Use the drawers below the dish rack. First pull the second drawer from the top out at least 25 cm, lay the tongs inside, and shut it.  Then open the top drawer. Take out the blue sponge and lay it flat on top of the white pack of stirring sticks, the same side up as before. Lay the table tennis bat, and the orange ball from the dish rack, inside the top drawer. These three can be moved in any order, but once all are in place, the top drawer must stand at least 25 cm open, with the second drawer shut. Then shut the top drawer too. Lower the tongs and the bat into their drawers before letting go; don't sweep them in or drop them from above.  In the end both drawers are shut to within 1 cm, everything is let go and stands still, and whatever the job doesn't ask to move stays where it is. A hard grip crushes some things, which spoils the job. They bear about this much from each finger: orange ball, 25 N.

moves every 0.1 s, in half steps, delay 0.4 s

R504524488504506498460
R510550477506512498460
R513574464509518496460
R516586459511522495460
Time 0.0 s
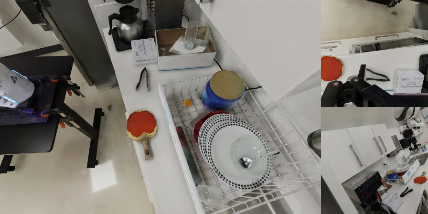C563 R418577361492599512475486596088e304511353

R516590459513524495469
R512564471511518495478
R511562474511518495489
R515564472511518495500
R517576467513520495500
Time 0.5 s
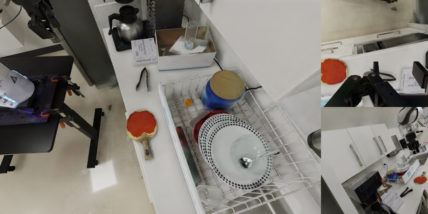C563 R420587356494599515482484597048e305511353

R513562473509516496500
R514566471509516496500
R516568470510518494500
R518576465512520493500
R513562469511514495500
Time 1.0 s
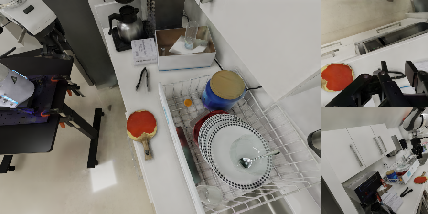C563 R423600350498598521493479597032e307510352

R512564467511516495500
R519568466510516494500
R519578462510520494500
R515562468509514496500
R514566466509516496500
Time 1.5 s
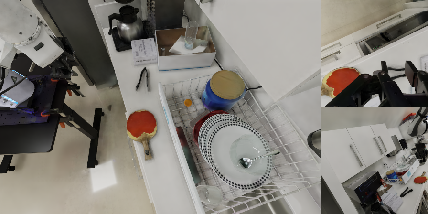C563 R425614343503596527505473596032e313510351

R518568465508516494500
R520578459510520494500
R514564466507514495500
R515568463507516497500
R519570462508516494500
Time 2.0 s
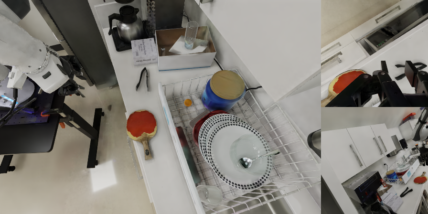C563 R428626337509594532515467593032e321510350

R522580459510520494500
R517564463507514495500
R518568460506514498500
R524570458507516495500
R530576451508520494500
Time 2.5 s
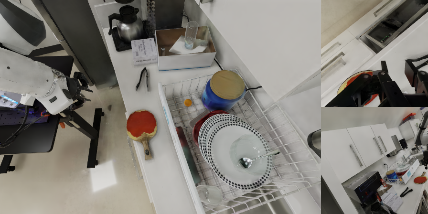C563 R430638332514592536523462589032e330511349

R525564455505516496500
R523568452503516497500
R528572452505516496500
R531580448507518495500
R525564455505514496500
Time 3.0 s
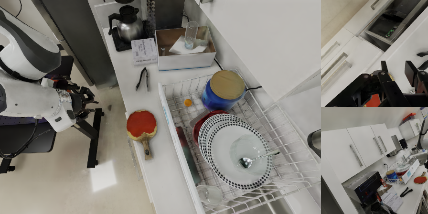C563 R431651327521590539532456584032e343514349

R526570457507514497500
R531572459509516496500
R533580459510518494500
R529566466508514494500
R529570464508514494500
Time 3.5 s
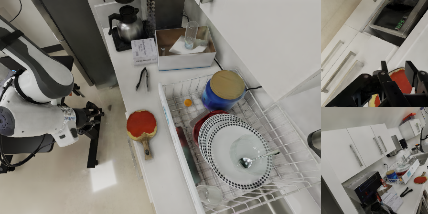C563 R433664319526588539541453578032e357520347

R532572461510516494500
R535580458512518493500
R529564464510514494500
R528570463510514494500
R530574462510516494500
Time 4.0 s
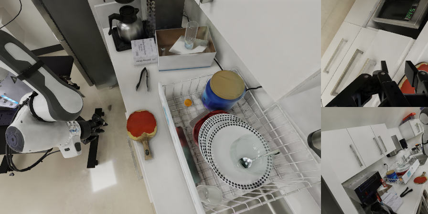C563 R436678312533586540549449571032e369529342

R535582458511520491500
R529566464510514494500
R528570463510514494500
R531574459510516492500
R536582455510520492500
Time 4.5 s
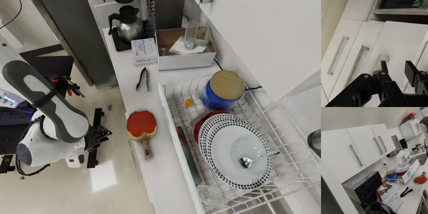C563 R438689306538583541554444563032e377539337

R529566464508516493500
R529572464510516492500
R532576463511518491500
R535584460511520489500
R529568466509516490500
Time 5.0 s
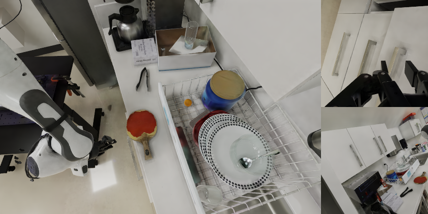C563 R441702300544580541560440553032e383550330

R530574468509516490500
R535578470511516489500
R541586468512518487500
R534570473510514487500
R537576479511514485500
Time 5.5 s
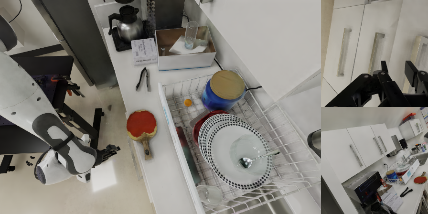C563 R443715294550577540563436543032e387564323

R541580483512516482500
R549590487513518479500
R539572489510514483500
R540570499511510480500
R541560505511508478500
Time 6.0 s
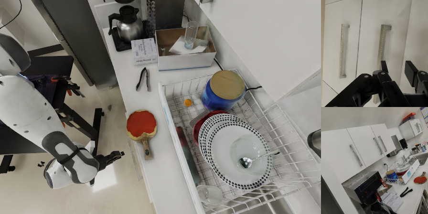C563 R447728291558571539563430533032e387578317

R544554508510508477500
R540550507509508479500
R535544505506506482500
R527530498503506486500
R525520498504504488500
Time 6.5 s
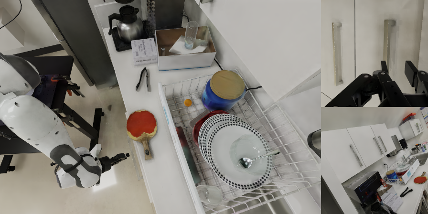C563 R453740292567563540559422523032e386593312

R524514501504504488500
R523512504504504488500
R519512505504504488500
R518514506504504488500
R518514506502502488500
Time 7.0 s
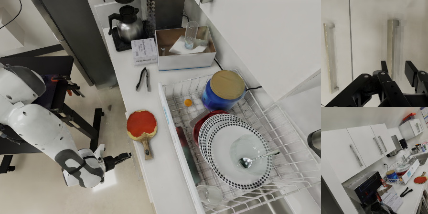C563 R456747295572556541554418519032e384603311

R516512502502502488500
R514508498501502491500
R511504495501504493500
R510500494500504494500
R508500494500504494500
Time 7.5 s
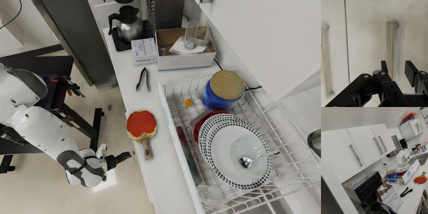C563 R458749297574553542550415518032e383606311

R508500494500504494500
R505500496
R503502497
hold
hold
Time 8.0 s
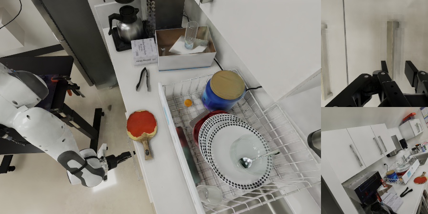C563 R460750297575551541548414518032e382608311

hold
hold
hold
hold
hold
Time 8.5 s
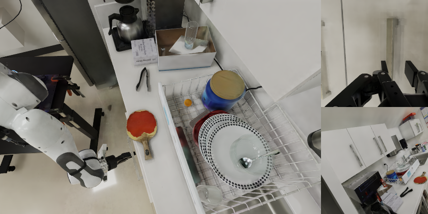C563 R460750296577549540547413517032e382610310

R513510510
R527520519
R544532527
R553544534
R552546531
R547544524500500506500
R533534512500502506500
R520526501500502506500
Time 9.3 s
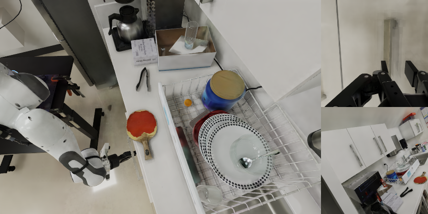C563 R464751299578548541545412517032e382612312

R511518495500502506500
R506514493500502506500
R504510494500502506468
R502510495500502506468
R500510496500502506472
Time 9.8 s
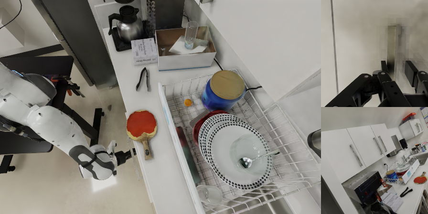C563 R470756304578548541545412517032e382619316

R504502498500500504482
R506500498502500504484
R506500498502500504484
R506500498502500504484
R506500498
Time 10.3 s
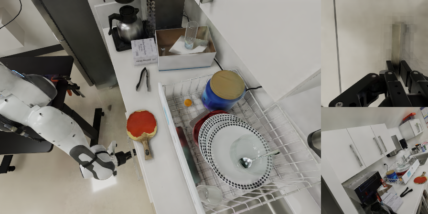C563 R470757303577549541546413517016e382620316

R506500498
R506500498
R506500498
R480500489
R455500480
R427500469
R399500459
R382500455
R367500451
R361500447497500508490
R367500451497500508490
R367500451495502509490
R369500450495502509490
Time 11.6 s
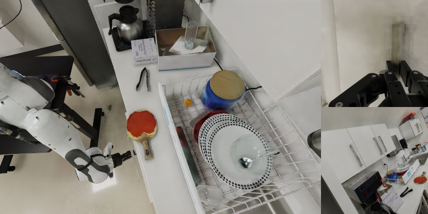C563 R464757301578547542544412515016e380619313

R375500454495500509490e466464449
R374500452497500508490e462468451
R373500453497500508490
R378500455497500508490
R375500454497502508490
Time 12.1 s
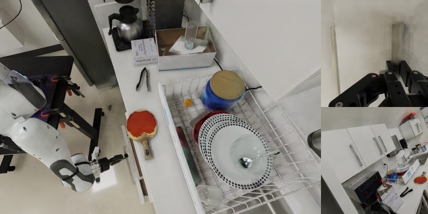C563 R446757294578546542544411515016e376616306

R375500454497502508490
R380500456497502508490
R383500457497502508490
R393500460497502508490
R403500464497502508490e460480465
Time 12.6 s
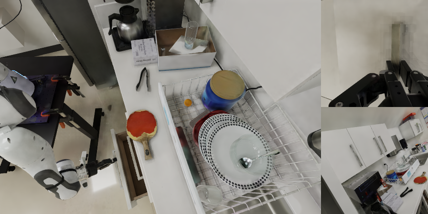C563 R430757288578546542544411515016e370614300

R416500469497502508490e463480468
R427500474497502508490
R439500477497502508490
R447500481497502508490
R452500483497500508490
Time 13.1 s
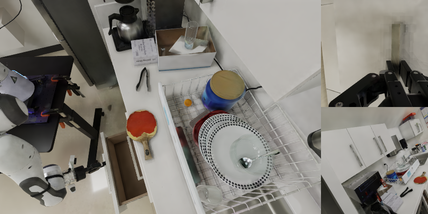C563 R416757283578546542544412515016e364613295

R454500482497500508490
R452500483497500508490
R447500481497500508490e476484479
R449500482497500508490e475484480
R452500483497500508490
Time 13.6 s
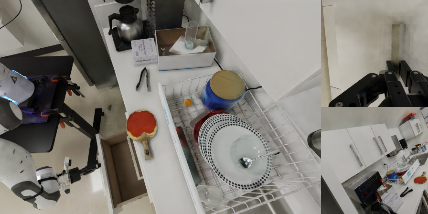C563 R410757281578546542544412515016e360613292

R460500486496500506490
R469500489496500506490
R475500491496500506490
R477500492496500506490
R477500492496500506490
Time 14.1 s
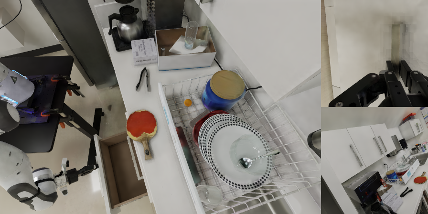C563 R407757280578547542544412515016e359613291

R477500492496500506490
R477500492496500506490
R477500492496500506520
R477500492496500506520
R477500490496500506520
R481492495497500503510
R475472493
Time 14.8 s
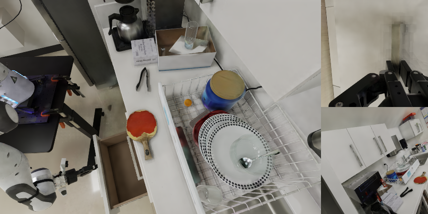C563 R406757280578547542544412515016e358613291

R465456488
R471434486499494498500
R479414485498488496500e494422481
R507380491493478492500e513396488
R532354493489468489500
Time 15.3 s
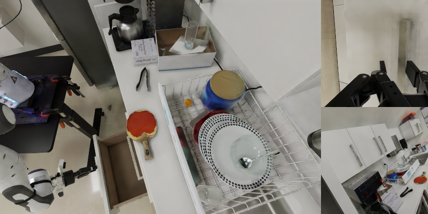C563 R401758277577550540548414517036e357611290

R550336501487462488500
R559326506485456489500
R559328517485452489500
R557330524483450490500
R554342536483450490529
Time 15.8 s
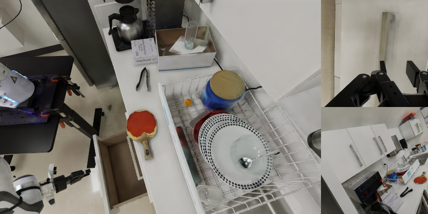C563 R400741269573552545543415529036e357597288

R551354546483450490529
R548372560483450490525
R547384572483450490516
R546400585485450489507
R545412594483450490500
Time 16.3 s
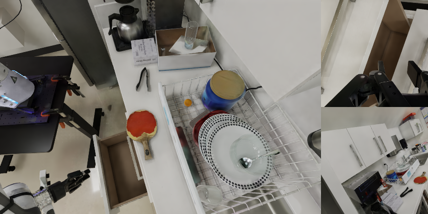C563 R411716267561555556529418549044e363577292

R542426597483450490500
R540436598481452491500
R526452578486464493500
R526454578486464493500
R526452578486462493500
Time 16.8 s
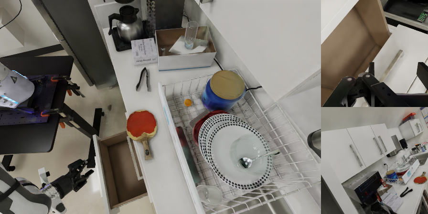C563 R422697278544561566504426567065e369561302

R520458565489470494500
R528454573487466495500
R531450580486462493500
R524458570489468494500
R531454576488466492500
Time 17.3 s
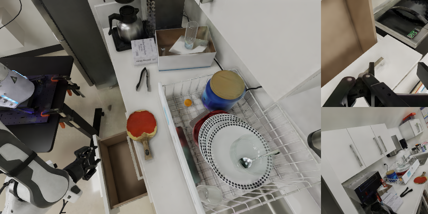C563 R427691289533566568486433573065e373554311

R532452582486464493500
R524458570489470494500
R527454577488466492500
R530452583486462493500
R522460571489468494500
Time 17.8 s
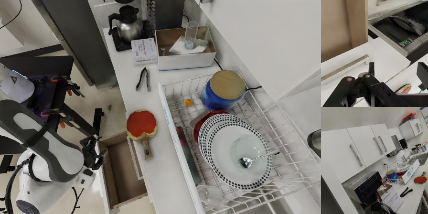C563 R434685298521572566468441574065e375547319

R527456577489466494500
R529454581486462493500
R520460570490470496500
R524456574489466494500
R526454580487464495500
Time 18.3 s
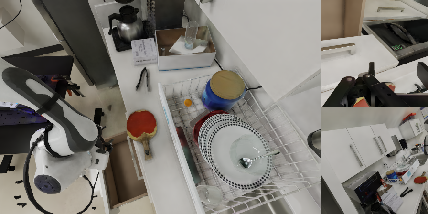C563 R440679308511578562451450572065e376541328

R519462568490470496500
R522460575489466494500
R524458581487464495500
R517464569490470496500
R522462575490468496500
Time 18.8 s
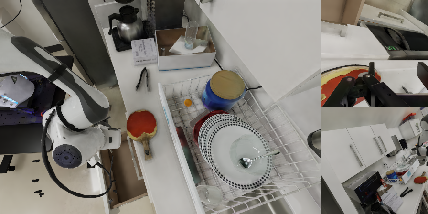C563 R447673318502584555435459564065e375537336

R524462581488464496500
R518468570490470497500
R524470581488468498500
R529472586488468498500
R526476580488470498500
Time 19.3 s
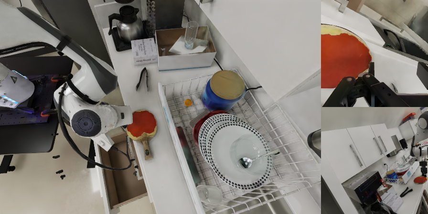C563 R453667328496589546421469553065e374533343

R530480589488472498500
R532484593488472498500
R531486597487472499500
R533492601487472501500
R532498604487474501500
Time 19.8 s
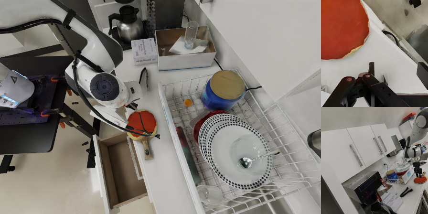C563 R459662340491593536410477538065e374531349

R533506601489474500500
R525510576492482501500
R525520576493484503500
R526526578491484504500
R530530589491482504500
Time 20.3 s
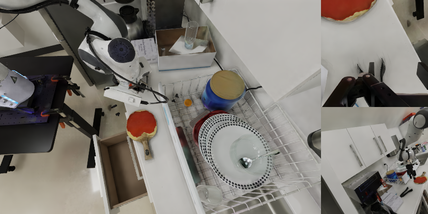C563 R466660357489596526404483522065e374531356

R526526578491486504500
R524528579493488503500
R521530572493490505500e530534526
R519528568493490505500
R519528561493492505500
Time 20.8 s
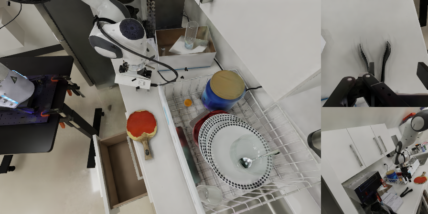C563 R471661370489597519401487510065e377533362

R516526554495494504500
R510522539496498506500
R505520534498498505500
R505518533498498505500
R503518533498498505500
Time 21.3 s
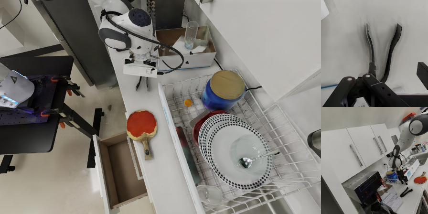C563 R475664381489598515401488503065e380537366

R502518536496498506500
R502520536496498506500
R502520536496498506500
R500518532496498506500
R498516527498500505500
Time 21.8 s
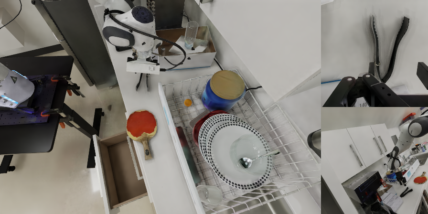C563 R477665385489599514401489501065e381539368

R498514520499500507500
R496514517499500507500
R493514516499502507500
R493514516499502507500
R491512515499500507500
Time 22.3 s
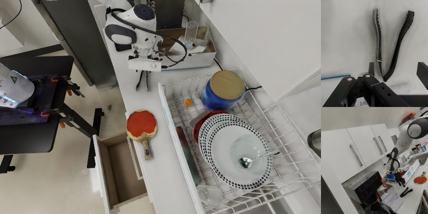C563 R478666388490599512401490499065e382540369

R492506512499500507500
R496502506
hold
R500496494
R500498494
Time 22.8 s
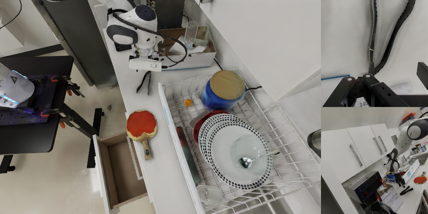C563 R478668389488599512401488500065e383542370

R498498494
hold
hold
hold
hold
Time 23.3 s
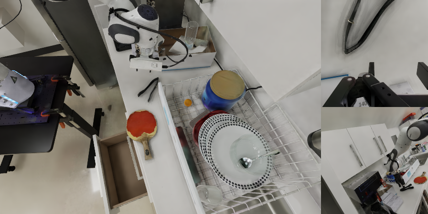C563 R477668390486598512401486500065e384543370

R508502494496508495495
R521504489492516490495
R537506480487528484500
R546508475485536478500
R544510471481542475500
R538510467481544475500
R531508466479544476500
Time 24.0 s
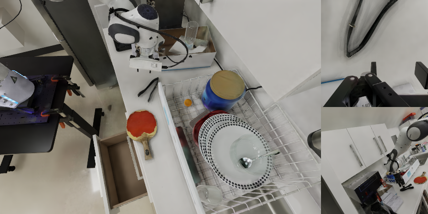C563 R479668389488599510401488505060e384543371

R529506464481544475500
R524520469485538478500
R521534472488532481500
R517552478492520486500
R514564481494512492500
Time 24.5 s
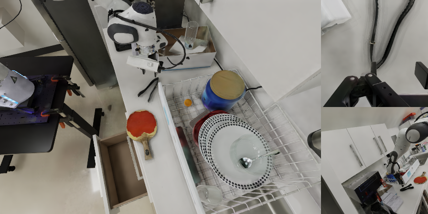C563 R487668383503600498405503531060e383543376

R512570487498506494500
R514572488498504494500
R518568491
R522566491
R510542492
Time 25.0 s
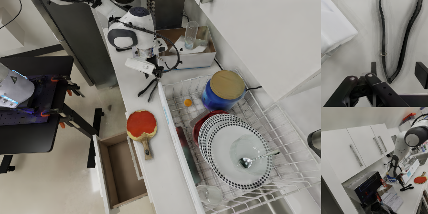C563 R489675379509599490411513545060e384547380

R496520491505502496500
R496504495505502496460
R497498497505502496460
R496498500505502496460
R496498500505502496460
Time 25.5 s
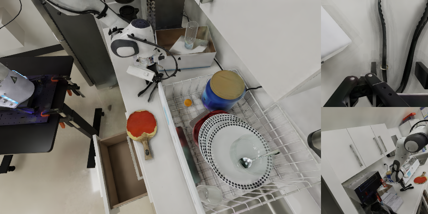C563 R489685377509599488411514544060e387552381

R494498500505502496464
R491498499506502498474
R491500499506502498478
R492500501506502500478
R493500503504502500478
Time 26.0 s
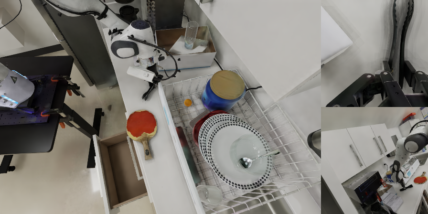C563 R490685377510599488412515544024e388553381

R493498505
R498498505
R500498504
R503498503
R494472500
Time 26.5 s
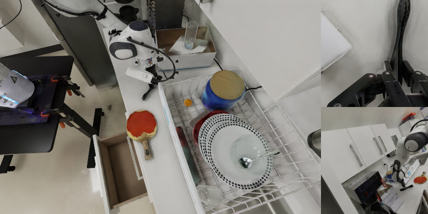C563 R489685376511599489413515546022e387552381

R487444499
R474406500
R461378501
R456380499
R452394494495498504490
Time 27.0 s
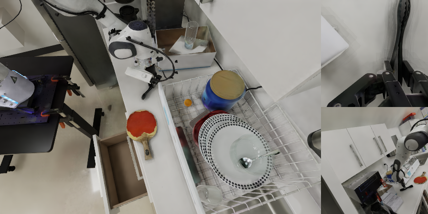C563 R489684377511599490413515546022e386550380

R461434490493498505490
R471468486493498505490
R481490484493500505490
R489500483491500504490
R496500484491498504490
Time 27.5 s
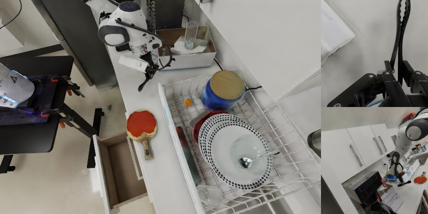C563 R485664379513599493413515547022e378538378

R499498487492498501490
R501496491494500502490
R502498495
R503498497
R504498498
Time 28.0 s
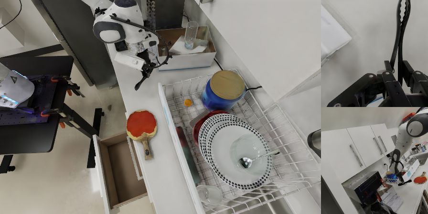C563 R482663378512599492412514546022e375535378

R506498500
R505500502
R505500502
R504502500
R503504501
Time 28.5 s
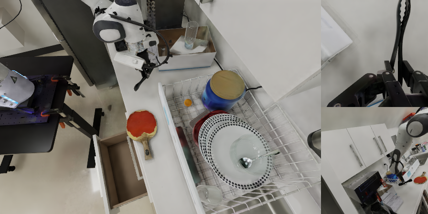C563 R482663377511599490412514545022e375535378

R503504501
R502504499
R502504499
R502504499
R503504501
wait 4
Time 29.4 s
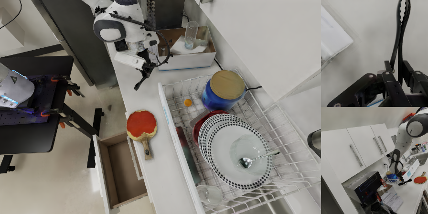C563 R482662377511599490412514546022e375535378

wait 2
R481498491499510498490
R465498482499520498490
R437496467501532497490
R414492459500540496490
R422486469502532495490
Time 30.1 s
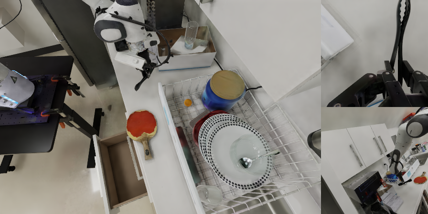C563 R482663377511599490412514546022e375535379

R412480469501534493490
R405478468503538492490
R416480474501532493490
R409480473503534492490
R405480470503538492490
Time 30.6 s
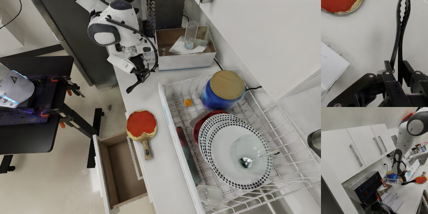C563 R475664371509599487424515563022e372532379

R417482476504530494490
R411482472506534493490
R406482471505538491490
R417484478505532491490
R411484478506534493490
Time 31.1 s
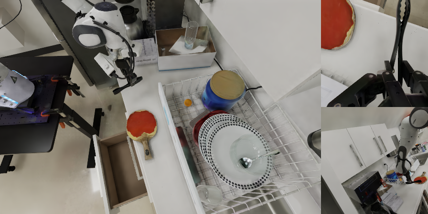C563 R463663365508598484441518579022e365527378

R404484477508538493490
R419486481506530493490
R413486482508534493490
R406486480510538492490
R419488488510530492490
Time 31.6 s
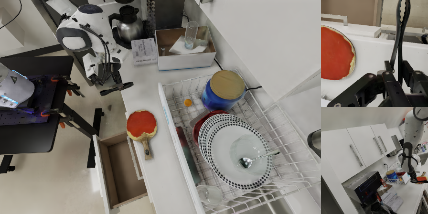C563 R449661357506598481463520591022e358521375

R412492486510534492490
R409496483511540491490
R426498494512530493490
R425506492514534492490
R425512485514538492490
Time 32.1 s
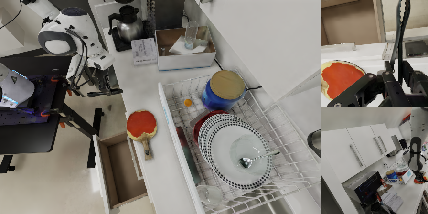C563 R438660350505598478483522596022e351517370

R424524473511546491490
R425534466513550490490
R437546461513550490490
R448554457511548491490
R464548465508536493490
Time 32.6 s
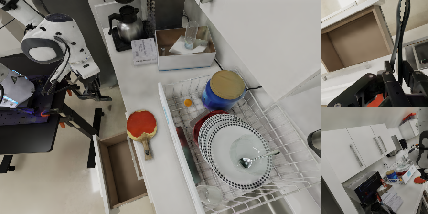C563 R427661342503597477508522597022e346514363

R477556460502532495490
R486566456502530495490
R489568453500530496490
R497574441498528496490
R507576439498526496490e593554484
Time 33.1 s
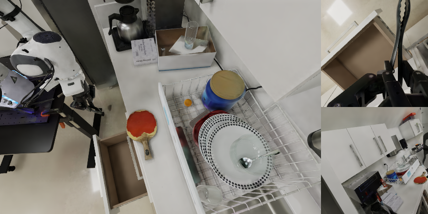C563 R418668333501598482539516591022e349515362

R515580437500526496490e593560468
R514562451501520497490
R519564451501520497490
R525566455500520496490
R530574451500520496490
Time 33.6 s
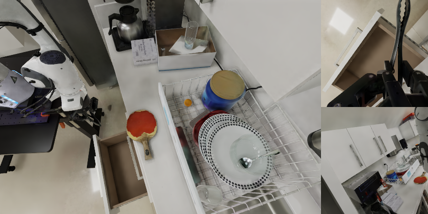C563 R417681323499598482559515580022e364523364

R525562460500516496490
R526566457500516496490
R529570456500518496490
R534576451500520494490
R529564460500516496490
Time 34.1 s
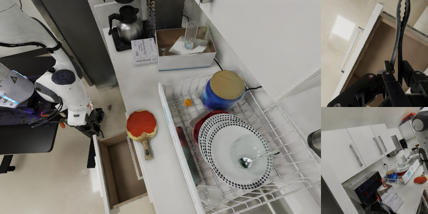C563 R420692315497599483568514572021e375532358

R528568458498518496490
R530572457498520496490
R535578453500522494490
R528564463500516496490
R525570462500516496490
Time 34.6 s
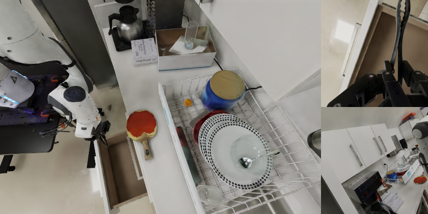C563 R425703307496599484576513564021e384543351

R525576462500516496490
R528584463500518496490
R524570469500514496490
R521576472501514497490
R522582474501514497490
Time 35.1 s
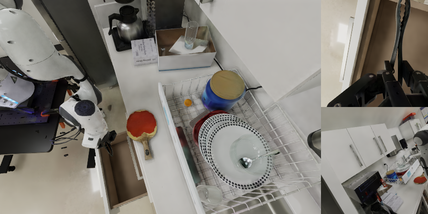C563 R429715300496599484582513556021e391555346

R522590474501514497490
R517576478501510497490
R514582481501508497490
R514586481501508497490
R515594483501508497490
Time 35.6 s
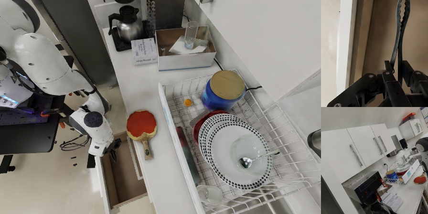C563 R433729294496599484586512549021e395568342

R513578484501508497490
R510582487
R509588490
R510596492
R508580493
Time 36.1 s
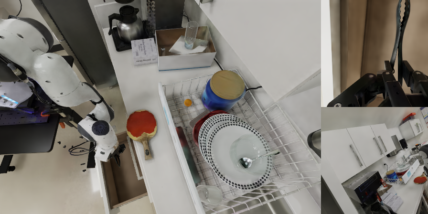C563 R435743291496599484588511545021e397583339

R508580493
R508576493
R508572493
R508566493
R508556493
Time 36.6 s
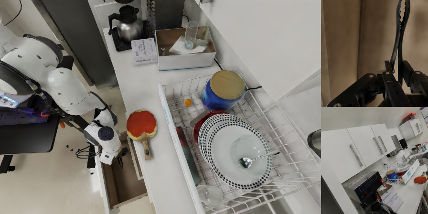C563 R436758290495599484589511544021e397598337

R506538493
R505530491
R503526492
R501524491
R499524492
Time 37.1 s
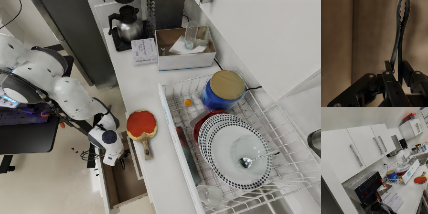C563 R437769290496599484589511544021e395610337

R499524492
R499524492
R498520490
R498514490
R495508489
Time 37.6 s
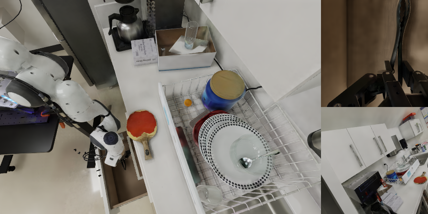C563 R438774290496599485589510544021e394615337

R495504489
R495504489
R494504492
R494502492
R495502493
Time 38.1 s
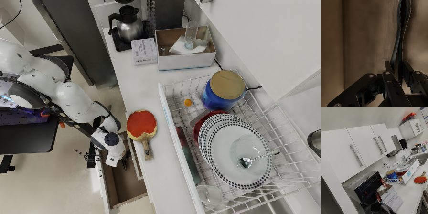C563 R438776290496599485589510544021e393618336

R497500497
hold
hold
hold
R501498502501498502533
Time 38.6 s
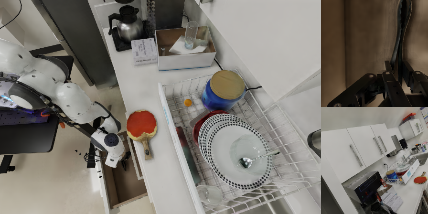C563 R438777288496599485590510543021e392618336

R501498502501498502533
R501496502500498500532
R501496502500498500523
R501468497509500501513
R502440495515504500500
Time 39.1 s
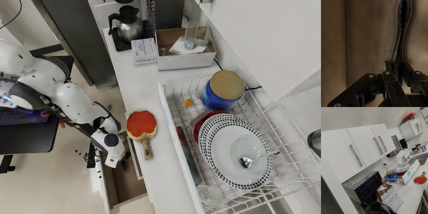C563 R438777288496599485590510543026e392618336

R503396490529508501500
R500358489541510500500
R497330493550512501500
R496314495554512500500
R491356510541508500500
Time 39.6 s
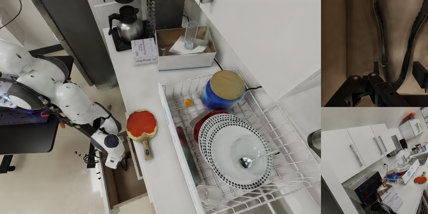C563 R438775287496599487590510543053e392615334

R479360513540506497500
R466366516539506495500
R432374504540504488500
R406376487540504481500
R390400480533502476500
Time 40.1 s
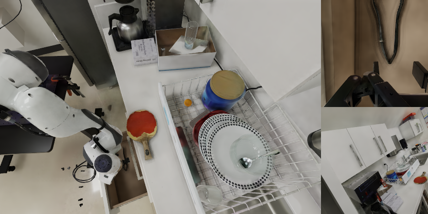C563 R440748280496599514593499538053e387592315

R388424481526500474500
R394444489520500475500
R429458505512498482500
R436474507509498481500
R439484503509498475500
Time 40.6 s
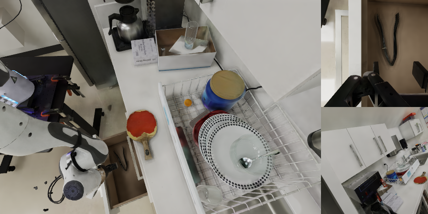C563 R428733275505594534593483534053e376578303

R434492497508500471500
R433516491509502464500
R440540486507504460500
R459546491505506465500
R481564497505506465500
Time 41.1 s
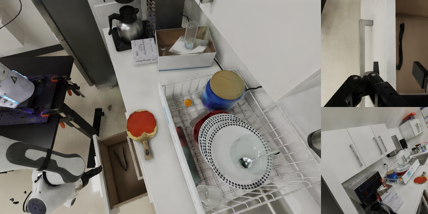C563 R411730273519588544588466532053e358574290

R503578497503506464500
R516584496501506465500
R519592494503506464500
R519596492502508462500
R519580488503508466500
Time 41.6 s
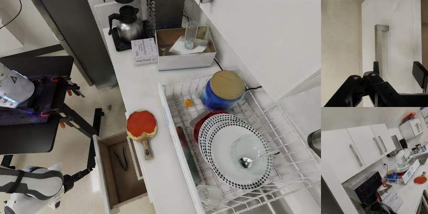C563 R400737272536580548580447528053e342582282

R528568489502508473500
R541556490501506480500
R551534492499504487500
R554518495499502492500
R551506498
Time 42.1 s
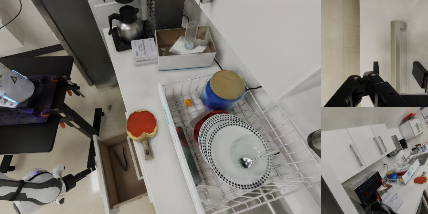C563 R400753274552570550569431525053e331602279

R547500498e535504507
R559498508497502497500e541504509
R577498520498504496500
R596498534498504494500
R609498544498504494500
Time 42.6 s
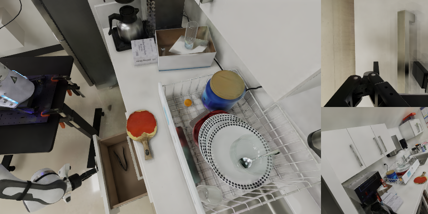C563 R406760275558565549564426523053e331612281

R604498544497504493500
R606500547499504492500
R605502546497504493500e555520523
R591502536498506494500e555516523
R592504536496506495500
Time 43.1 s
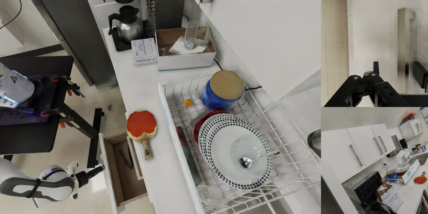C563 R417760279561564548562425522053e336614283

R595504537496504495500
R589504533496504495500
R593504537495506493500
R596506539497506493500e557524535
R588504535498506494500e560520536
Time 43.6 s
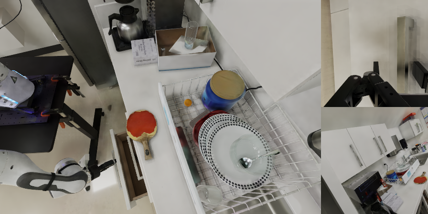C563 R432760287565561546559422520053e344617286

R593506537496504495500
R597504540496504495500
R589504537496504495500
R586504536498504494500
R580504532496504495500
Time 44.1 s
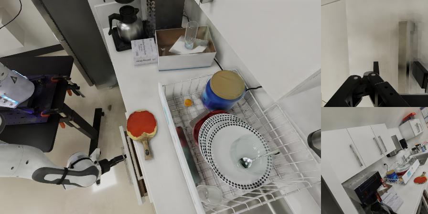C563 R447760294569558544556419519053e352621291

R572504529
R560504525497500497500
R547504520
R537504515499500498500
R531504511
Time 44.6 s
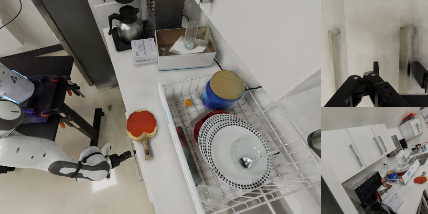C563 R462761301572555541553417518053e362624298

R525504509
R523504510499500498500
R524504512
R524504512
R522502511
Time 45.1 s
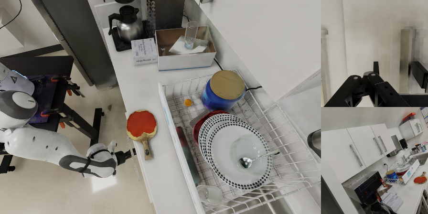C563 R468761304574554540552416518053e369625304

R519502509
R514502507
R512500508
R512500508
R512500508
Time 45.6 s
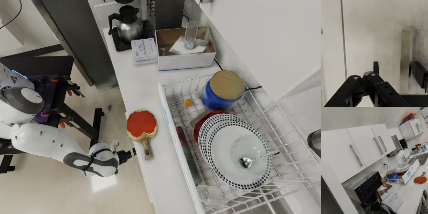C563 R470761305574553540551416518053e372625307

R512500508
R512500508
R512500508
R493486499
R473472487
R453456476501500502480
R432442465501500502480
R414422449502500504485e477384427
R402408441502498506495e474368426
R408382438501498508500
R421360444501498508500
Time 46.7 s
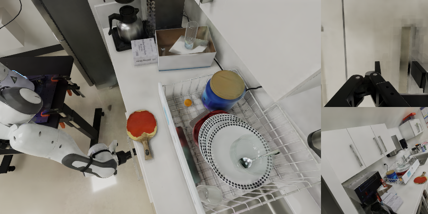C563 R469760303575553539550415519044e371623305

R447338461500500511500
R464328476498500512500
R479326491497500514500
R487328499496502517500
R504378516499502518500
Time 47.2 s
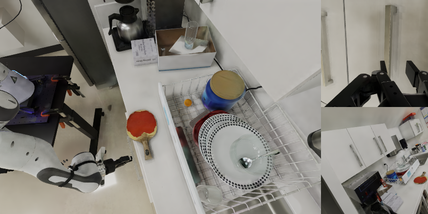C563 R459744288577552537549415519034e366606295

R520426528499502518500
R524480538501502517500e532464530
R526518541502502514500
R513528531501502513500
R501526513500502511500
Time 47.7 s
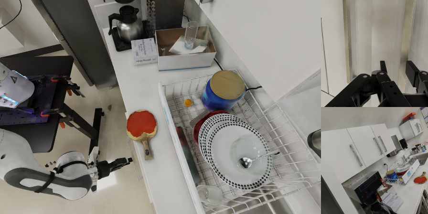C563 R462716282577554534550416520034e365581292

R495518498502502510500
R494514492501504508500
R494510492501502508466
R494510496501502508466
R492510497499502509469
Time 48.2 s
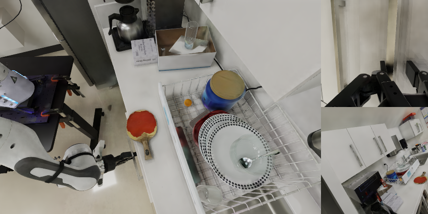C563 R467716289575556535552417521035e369579296

R498504501500500504480
R500500500500500504483
R500500500500500504483
R500500500500500504483
hold
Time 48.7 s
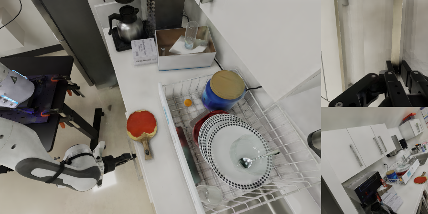C563 R466717288575557534554418519017e369580296

hold
hold
hold
R470500491
R442500480
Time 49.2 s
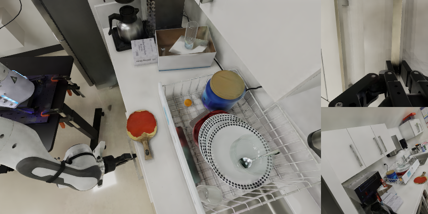C563 R467717288574558534554418519017e369580296

R414500470
R386500460
R371500455
R361500451
R359500452
R366500453
R369500454
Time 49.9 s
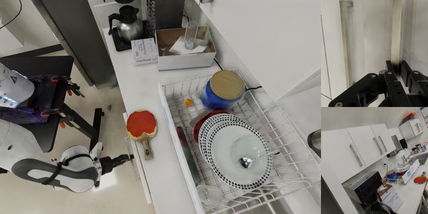C563 R460717285574558535555419519017e367578294

R371500455
R377500458
R377500458
R374500456e455476484
R379500457e457478485
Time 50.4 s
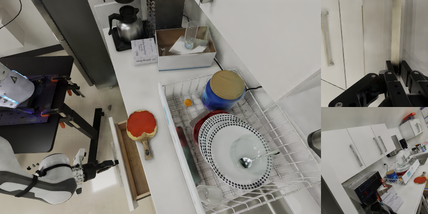C563 R443717279574558535555419519017e359574290

R377500458
R377502458
R382502460
R385502461
R392502464
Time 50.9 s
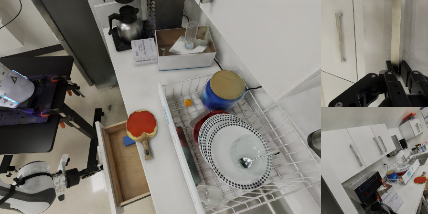C563 R426717273573558536555419518017e353571287

R405502468
R418502473
R433502478
R442502480
R448502484
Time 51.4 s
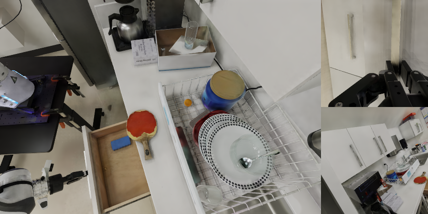C563 R410717267573558536555419518017e346569285

R453502485
R453502485
R453502485
R451502486
R453502487
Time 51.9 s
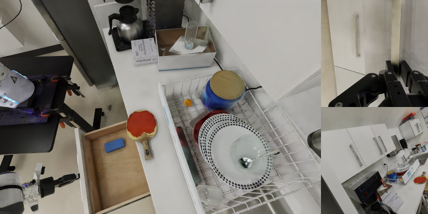C563 R402717264573558536555419518017e343569284

R461502488
R466502490
R471502492
R474502494
R474502494
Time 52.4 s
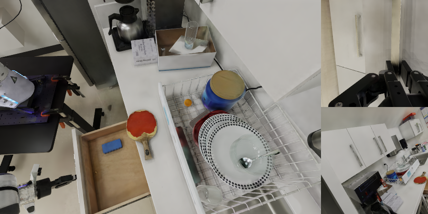C563 R399717263573558536556419518017e342569284

R474502494
R474502494
R474502494
R474502494495502498519
R474502494495502498519
R471500492495502498519
R477496496497500497510
R476474495
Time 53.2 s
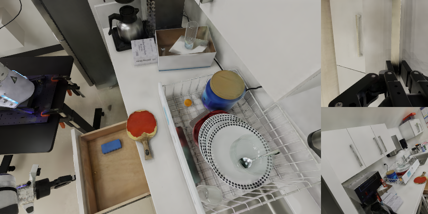C563 R398717263573558536556419518017e341569284

R468458491
R462436487501504497500
R461416490504508500500
R477396507514518507500
R493384525519524514500
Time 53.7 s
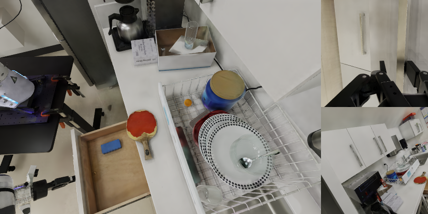C563 R395718260572560534557420519036e340567284

R503376538523530519500
R507376543522532523500
R511382547524536527500
R512388549522538528500
R517404558522538528534
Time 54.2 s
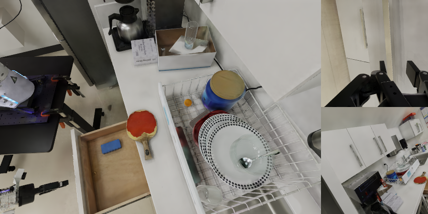C563 R390707255572563530564423510036e339558287

R522418564522538528534
R529442577524538527531
R537460584524540527521
R546476591524540527512
R549484594524538527500
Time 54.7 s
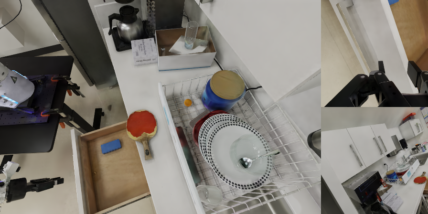C563 R393690258565572524576437484044e342540299

R551488594524538527500
R552488591521538526500
R552488589521538526500
R550488590521538526500
R549488588523538525500
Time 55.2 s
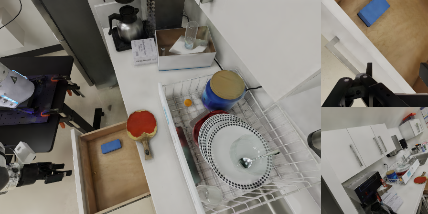C563 R402686270556581520579456457071e348532311

R547490589524538527500
R545502583524536527500
R542514580525536529500
R538538571524534527500
R533562560522534528500
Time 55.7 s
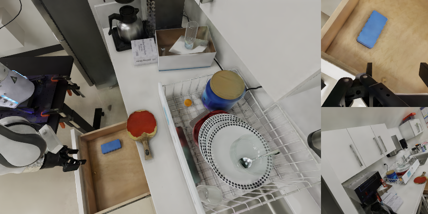C563 R414686284544588519570479432071e356530319

R524566542517526521500e558544498
R518578529516520517500
R514578518515516515500
R513574510512514514500
R511568511511512511500
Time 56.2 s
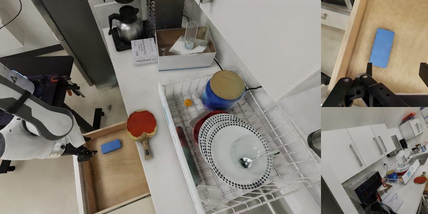C563 R423690296534592521554500416071e364533324

R512558513510508509500
R507540512509504505500
R505534511508504503500
R503528512508504503500
R502528514508502503500
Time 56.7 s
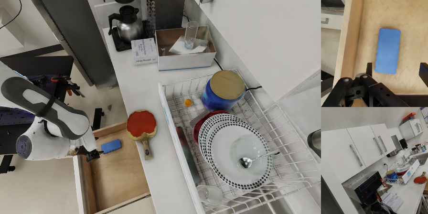C563 R425700297529593523546508412071e371540322

R502528514508502503500
R502530516508502503500
R501530517509502505500
R501526517508500503500
R498520516505498502500
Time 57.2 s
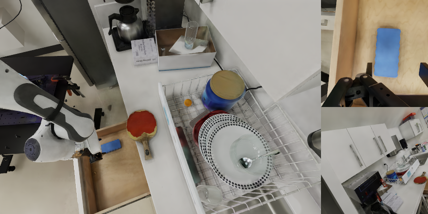C563 R427705297527593524542511410071e374544321

R498514516507498501500
R496510517505498502500
R495508515504498500500
R496506517506498500500
R495506515506498500500
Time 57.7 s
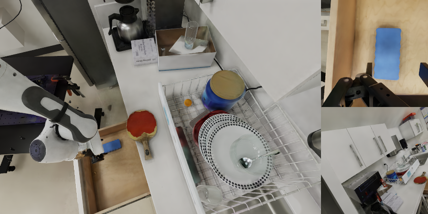C563 R428708297526593524540512409071e376547320

R497504514
R499500507
hold
hold
hold
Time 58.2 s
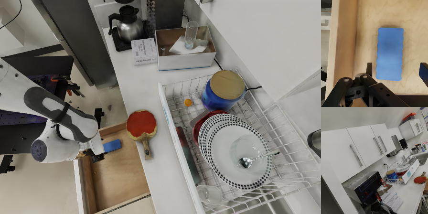C563 R427709298526593526540514409071e377548320

hold
hold
hold
hold
hold
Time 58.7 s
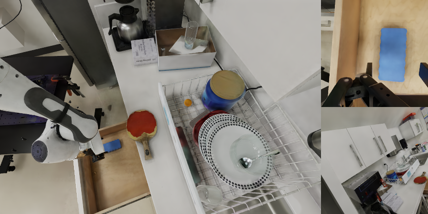C563 R427710299526593527540515410071e377548320

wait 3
R509518505
R516536507
R523556508
R527572508
R525580509
R525582507
R521578504496506502500
R520574502496506500500
R512550504494506500500
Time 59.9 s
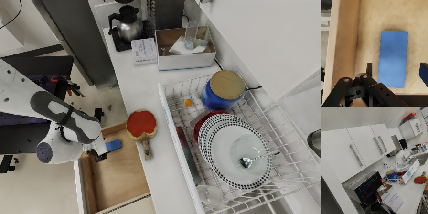C563 R429714300526592529542516411071e379552319

R502528504494506500500
R498514501496504500460
R499508498496504500460
R499506498496504500460
R500506500496504500460
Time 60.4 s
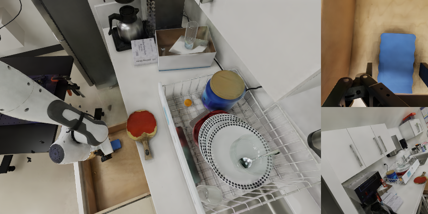C563 R431724302525592529542517411071e382561317

R500506500496504500460
R500508500496504500460
R498508501496504502460
R496508502
R494508502
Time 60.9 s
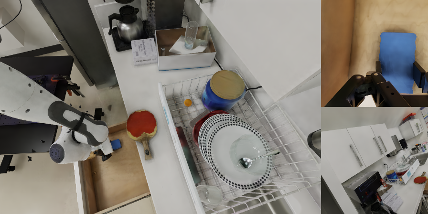C563 R431725302526592529542516411047e382562317

R494506502
R494506502
R494484500
R491462499
R486424497
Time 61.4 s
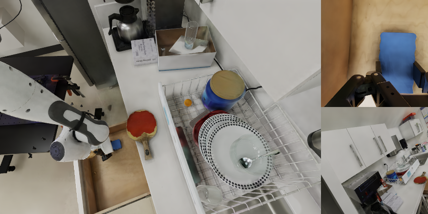C563 R432725302526593527540515410047e382561317

R483386496
R484360493
R484344498
R481360508
R480382515505500502490
R479418517507500501490
R482446518508500503490
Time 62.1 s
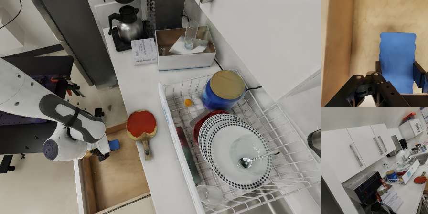C563 R431713299527593524540512409047e379553319

R485466515506498504490
R488474513506498504490
R492476512505498502490
R496476510505500502490
R497476508
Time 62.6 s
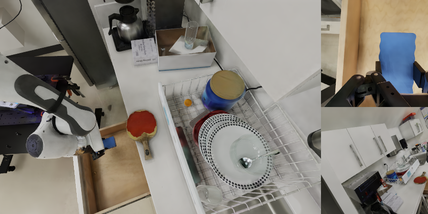C563 R430701299527593524540512409047e374542324

R498480505
R500488504
R499496503
hold
R499504498
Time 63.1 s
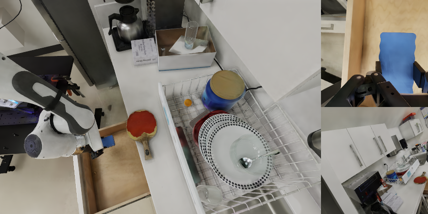C563 R429699301526593526540514410047e373540325

R501504497
R501504497
R501504497
R501504497
R501504497
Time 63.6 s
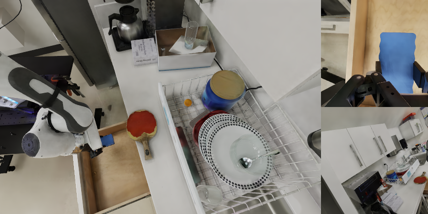C563 R428698301526593527540515410047e372539326

R501504497
R501504497
R501504497
R501504497
R501504497
R501504497
R503504497
R503504497
R503502497
R503502497
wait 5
R500480522500494500490
R500460541500490500490
R500428574500484500490
R497398603500482500490
R496378627502480499490
R490398603503486501490
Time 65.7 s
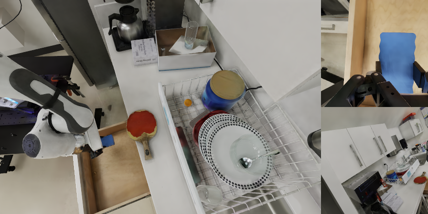C563 R429698301525593527541515410047e372538327

R485398606503486501490
R485404612503484501490
R491402627503480501490
R498412628501480502490
R502424622501482502490
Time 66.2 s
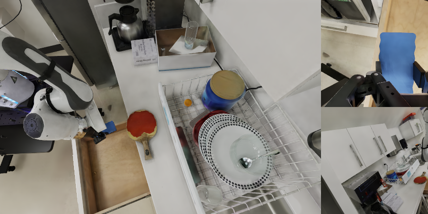C563 R432685316523593529552514415047e367529336

R502436611501484502490
R495454578501490502490
R498462574501490502490
R503466576502490504490
R511466591503488503490
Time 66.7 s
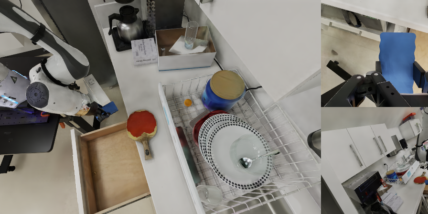C563 R436671338519593532563514424047e359521346

R509470574503492501490
R517470577503490501490
R522470580501488502490
R527470588501486502490
R523474573501490502490
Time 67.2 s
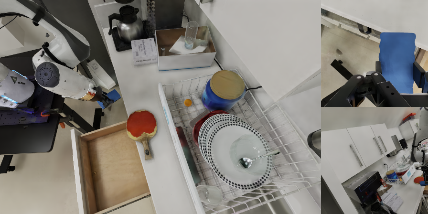C563 R438668349516593533569514429047e357519350

R525476576503490501490
R526478578503490501490
R529480587502488504490
R523484573502492504490
R527488576502490504490
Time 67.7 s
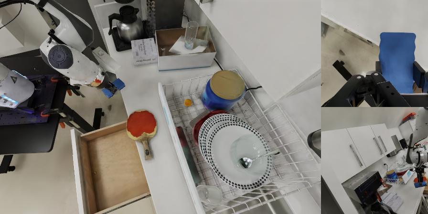C563 R443664363513593534575513435047e357519354

R528488579502488504490
R534488588502486504490
R528490573502490504490
R529490577502490504490
R531490580502490504490
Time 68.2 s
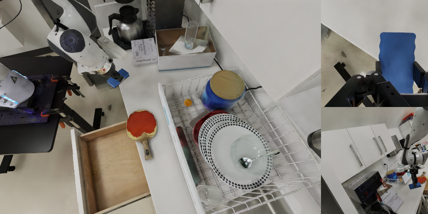C563 R448661375511593535580513441047e358519357

R535488590502488504490
R528490573502490504490
R529490577502490504490
R531490580502488504490
R535488590500486504490
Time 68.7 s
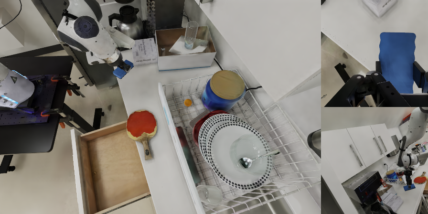C563 R454659388508593536585513448047e361521359

R527490576500490504490
R528490579502490504490
R532490582502490504490
R535488590500488504490e531528535
R528492573500490504490e526524532
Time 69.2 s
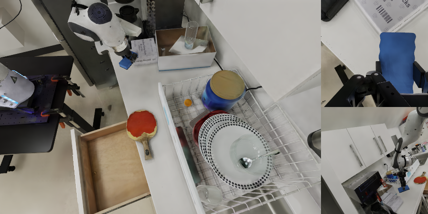C563 R460656403504593536589513457047e366524363

R529498577500490504490
R533506580500490504490
R537510586500488504490
R530510568500492504490
R527526560498494505490
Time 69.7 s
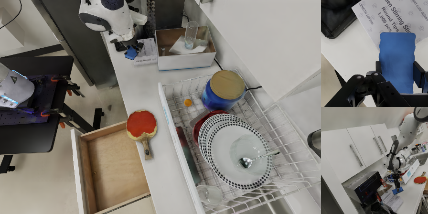C563 R465654416502593537592513463047e369527367

R521538552497496503490
R520542548
R516542545
R516536539499498503490
R514522529
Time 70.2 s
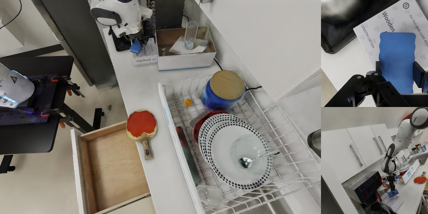C563 R470656427499593538594514470047e375533371

R514518523
R510516520
R506516521
R505518522
R505518522
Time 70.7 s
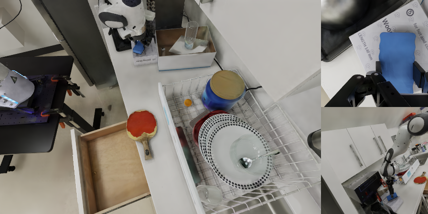C563 R472663433497593538595515472047e380539374

R506518521
R508514519
R507510517
R506504515
R503504514
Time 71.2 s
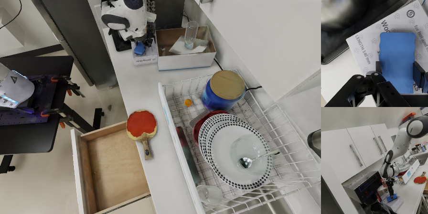C563 R472666434496592538595516472047e382541375

R503504512
R503504512
R502504510
R501504508
R501504502
hold
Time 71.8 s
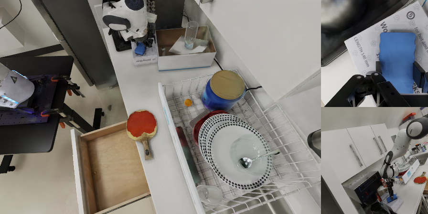C563 R473667435496592538595516472047e382542376

R501502497
R500502496
hold
hold
hold
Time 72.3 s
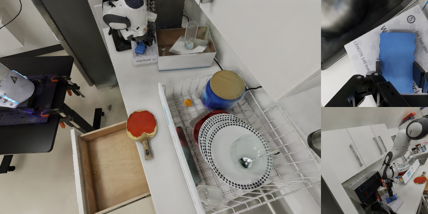C563 R473668437497593537595515471047e382543377

R499500498500500500528
R499500498500500500528
R499498498500500500528
R499494498500500500520
R501466491500500500510
R501440482
R515418453499508498500
R525404423500516500500
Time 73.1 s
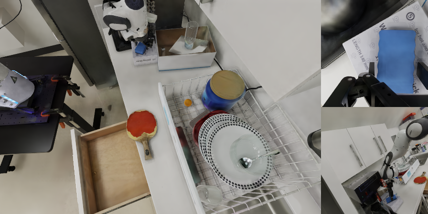C563 R473668436496593537594515471069e383543376

R529416408500522500500
R528438404501524502500
R526458411501524502500
R507476443502518504500
R509478449503518503500
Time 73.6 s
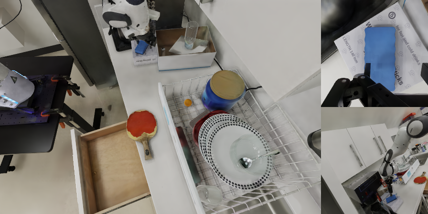C563 R479661430502593536593512466075e381540375

R517476447503520501500
R530472436504524498500
R523472452504520498500
R529470449506520498500
R533470448506522498500
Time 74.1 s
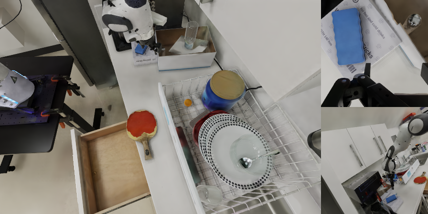C563 R487656414507594534588510453075e380538370

R541470438505526496500
R531474455506520498500
R535476453506522498500
R538478450506524498500
R547478440505526496500
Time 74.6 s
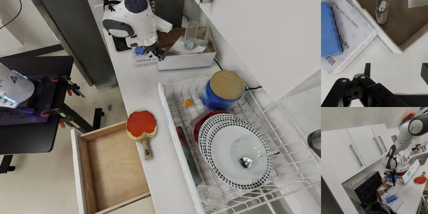C563 R494654400514594530580508440075e381538367

R538484456505520496500
R541488453505520496500
R546488449507522495500
R555486439507526495500
R544488454507520497500
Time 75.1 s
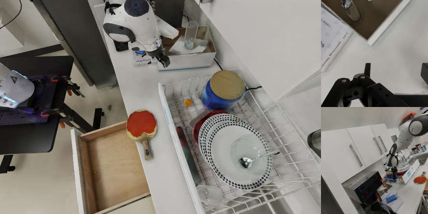C563 R500651389519594527572505431075e381538365

R547488451506522498500
R549488450506524498500
R556486440505526496500
R543488457506518498500
R545490451505520496500
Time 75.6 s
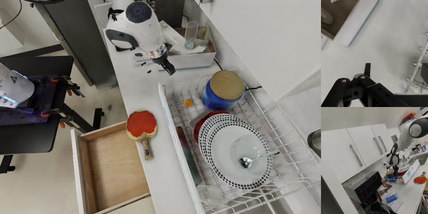C563 R508649377525594524563503422075e383541363

R549490445507522495500
R556488436507526495500
R545490451507520497500
R548508452506518498483
R548526452506518498483e532554493
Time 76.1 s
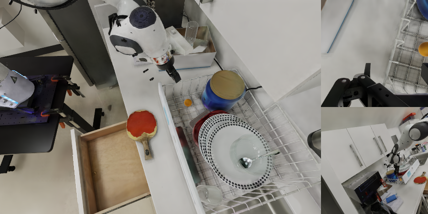C563 R515648365530593519552501414075e386544362

R552538446506518498487
R548554454506514498500
R542558470506508500500
R534556484508506499500
R530548490508504499500
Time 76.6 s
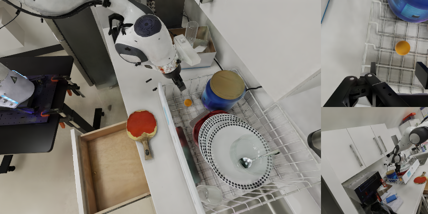C563 R523649354534593514540499408059e389550360

R527536491507504497500
R522518495507502497500
R519512499509502496500
R517510499509502496500
R515510500509502496500
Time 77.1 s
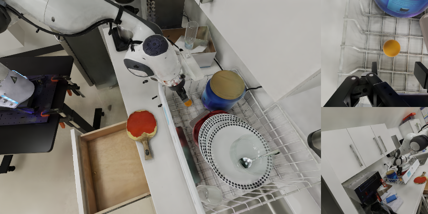C563 R527660347534593512536499407058e395560358

R515512500507502497500
R515514500507502497500
R515514500509502496500
R513510499509502496500
R513504499509502496500
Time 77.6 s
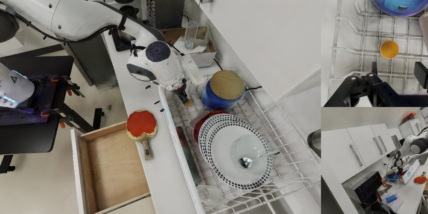C563 R529664346535593512536499407058e396564358

R512498502509500496500
R510494504509500496500
R509494507509500496500
R509494507509500496500
R506496504507500497500
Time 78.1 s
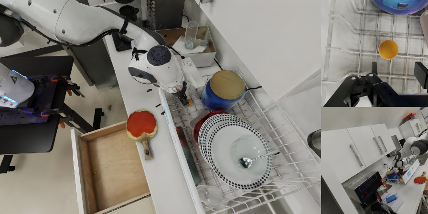C563 R530667345535593512535499407058e397567357

R503498503
hold
hold
hold
hold
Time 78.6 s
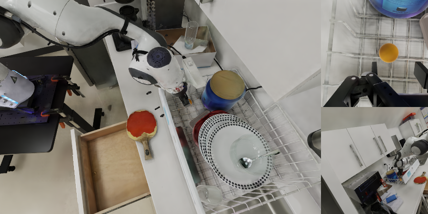C563 R531666346536592514535501406058e397568357

hold
hold
hold
R506510500
R513520501
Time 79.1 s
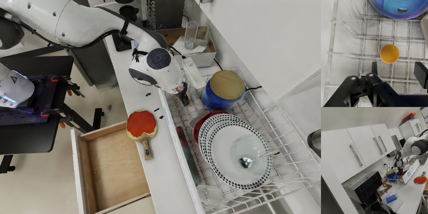C563 R531666346536592516535502406058e397568356

R518530501
R522536502
R522536502
R520534502
R518532501
R516532502
R516532502
R515532505
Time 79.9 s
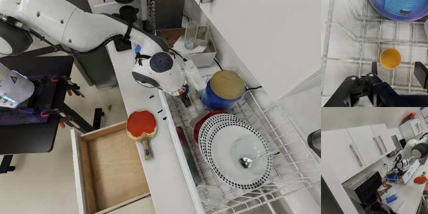C563 R533671347537592515536501407058e399574356

R515532505
R514532503
R513530501
R513530501
R504518500
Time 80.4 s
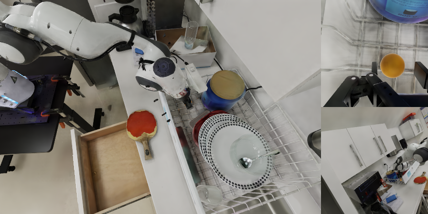C563 R536677348538591516536501407058e400583356

R496508500
R492502497498502505481
R494496496498502505481
R494496496498502505485
R494496496498502505495
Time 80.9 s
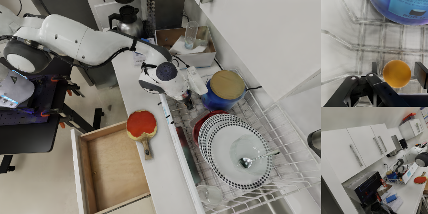C563 R538683350538591517536502407058e401591355

R492496497498502505500
R492498497498502505500
R492498497498502505500
R494496496
R495496498
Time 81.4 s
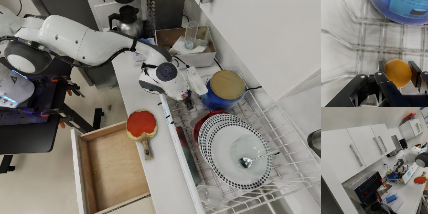C563 R538683350538591517536502407039e400592355

R497496497
R497496497
R487470495
R479446491
R462406487
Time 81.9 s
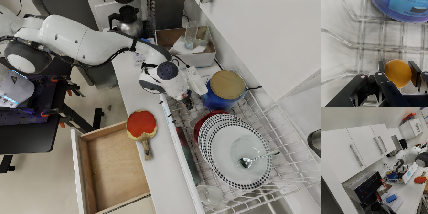C563 R538683349536592516536502407039e400591355

R447376487
R436362487
R425358490
R426386494
R429414496
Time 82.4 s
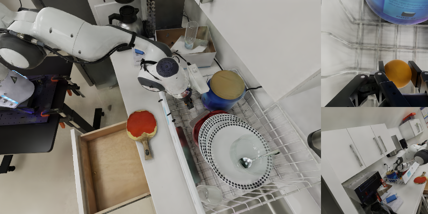C563 R537673347536592516534502406039e399581355

R444456499
R458486502
R469504504
R480510504
R486508503
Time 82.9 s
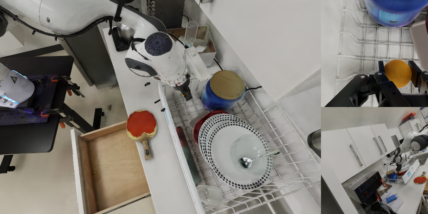C563 R530651345537592516534502406039e394560356

R494502502
R499496503
R503494503
R503494501
R504498500
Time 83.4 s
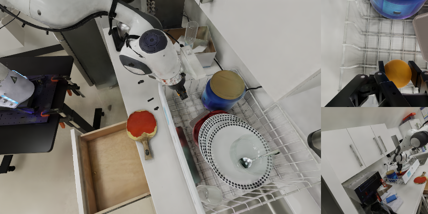C563 R526651345534593515535503406039e392554356

hold
hold
hold
hold
hold
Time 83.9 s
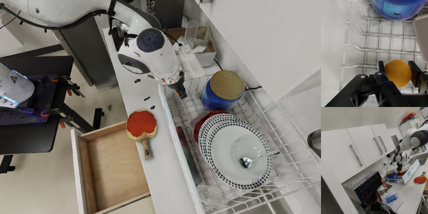C563 R525650345536592515536502407039e391553357

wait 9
R504498500
R504498500
hold
hold
hold
hold
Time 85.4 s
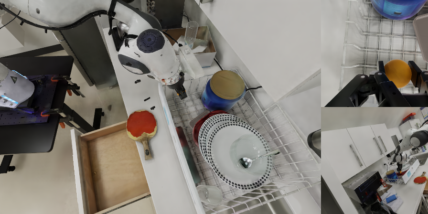C563 R525650345536592516536502407039e391553357

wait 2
R483496479497492499500
R469494461493484499500
R451490438490474497500
R433486426489468500500
R424480432491468499500
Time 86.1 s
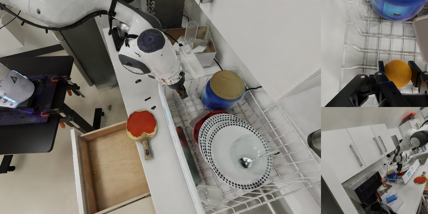C563 R526650345536592515536502407039e392554356

R418476436491466499500
R412474443489464500500
R412476449489464500500
R412482448490464502500
R410488444489464500500
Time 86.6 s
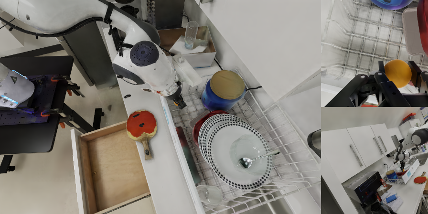C563 R521650332535592514549495413039e390551352

R409492442490464502500
R409500440488464503500
R411506441487464501500
R411510441487462501500
R429504464490472502500
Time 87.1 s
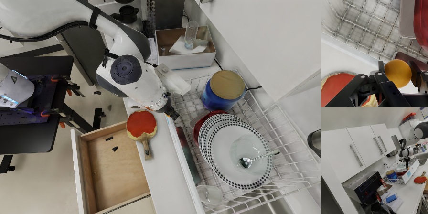C563 R510648317534593515567488427039e384544345

R431508463490472502500
R430510462489470500500
R424516451487466501500
R434512460490474502500
R432512456490474502500
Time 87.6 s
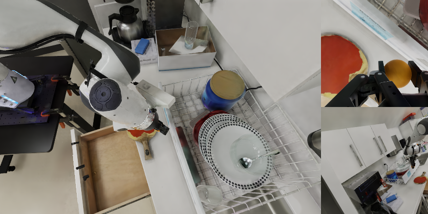C563 R500651305532594515578483440039e381542340

R432512455489472500500
R427516448487468501500
R435510464490474502500
R434512460490472502500
R435516457489470500500
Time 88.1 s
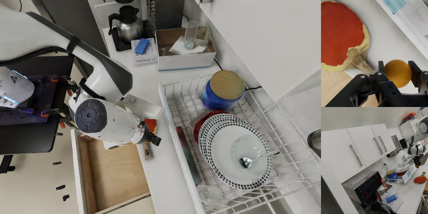C563 R492655294530594515586480454039e379541335

R429522449487466501500
R441516461489474500500
R443526461489474500500
R447534459489470500500
R444546452487466501500
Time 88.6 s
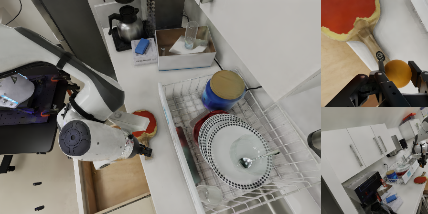C563 R483659284529595514592477469039e377541330

R453538463490474502500
R456548462490474502500
R461556462487472501500
R463566457487468501500
R472552468490476502500
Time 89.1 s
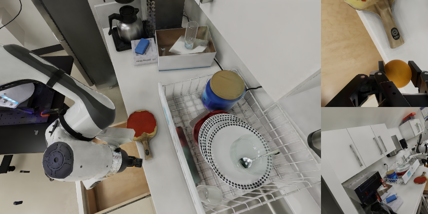C563 R475665273528595513596474486039e375543325

R478560468492476501500
R485566469491476499500
R488578466489472500500e516554472
R491564473491478499500e515544479
R497570477491480499500
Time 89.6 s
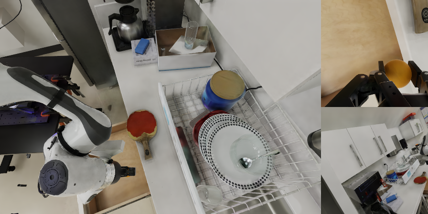C563 R468675265526596512597474500039e375548319

R502576480493480499500
R505586481493480499500
R505568485496484500500
R510572487495486498500
R515576489495486498500
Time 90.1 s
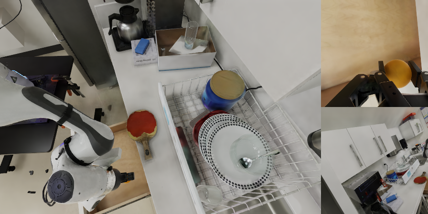C563 R466689260525596511595474514039e378557314

R518586491493484499500
R514568492496486500500
R516570491496486500500
R516564491495488498500
R516560491495488498500
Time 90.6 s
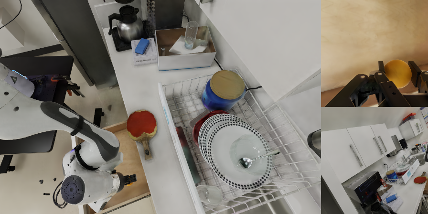C563 R466702258524596510594474521039e381567311

R514554492495488498500
R512546493496490500500
R510530494496490500500
R508524494496492500500
R507520495496492500500
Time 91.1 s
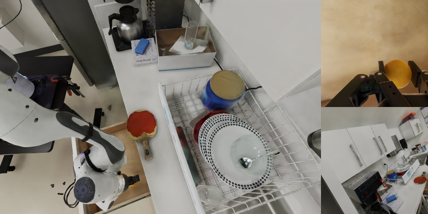C563 R468715258524596510593474526039e383578310

R507520497496492500500
R506520498496492500500
R506522498496492502500
R506522498496492502500
R504518498496492502500
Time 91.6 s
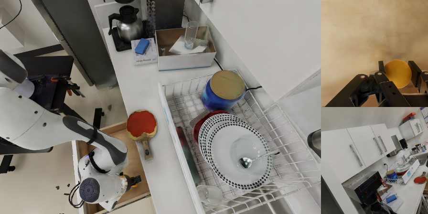C563 R469721257525596510592474529039e383585309

R504512500498492501500
R503506501498492501500
R503500501498494501500
R501500502498494501500
R499500503498494501500
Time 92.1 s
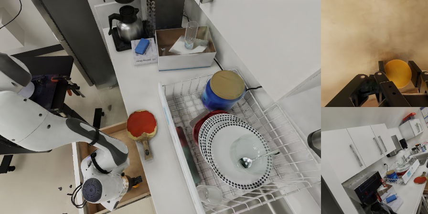C563 R470724257525596509592474530039e384589309

hold
hold
hold
hold
hold
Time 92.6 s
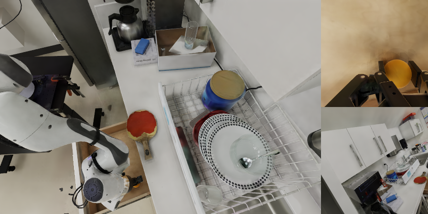C563 R470725257525597509591474532039e384590309

hold
hold
hold
R498498501500500500511
R498498501500500500511
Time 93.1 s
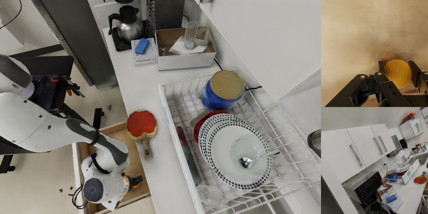C563 R470725257525597509591474533039e383590309

R498496501500500500508
R498494501
R491470499
R484444498
R477402507500502504500
R469368519500502506500
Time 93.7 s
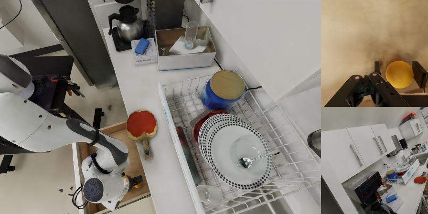C563 R470725257525597509591474533051e383589309

R467346540500502511500
R459338558500504515500
R452340572499506520500
R448342578498508522500
R447346582496510523500
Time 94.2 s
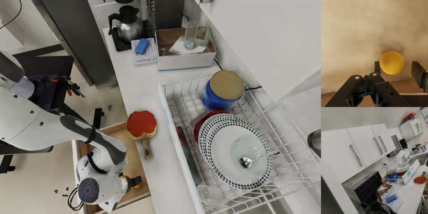C563 R470715256525596508590474533051e383580310

R451350585496510523500
R467366598496512523500
R485382610496512523500
R503416607498512520500
R515446600499512518500
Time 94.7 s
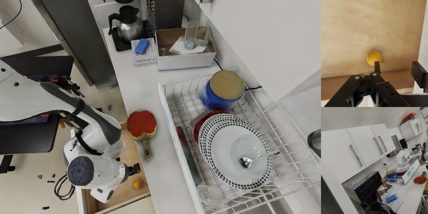C563 R469688266519598505592481534051e381556320

R520468587498510516500
R520484570497510514500
R523486556496510512500
R524486542496510512500
R524488531497508510500
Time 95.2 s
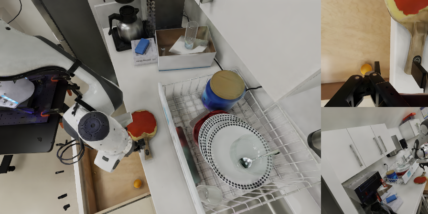C563 R473672286509600503595491531051e380543334

R522492521497508510500
R516496508497506508500
R515496505497506508500
R513496505498506505500
R514496507498508505500
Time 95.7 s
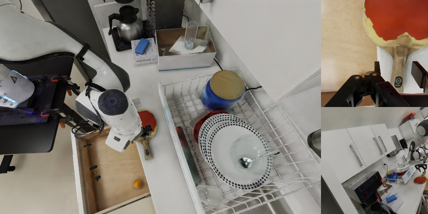C563 R477670298504600502595496530051e382543340

R512494508499508507500
R513494510497506508500
R515494509497506508500
R513494505496506506500
R509494501498506505500
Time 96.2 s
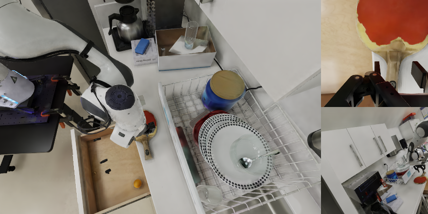C563 R479671301503600501596497529051e384544341

R505494496498506505500
R501494493498506505500
R501494493498506505500
R502494495498506505500
R503494497
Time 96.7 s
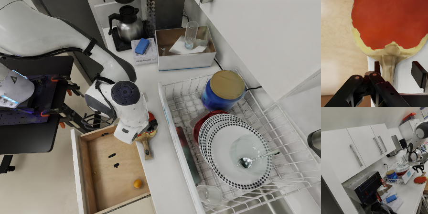C563 R481671303502600501596498529050e385545342

R504496498
hold
hold
hold
hold
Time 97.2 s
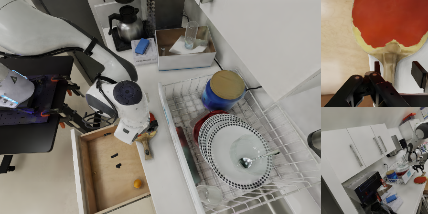C563 R481670302500600500596500527050e385546343

hold
hold
hold
R505518491502502499500
R513536484502504499500
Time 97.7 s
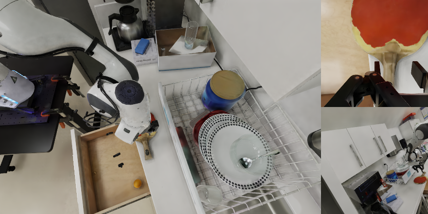C563 R481670302499600500597501526050e386547343

R518554482
R524564484
R524566490
R522562495
R522550500502502495500
R520538501501502493500
R519528503503502492500
R517522504503504492500
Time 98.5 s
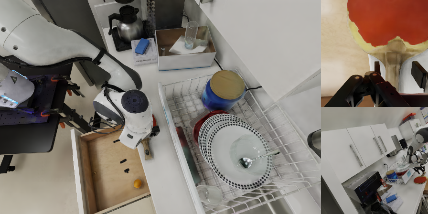C563 R482679299497600499597503525050e389553342

R505510507503504492500
R491506510503502492500
R489506511504502494460
R487506512504502494460
R486506512505502496460
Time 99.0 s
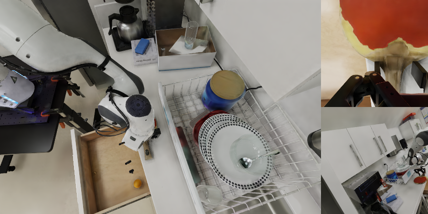C563 R483684299497600498597504525051e391557341

R484508513505502496464e492484497
R482510514505502496474
R482510514505502496474
R482510514505502496474
R482510514506502498490
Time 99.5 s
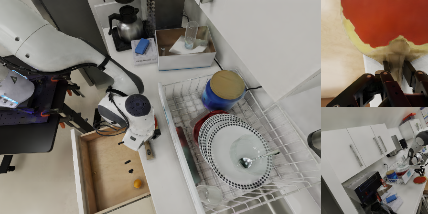C563 R484683298498600497597502525026e391557341

R482510514506502498490
R482510514506502498490
R482510514506502498490
R479482513506502498490
R476452510
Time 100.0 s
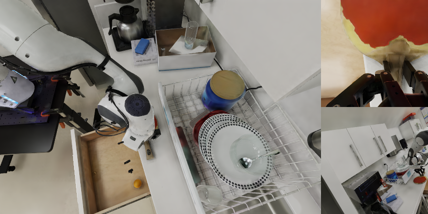C563 R484683298498600497597502525026e391557341

R477432507
R483412505
R485426506
R485446506
R484468504
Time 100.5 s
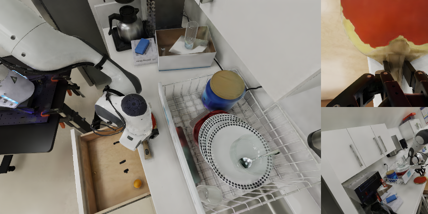C563 R482682299499600498597501524026e389554341

R486482503
R488486503
R491484504
R494482502
R496484502
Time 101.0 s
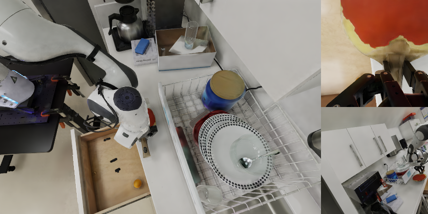C563 R481674299501600499597499523026e386548342

R497490499
R497496499
hold
R500504500
R502504499
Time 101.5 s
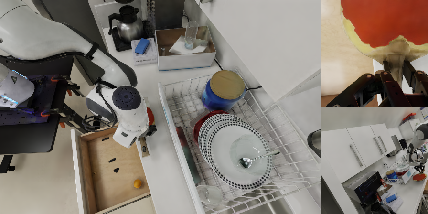C563 R480672300500600500597500524026e386547342

R504504500
R504502500
R504502500
R504502500
R504502500
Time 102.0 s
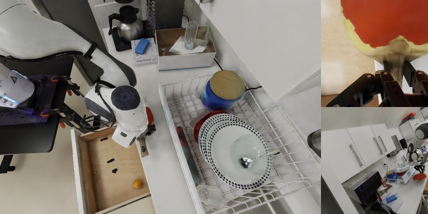C563 R479672300500600500597500524026e385546341

R504502500
R504502498
R504502498
R504502498
R504502498
R504502498
R504502498
R483504479500498500490
R464504461500494500490
R443506441500492500490
R428506430500492500490
R429500438500494500490
R425494444501494497490
R425490449501492497490
R431488457501492497490
R427492454501492497490
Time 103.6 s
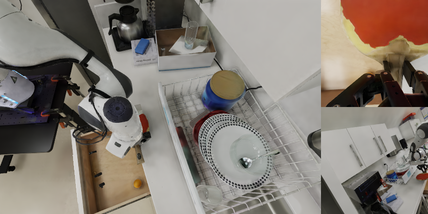C563 R473674291499600500596501528026e384546338

R425498453501492497490
R431500459501492497490
R434518460499494498490
R438534465499494498490
R447538472501494497490
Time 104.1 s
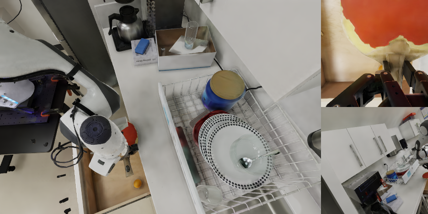C563 R462675279499600500595501532026e380544333

R459556480
R472574485
R482576492
R490588497
R497592499
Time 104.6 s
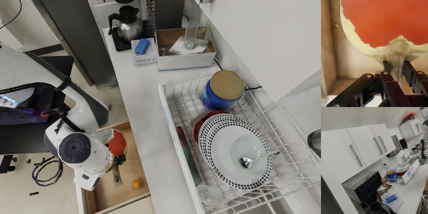C563 R449681269499600500593501536026e378544329

R503584501
R507588497
R508592494
R510584494
R510584494
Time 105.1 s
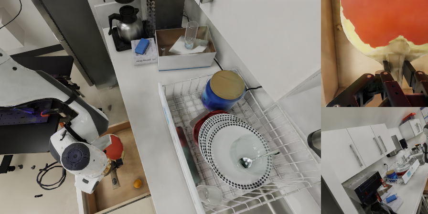C563 R445696269498600500593501537026e381551325

R510576494
R513568495
R513558495
R513544495
R513536495
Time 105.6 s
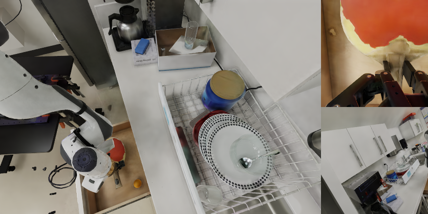C563 R444711269498600500593502537026e385561322

R511530495
R512526497
R510526498
R511526500
R509526501
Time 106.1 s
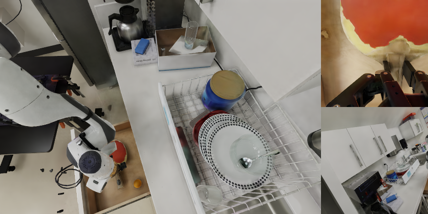C563 R444719268498600500593502537026e387568320

R508522499
R508516499
R508512499
R509508501
R509506501
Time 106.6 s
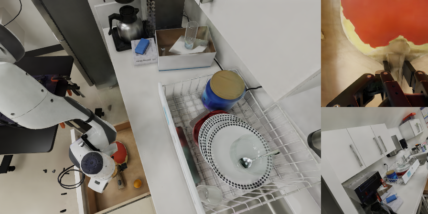C563 R444722268498600500593502537026e387571319

R509504501
R509504501
R506504500
R504504500
hold
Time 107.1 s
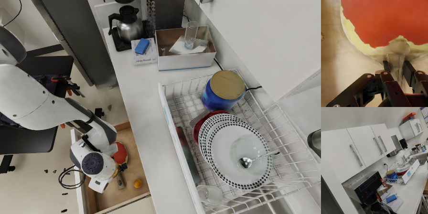C563 R445724268498600500593501537026e387572319

hold
hold
hold
R498502501498498501520
R498500501498498501520
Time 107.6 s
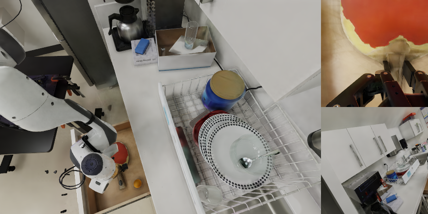C563 R446724268500600500593500537026e387573318

R498500501498498501520
R498498501498500501512
R493468499
R488440498
R472396494502500495500
R453358491506500489500
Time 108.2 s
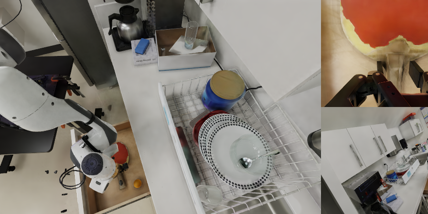C563 R446724268500600500593499537046e387572318

R426338487511502480500
R429370496510502483500
R414372501513502479500
R409398505512500478500
R403412507512500476500
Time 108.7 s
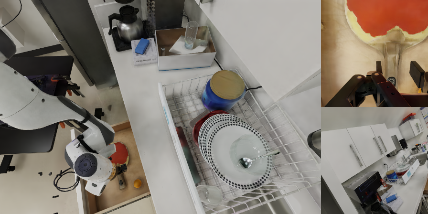C563 R446714265505600500593496537046e383565317

R397424501512500476500
R415442504508500482500
R413454503508500482500
R413464503507500480500
R405470500508502477500
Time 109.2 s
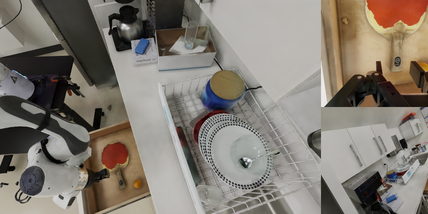C563 R434696260520598507591479535046e366548308

R418474499507502484500
R413476494507500484500
R414476496508500482500
R410474498511500478500
R425478502510500483500e428480497
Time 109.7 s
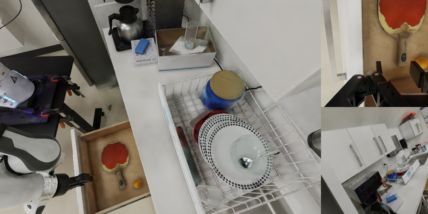C563 R420690256534593512587463533046e348542300

R425496501511498480500e431496489
R429514501511498480500
R432528502511498478500
R455554506510500483500
R480576510508500488500
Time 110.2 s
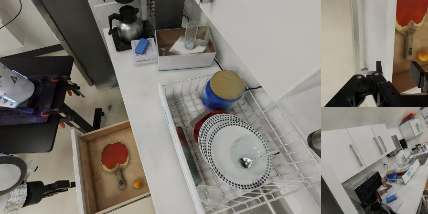C563 R403688251547587515582451530046e330542295

R507590512507500491500
R531586513504500494500
R539582512
R543558510
R546536512
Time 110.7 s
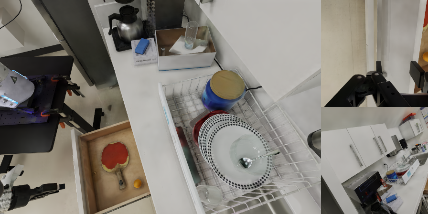C563 R393696250554582519577443528046e321547290

R543516510
R539504510
R550500516
R569498526
R592500534
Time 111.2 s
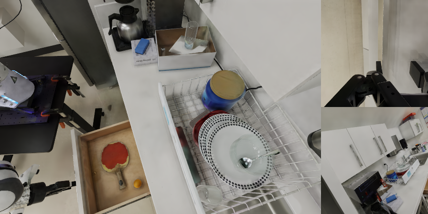C563 R399708253556580520575440527046e321559284

R607500540
R605500539
R607500540
R605500539
R594500535
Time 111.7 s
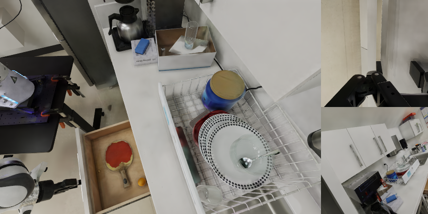C563 R407708255556581519575441529046e326561284

R595500537
R598500538
R592500536
R597500536
R602500538
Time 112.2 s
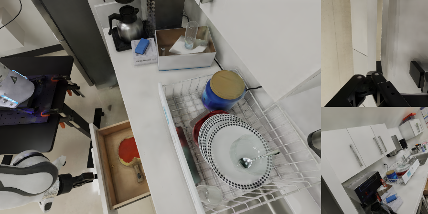C563 R424708261556581519575441529046e336564284

R594500535
R599500537
R601500536
R594500535
R589502533
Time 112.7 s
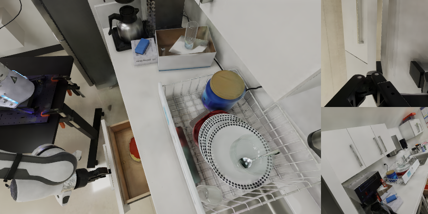C563 R441708267556581520575441529046e346567286

R581504529
R571504525
R561506523
R548506517
R540506514
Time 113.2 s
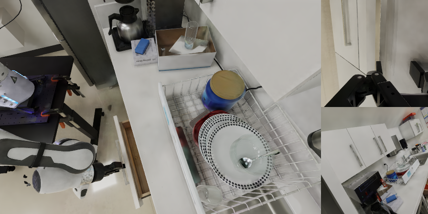C563 R455708273556580520575440529046e355570289

R533506512
R530506509
R528504510
R528504510
R529504512
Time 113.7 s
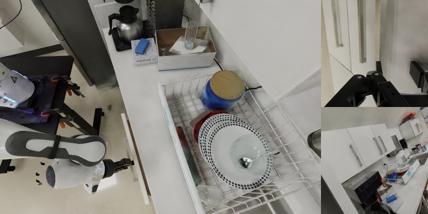C563 R464708276556580520575440528046e361572292

R526504511
R522504511
R516504508
R511504506
R509504505
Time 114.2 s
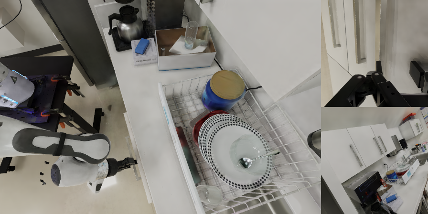C563 R467708277556580520575440528046e364572293

R509504505
R509504507
R507502508
R505500507
R500498504
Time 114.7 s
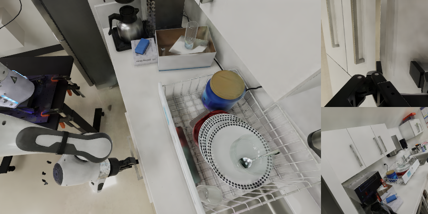C563 R469708277556580519575441528046e365573294

R497498503
R494498502
R494498502
R496498500
R496498500
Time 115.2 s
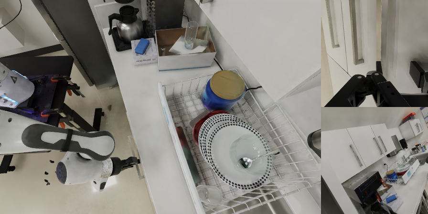C563 R470708278555581519576441527046e367573296

R496498500
R496498500
R496498500
R496498500
R496498500
R496498500
R496498500
R496498500
R496498500
R496498502
hold
R478488494
R457480485
R431454474500498500540
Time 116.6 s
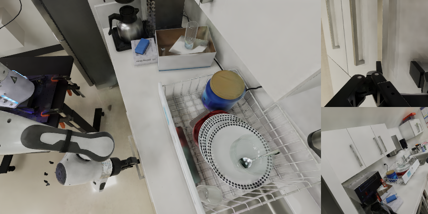C563 R470709278555581520576441527046e367573295

R411432467500500500540
R410410470500498500538
R416394478500498500528
R431404489501498502519
R447418498499498503510
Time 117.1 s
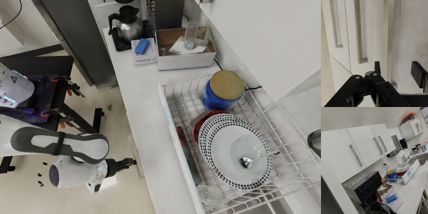C563 R464706275555581520576441527055e363569294

R468448507
R484472509
R497488508
R502494506
R504496500
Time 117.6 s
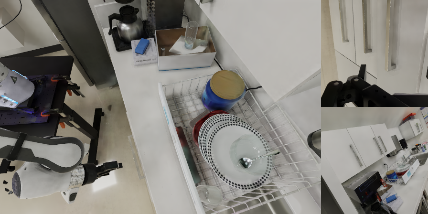C563 R451691270555581520576441528087e351555293

R506494500
R506494498
R506496498
R506498498
R504500498
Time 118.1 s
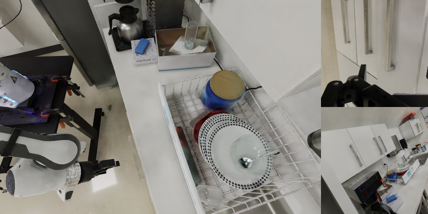C563 R449689271555581520576442528087e350551295

hold
hold
hold
R500502496
R500502496
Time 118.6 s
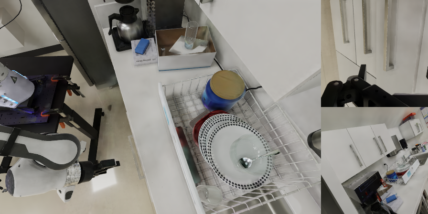C563 R450688271555581520576441527087e350551295

R500502496
hold
hold
hold
hold
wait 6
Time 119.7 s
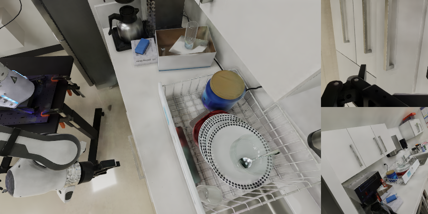C563 R450688271555581520576442528087e351551295

hold
hold
hold
hold
hold
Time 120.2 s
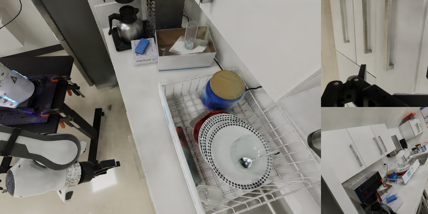C563 R450688271555581520576442528087e351551295

hold
hold
hold
hold
hold
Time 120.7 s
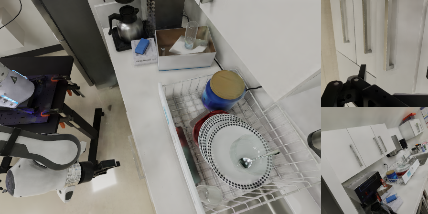C563 R450688271555581520576442528087e351551295

done
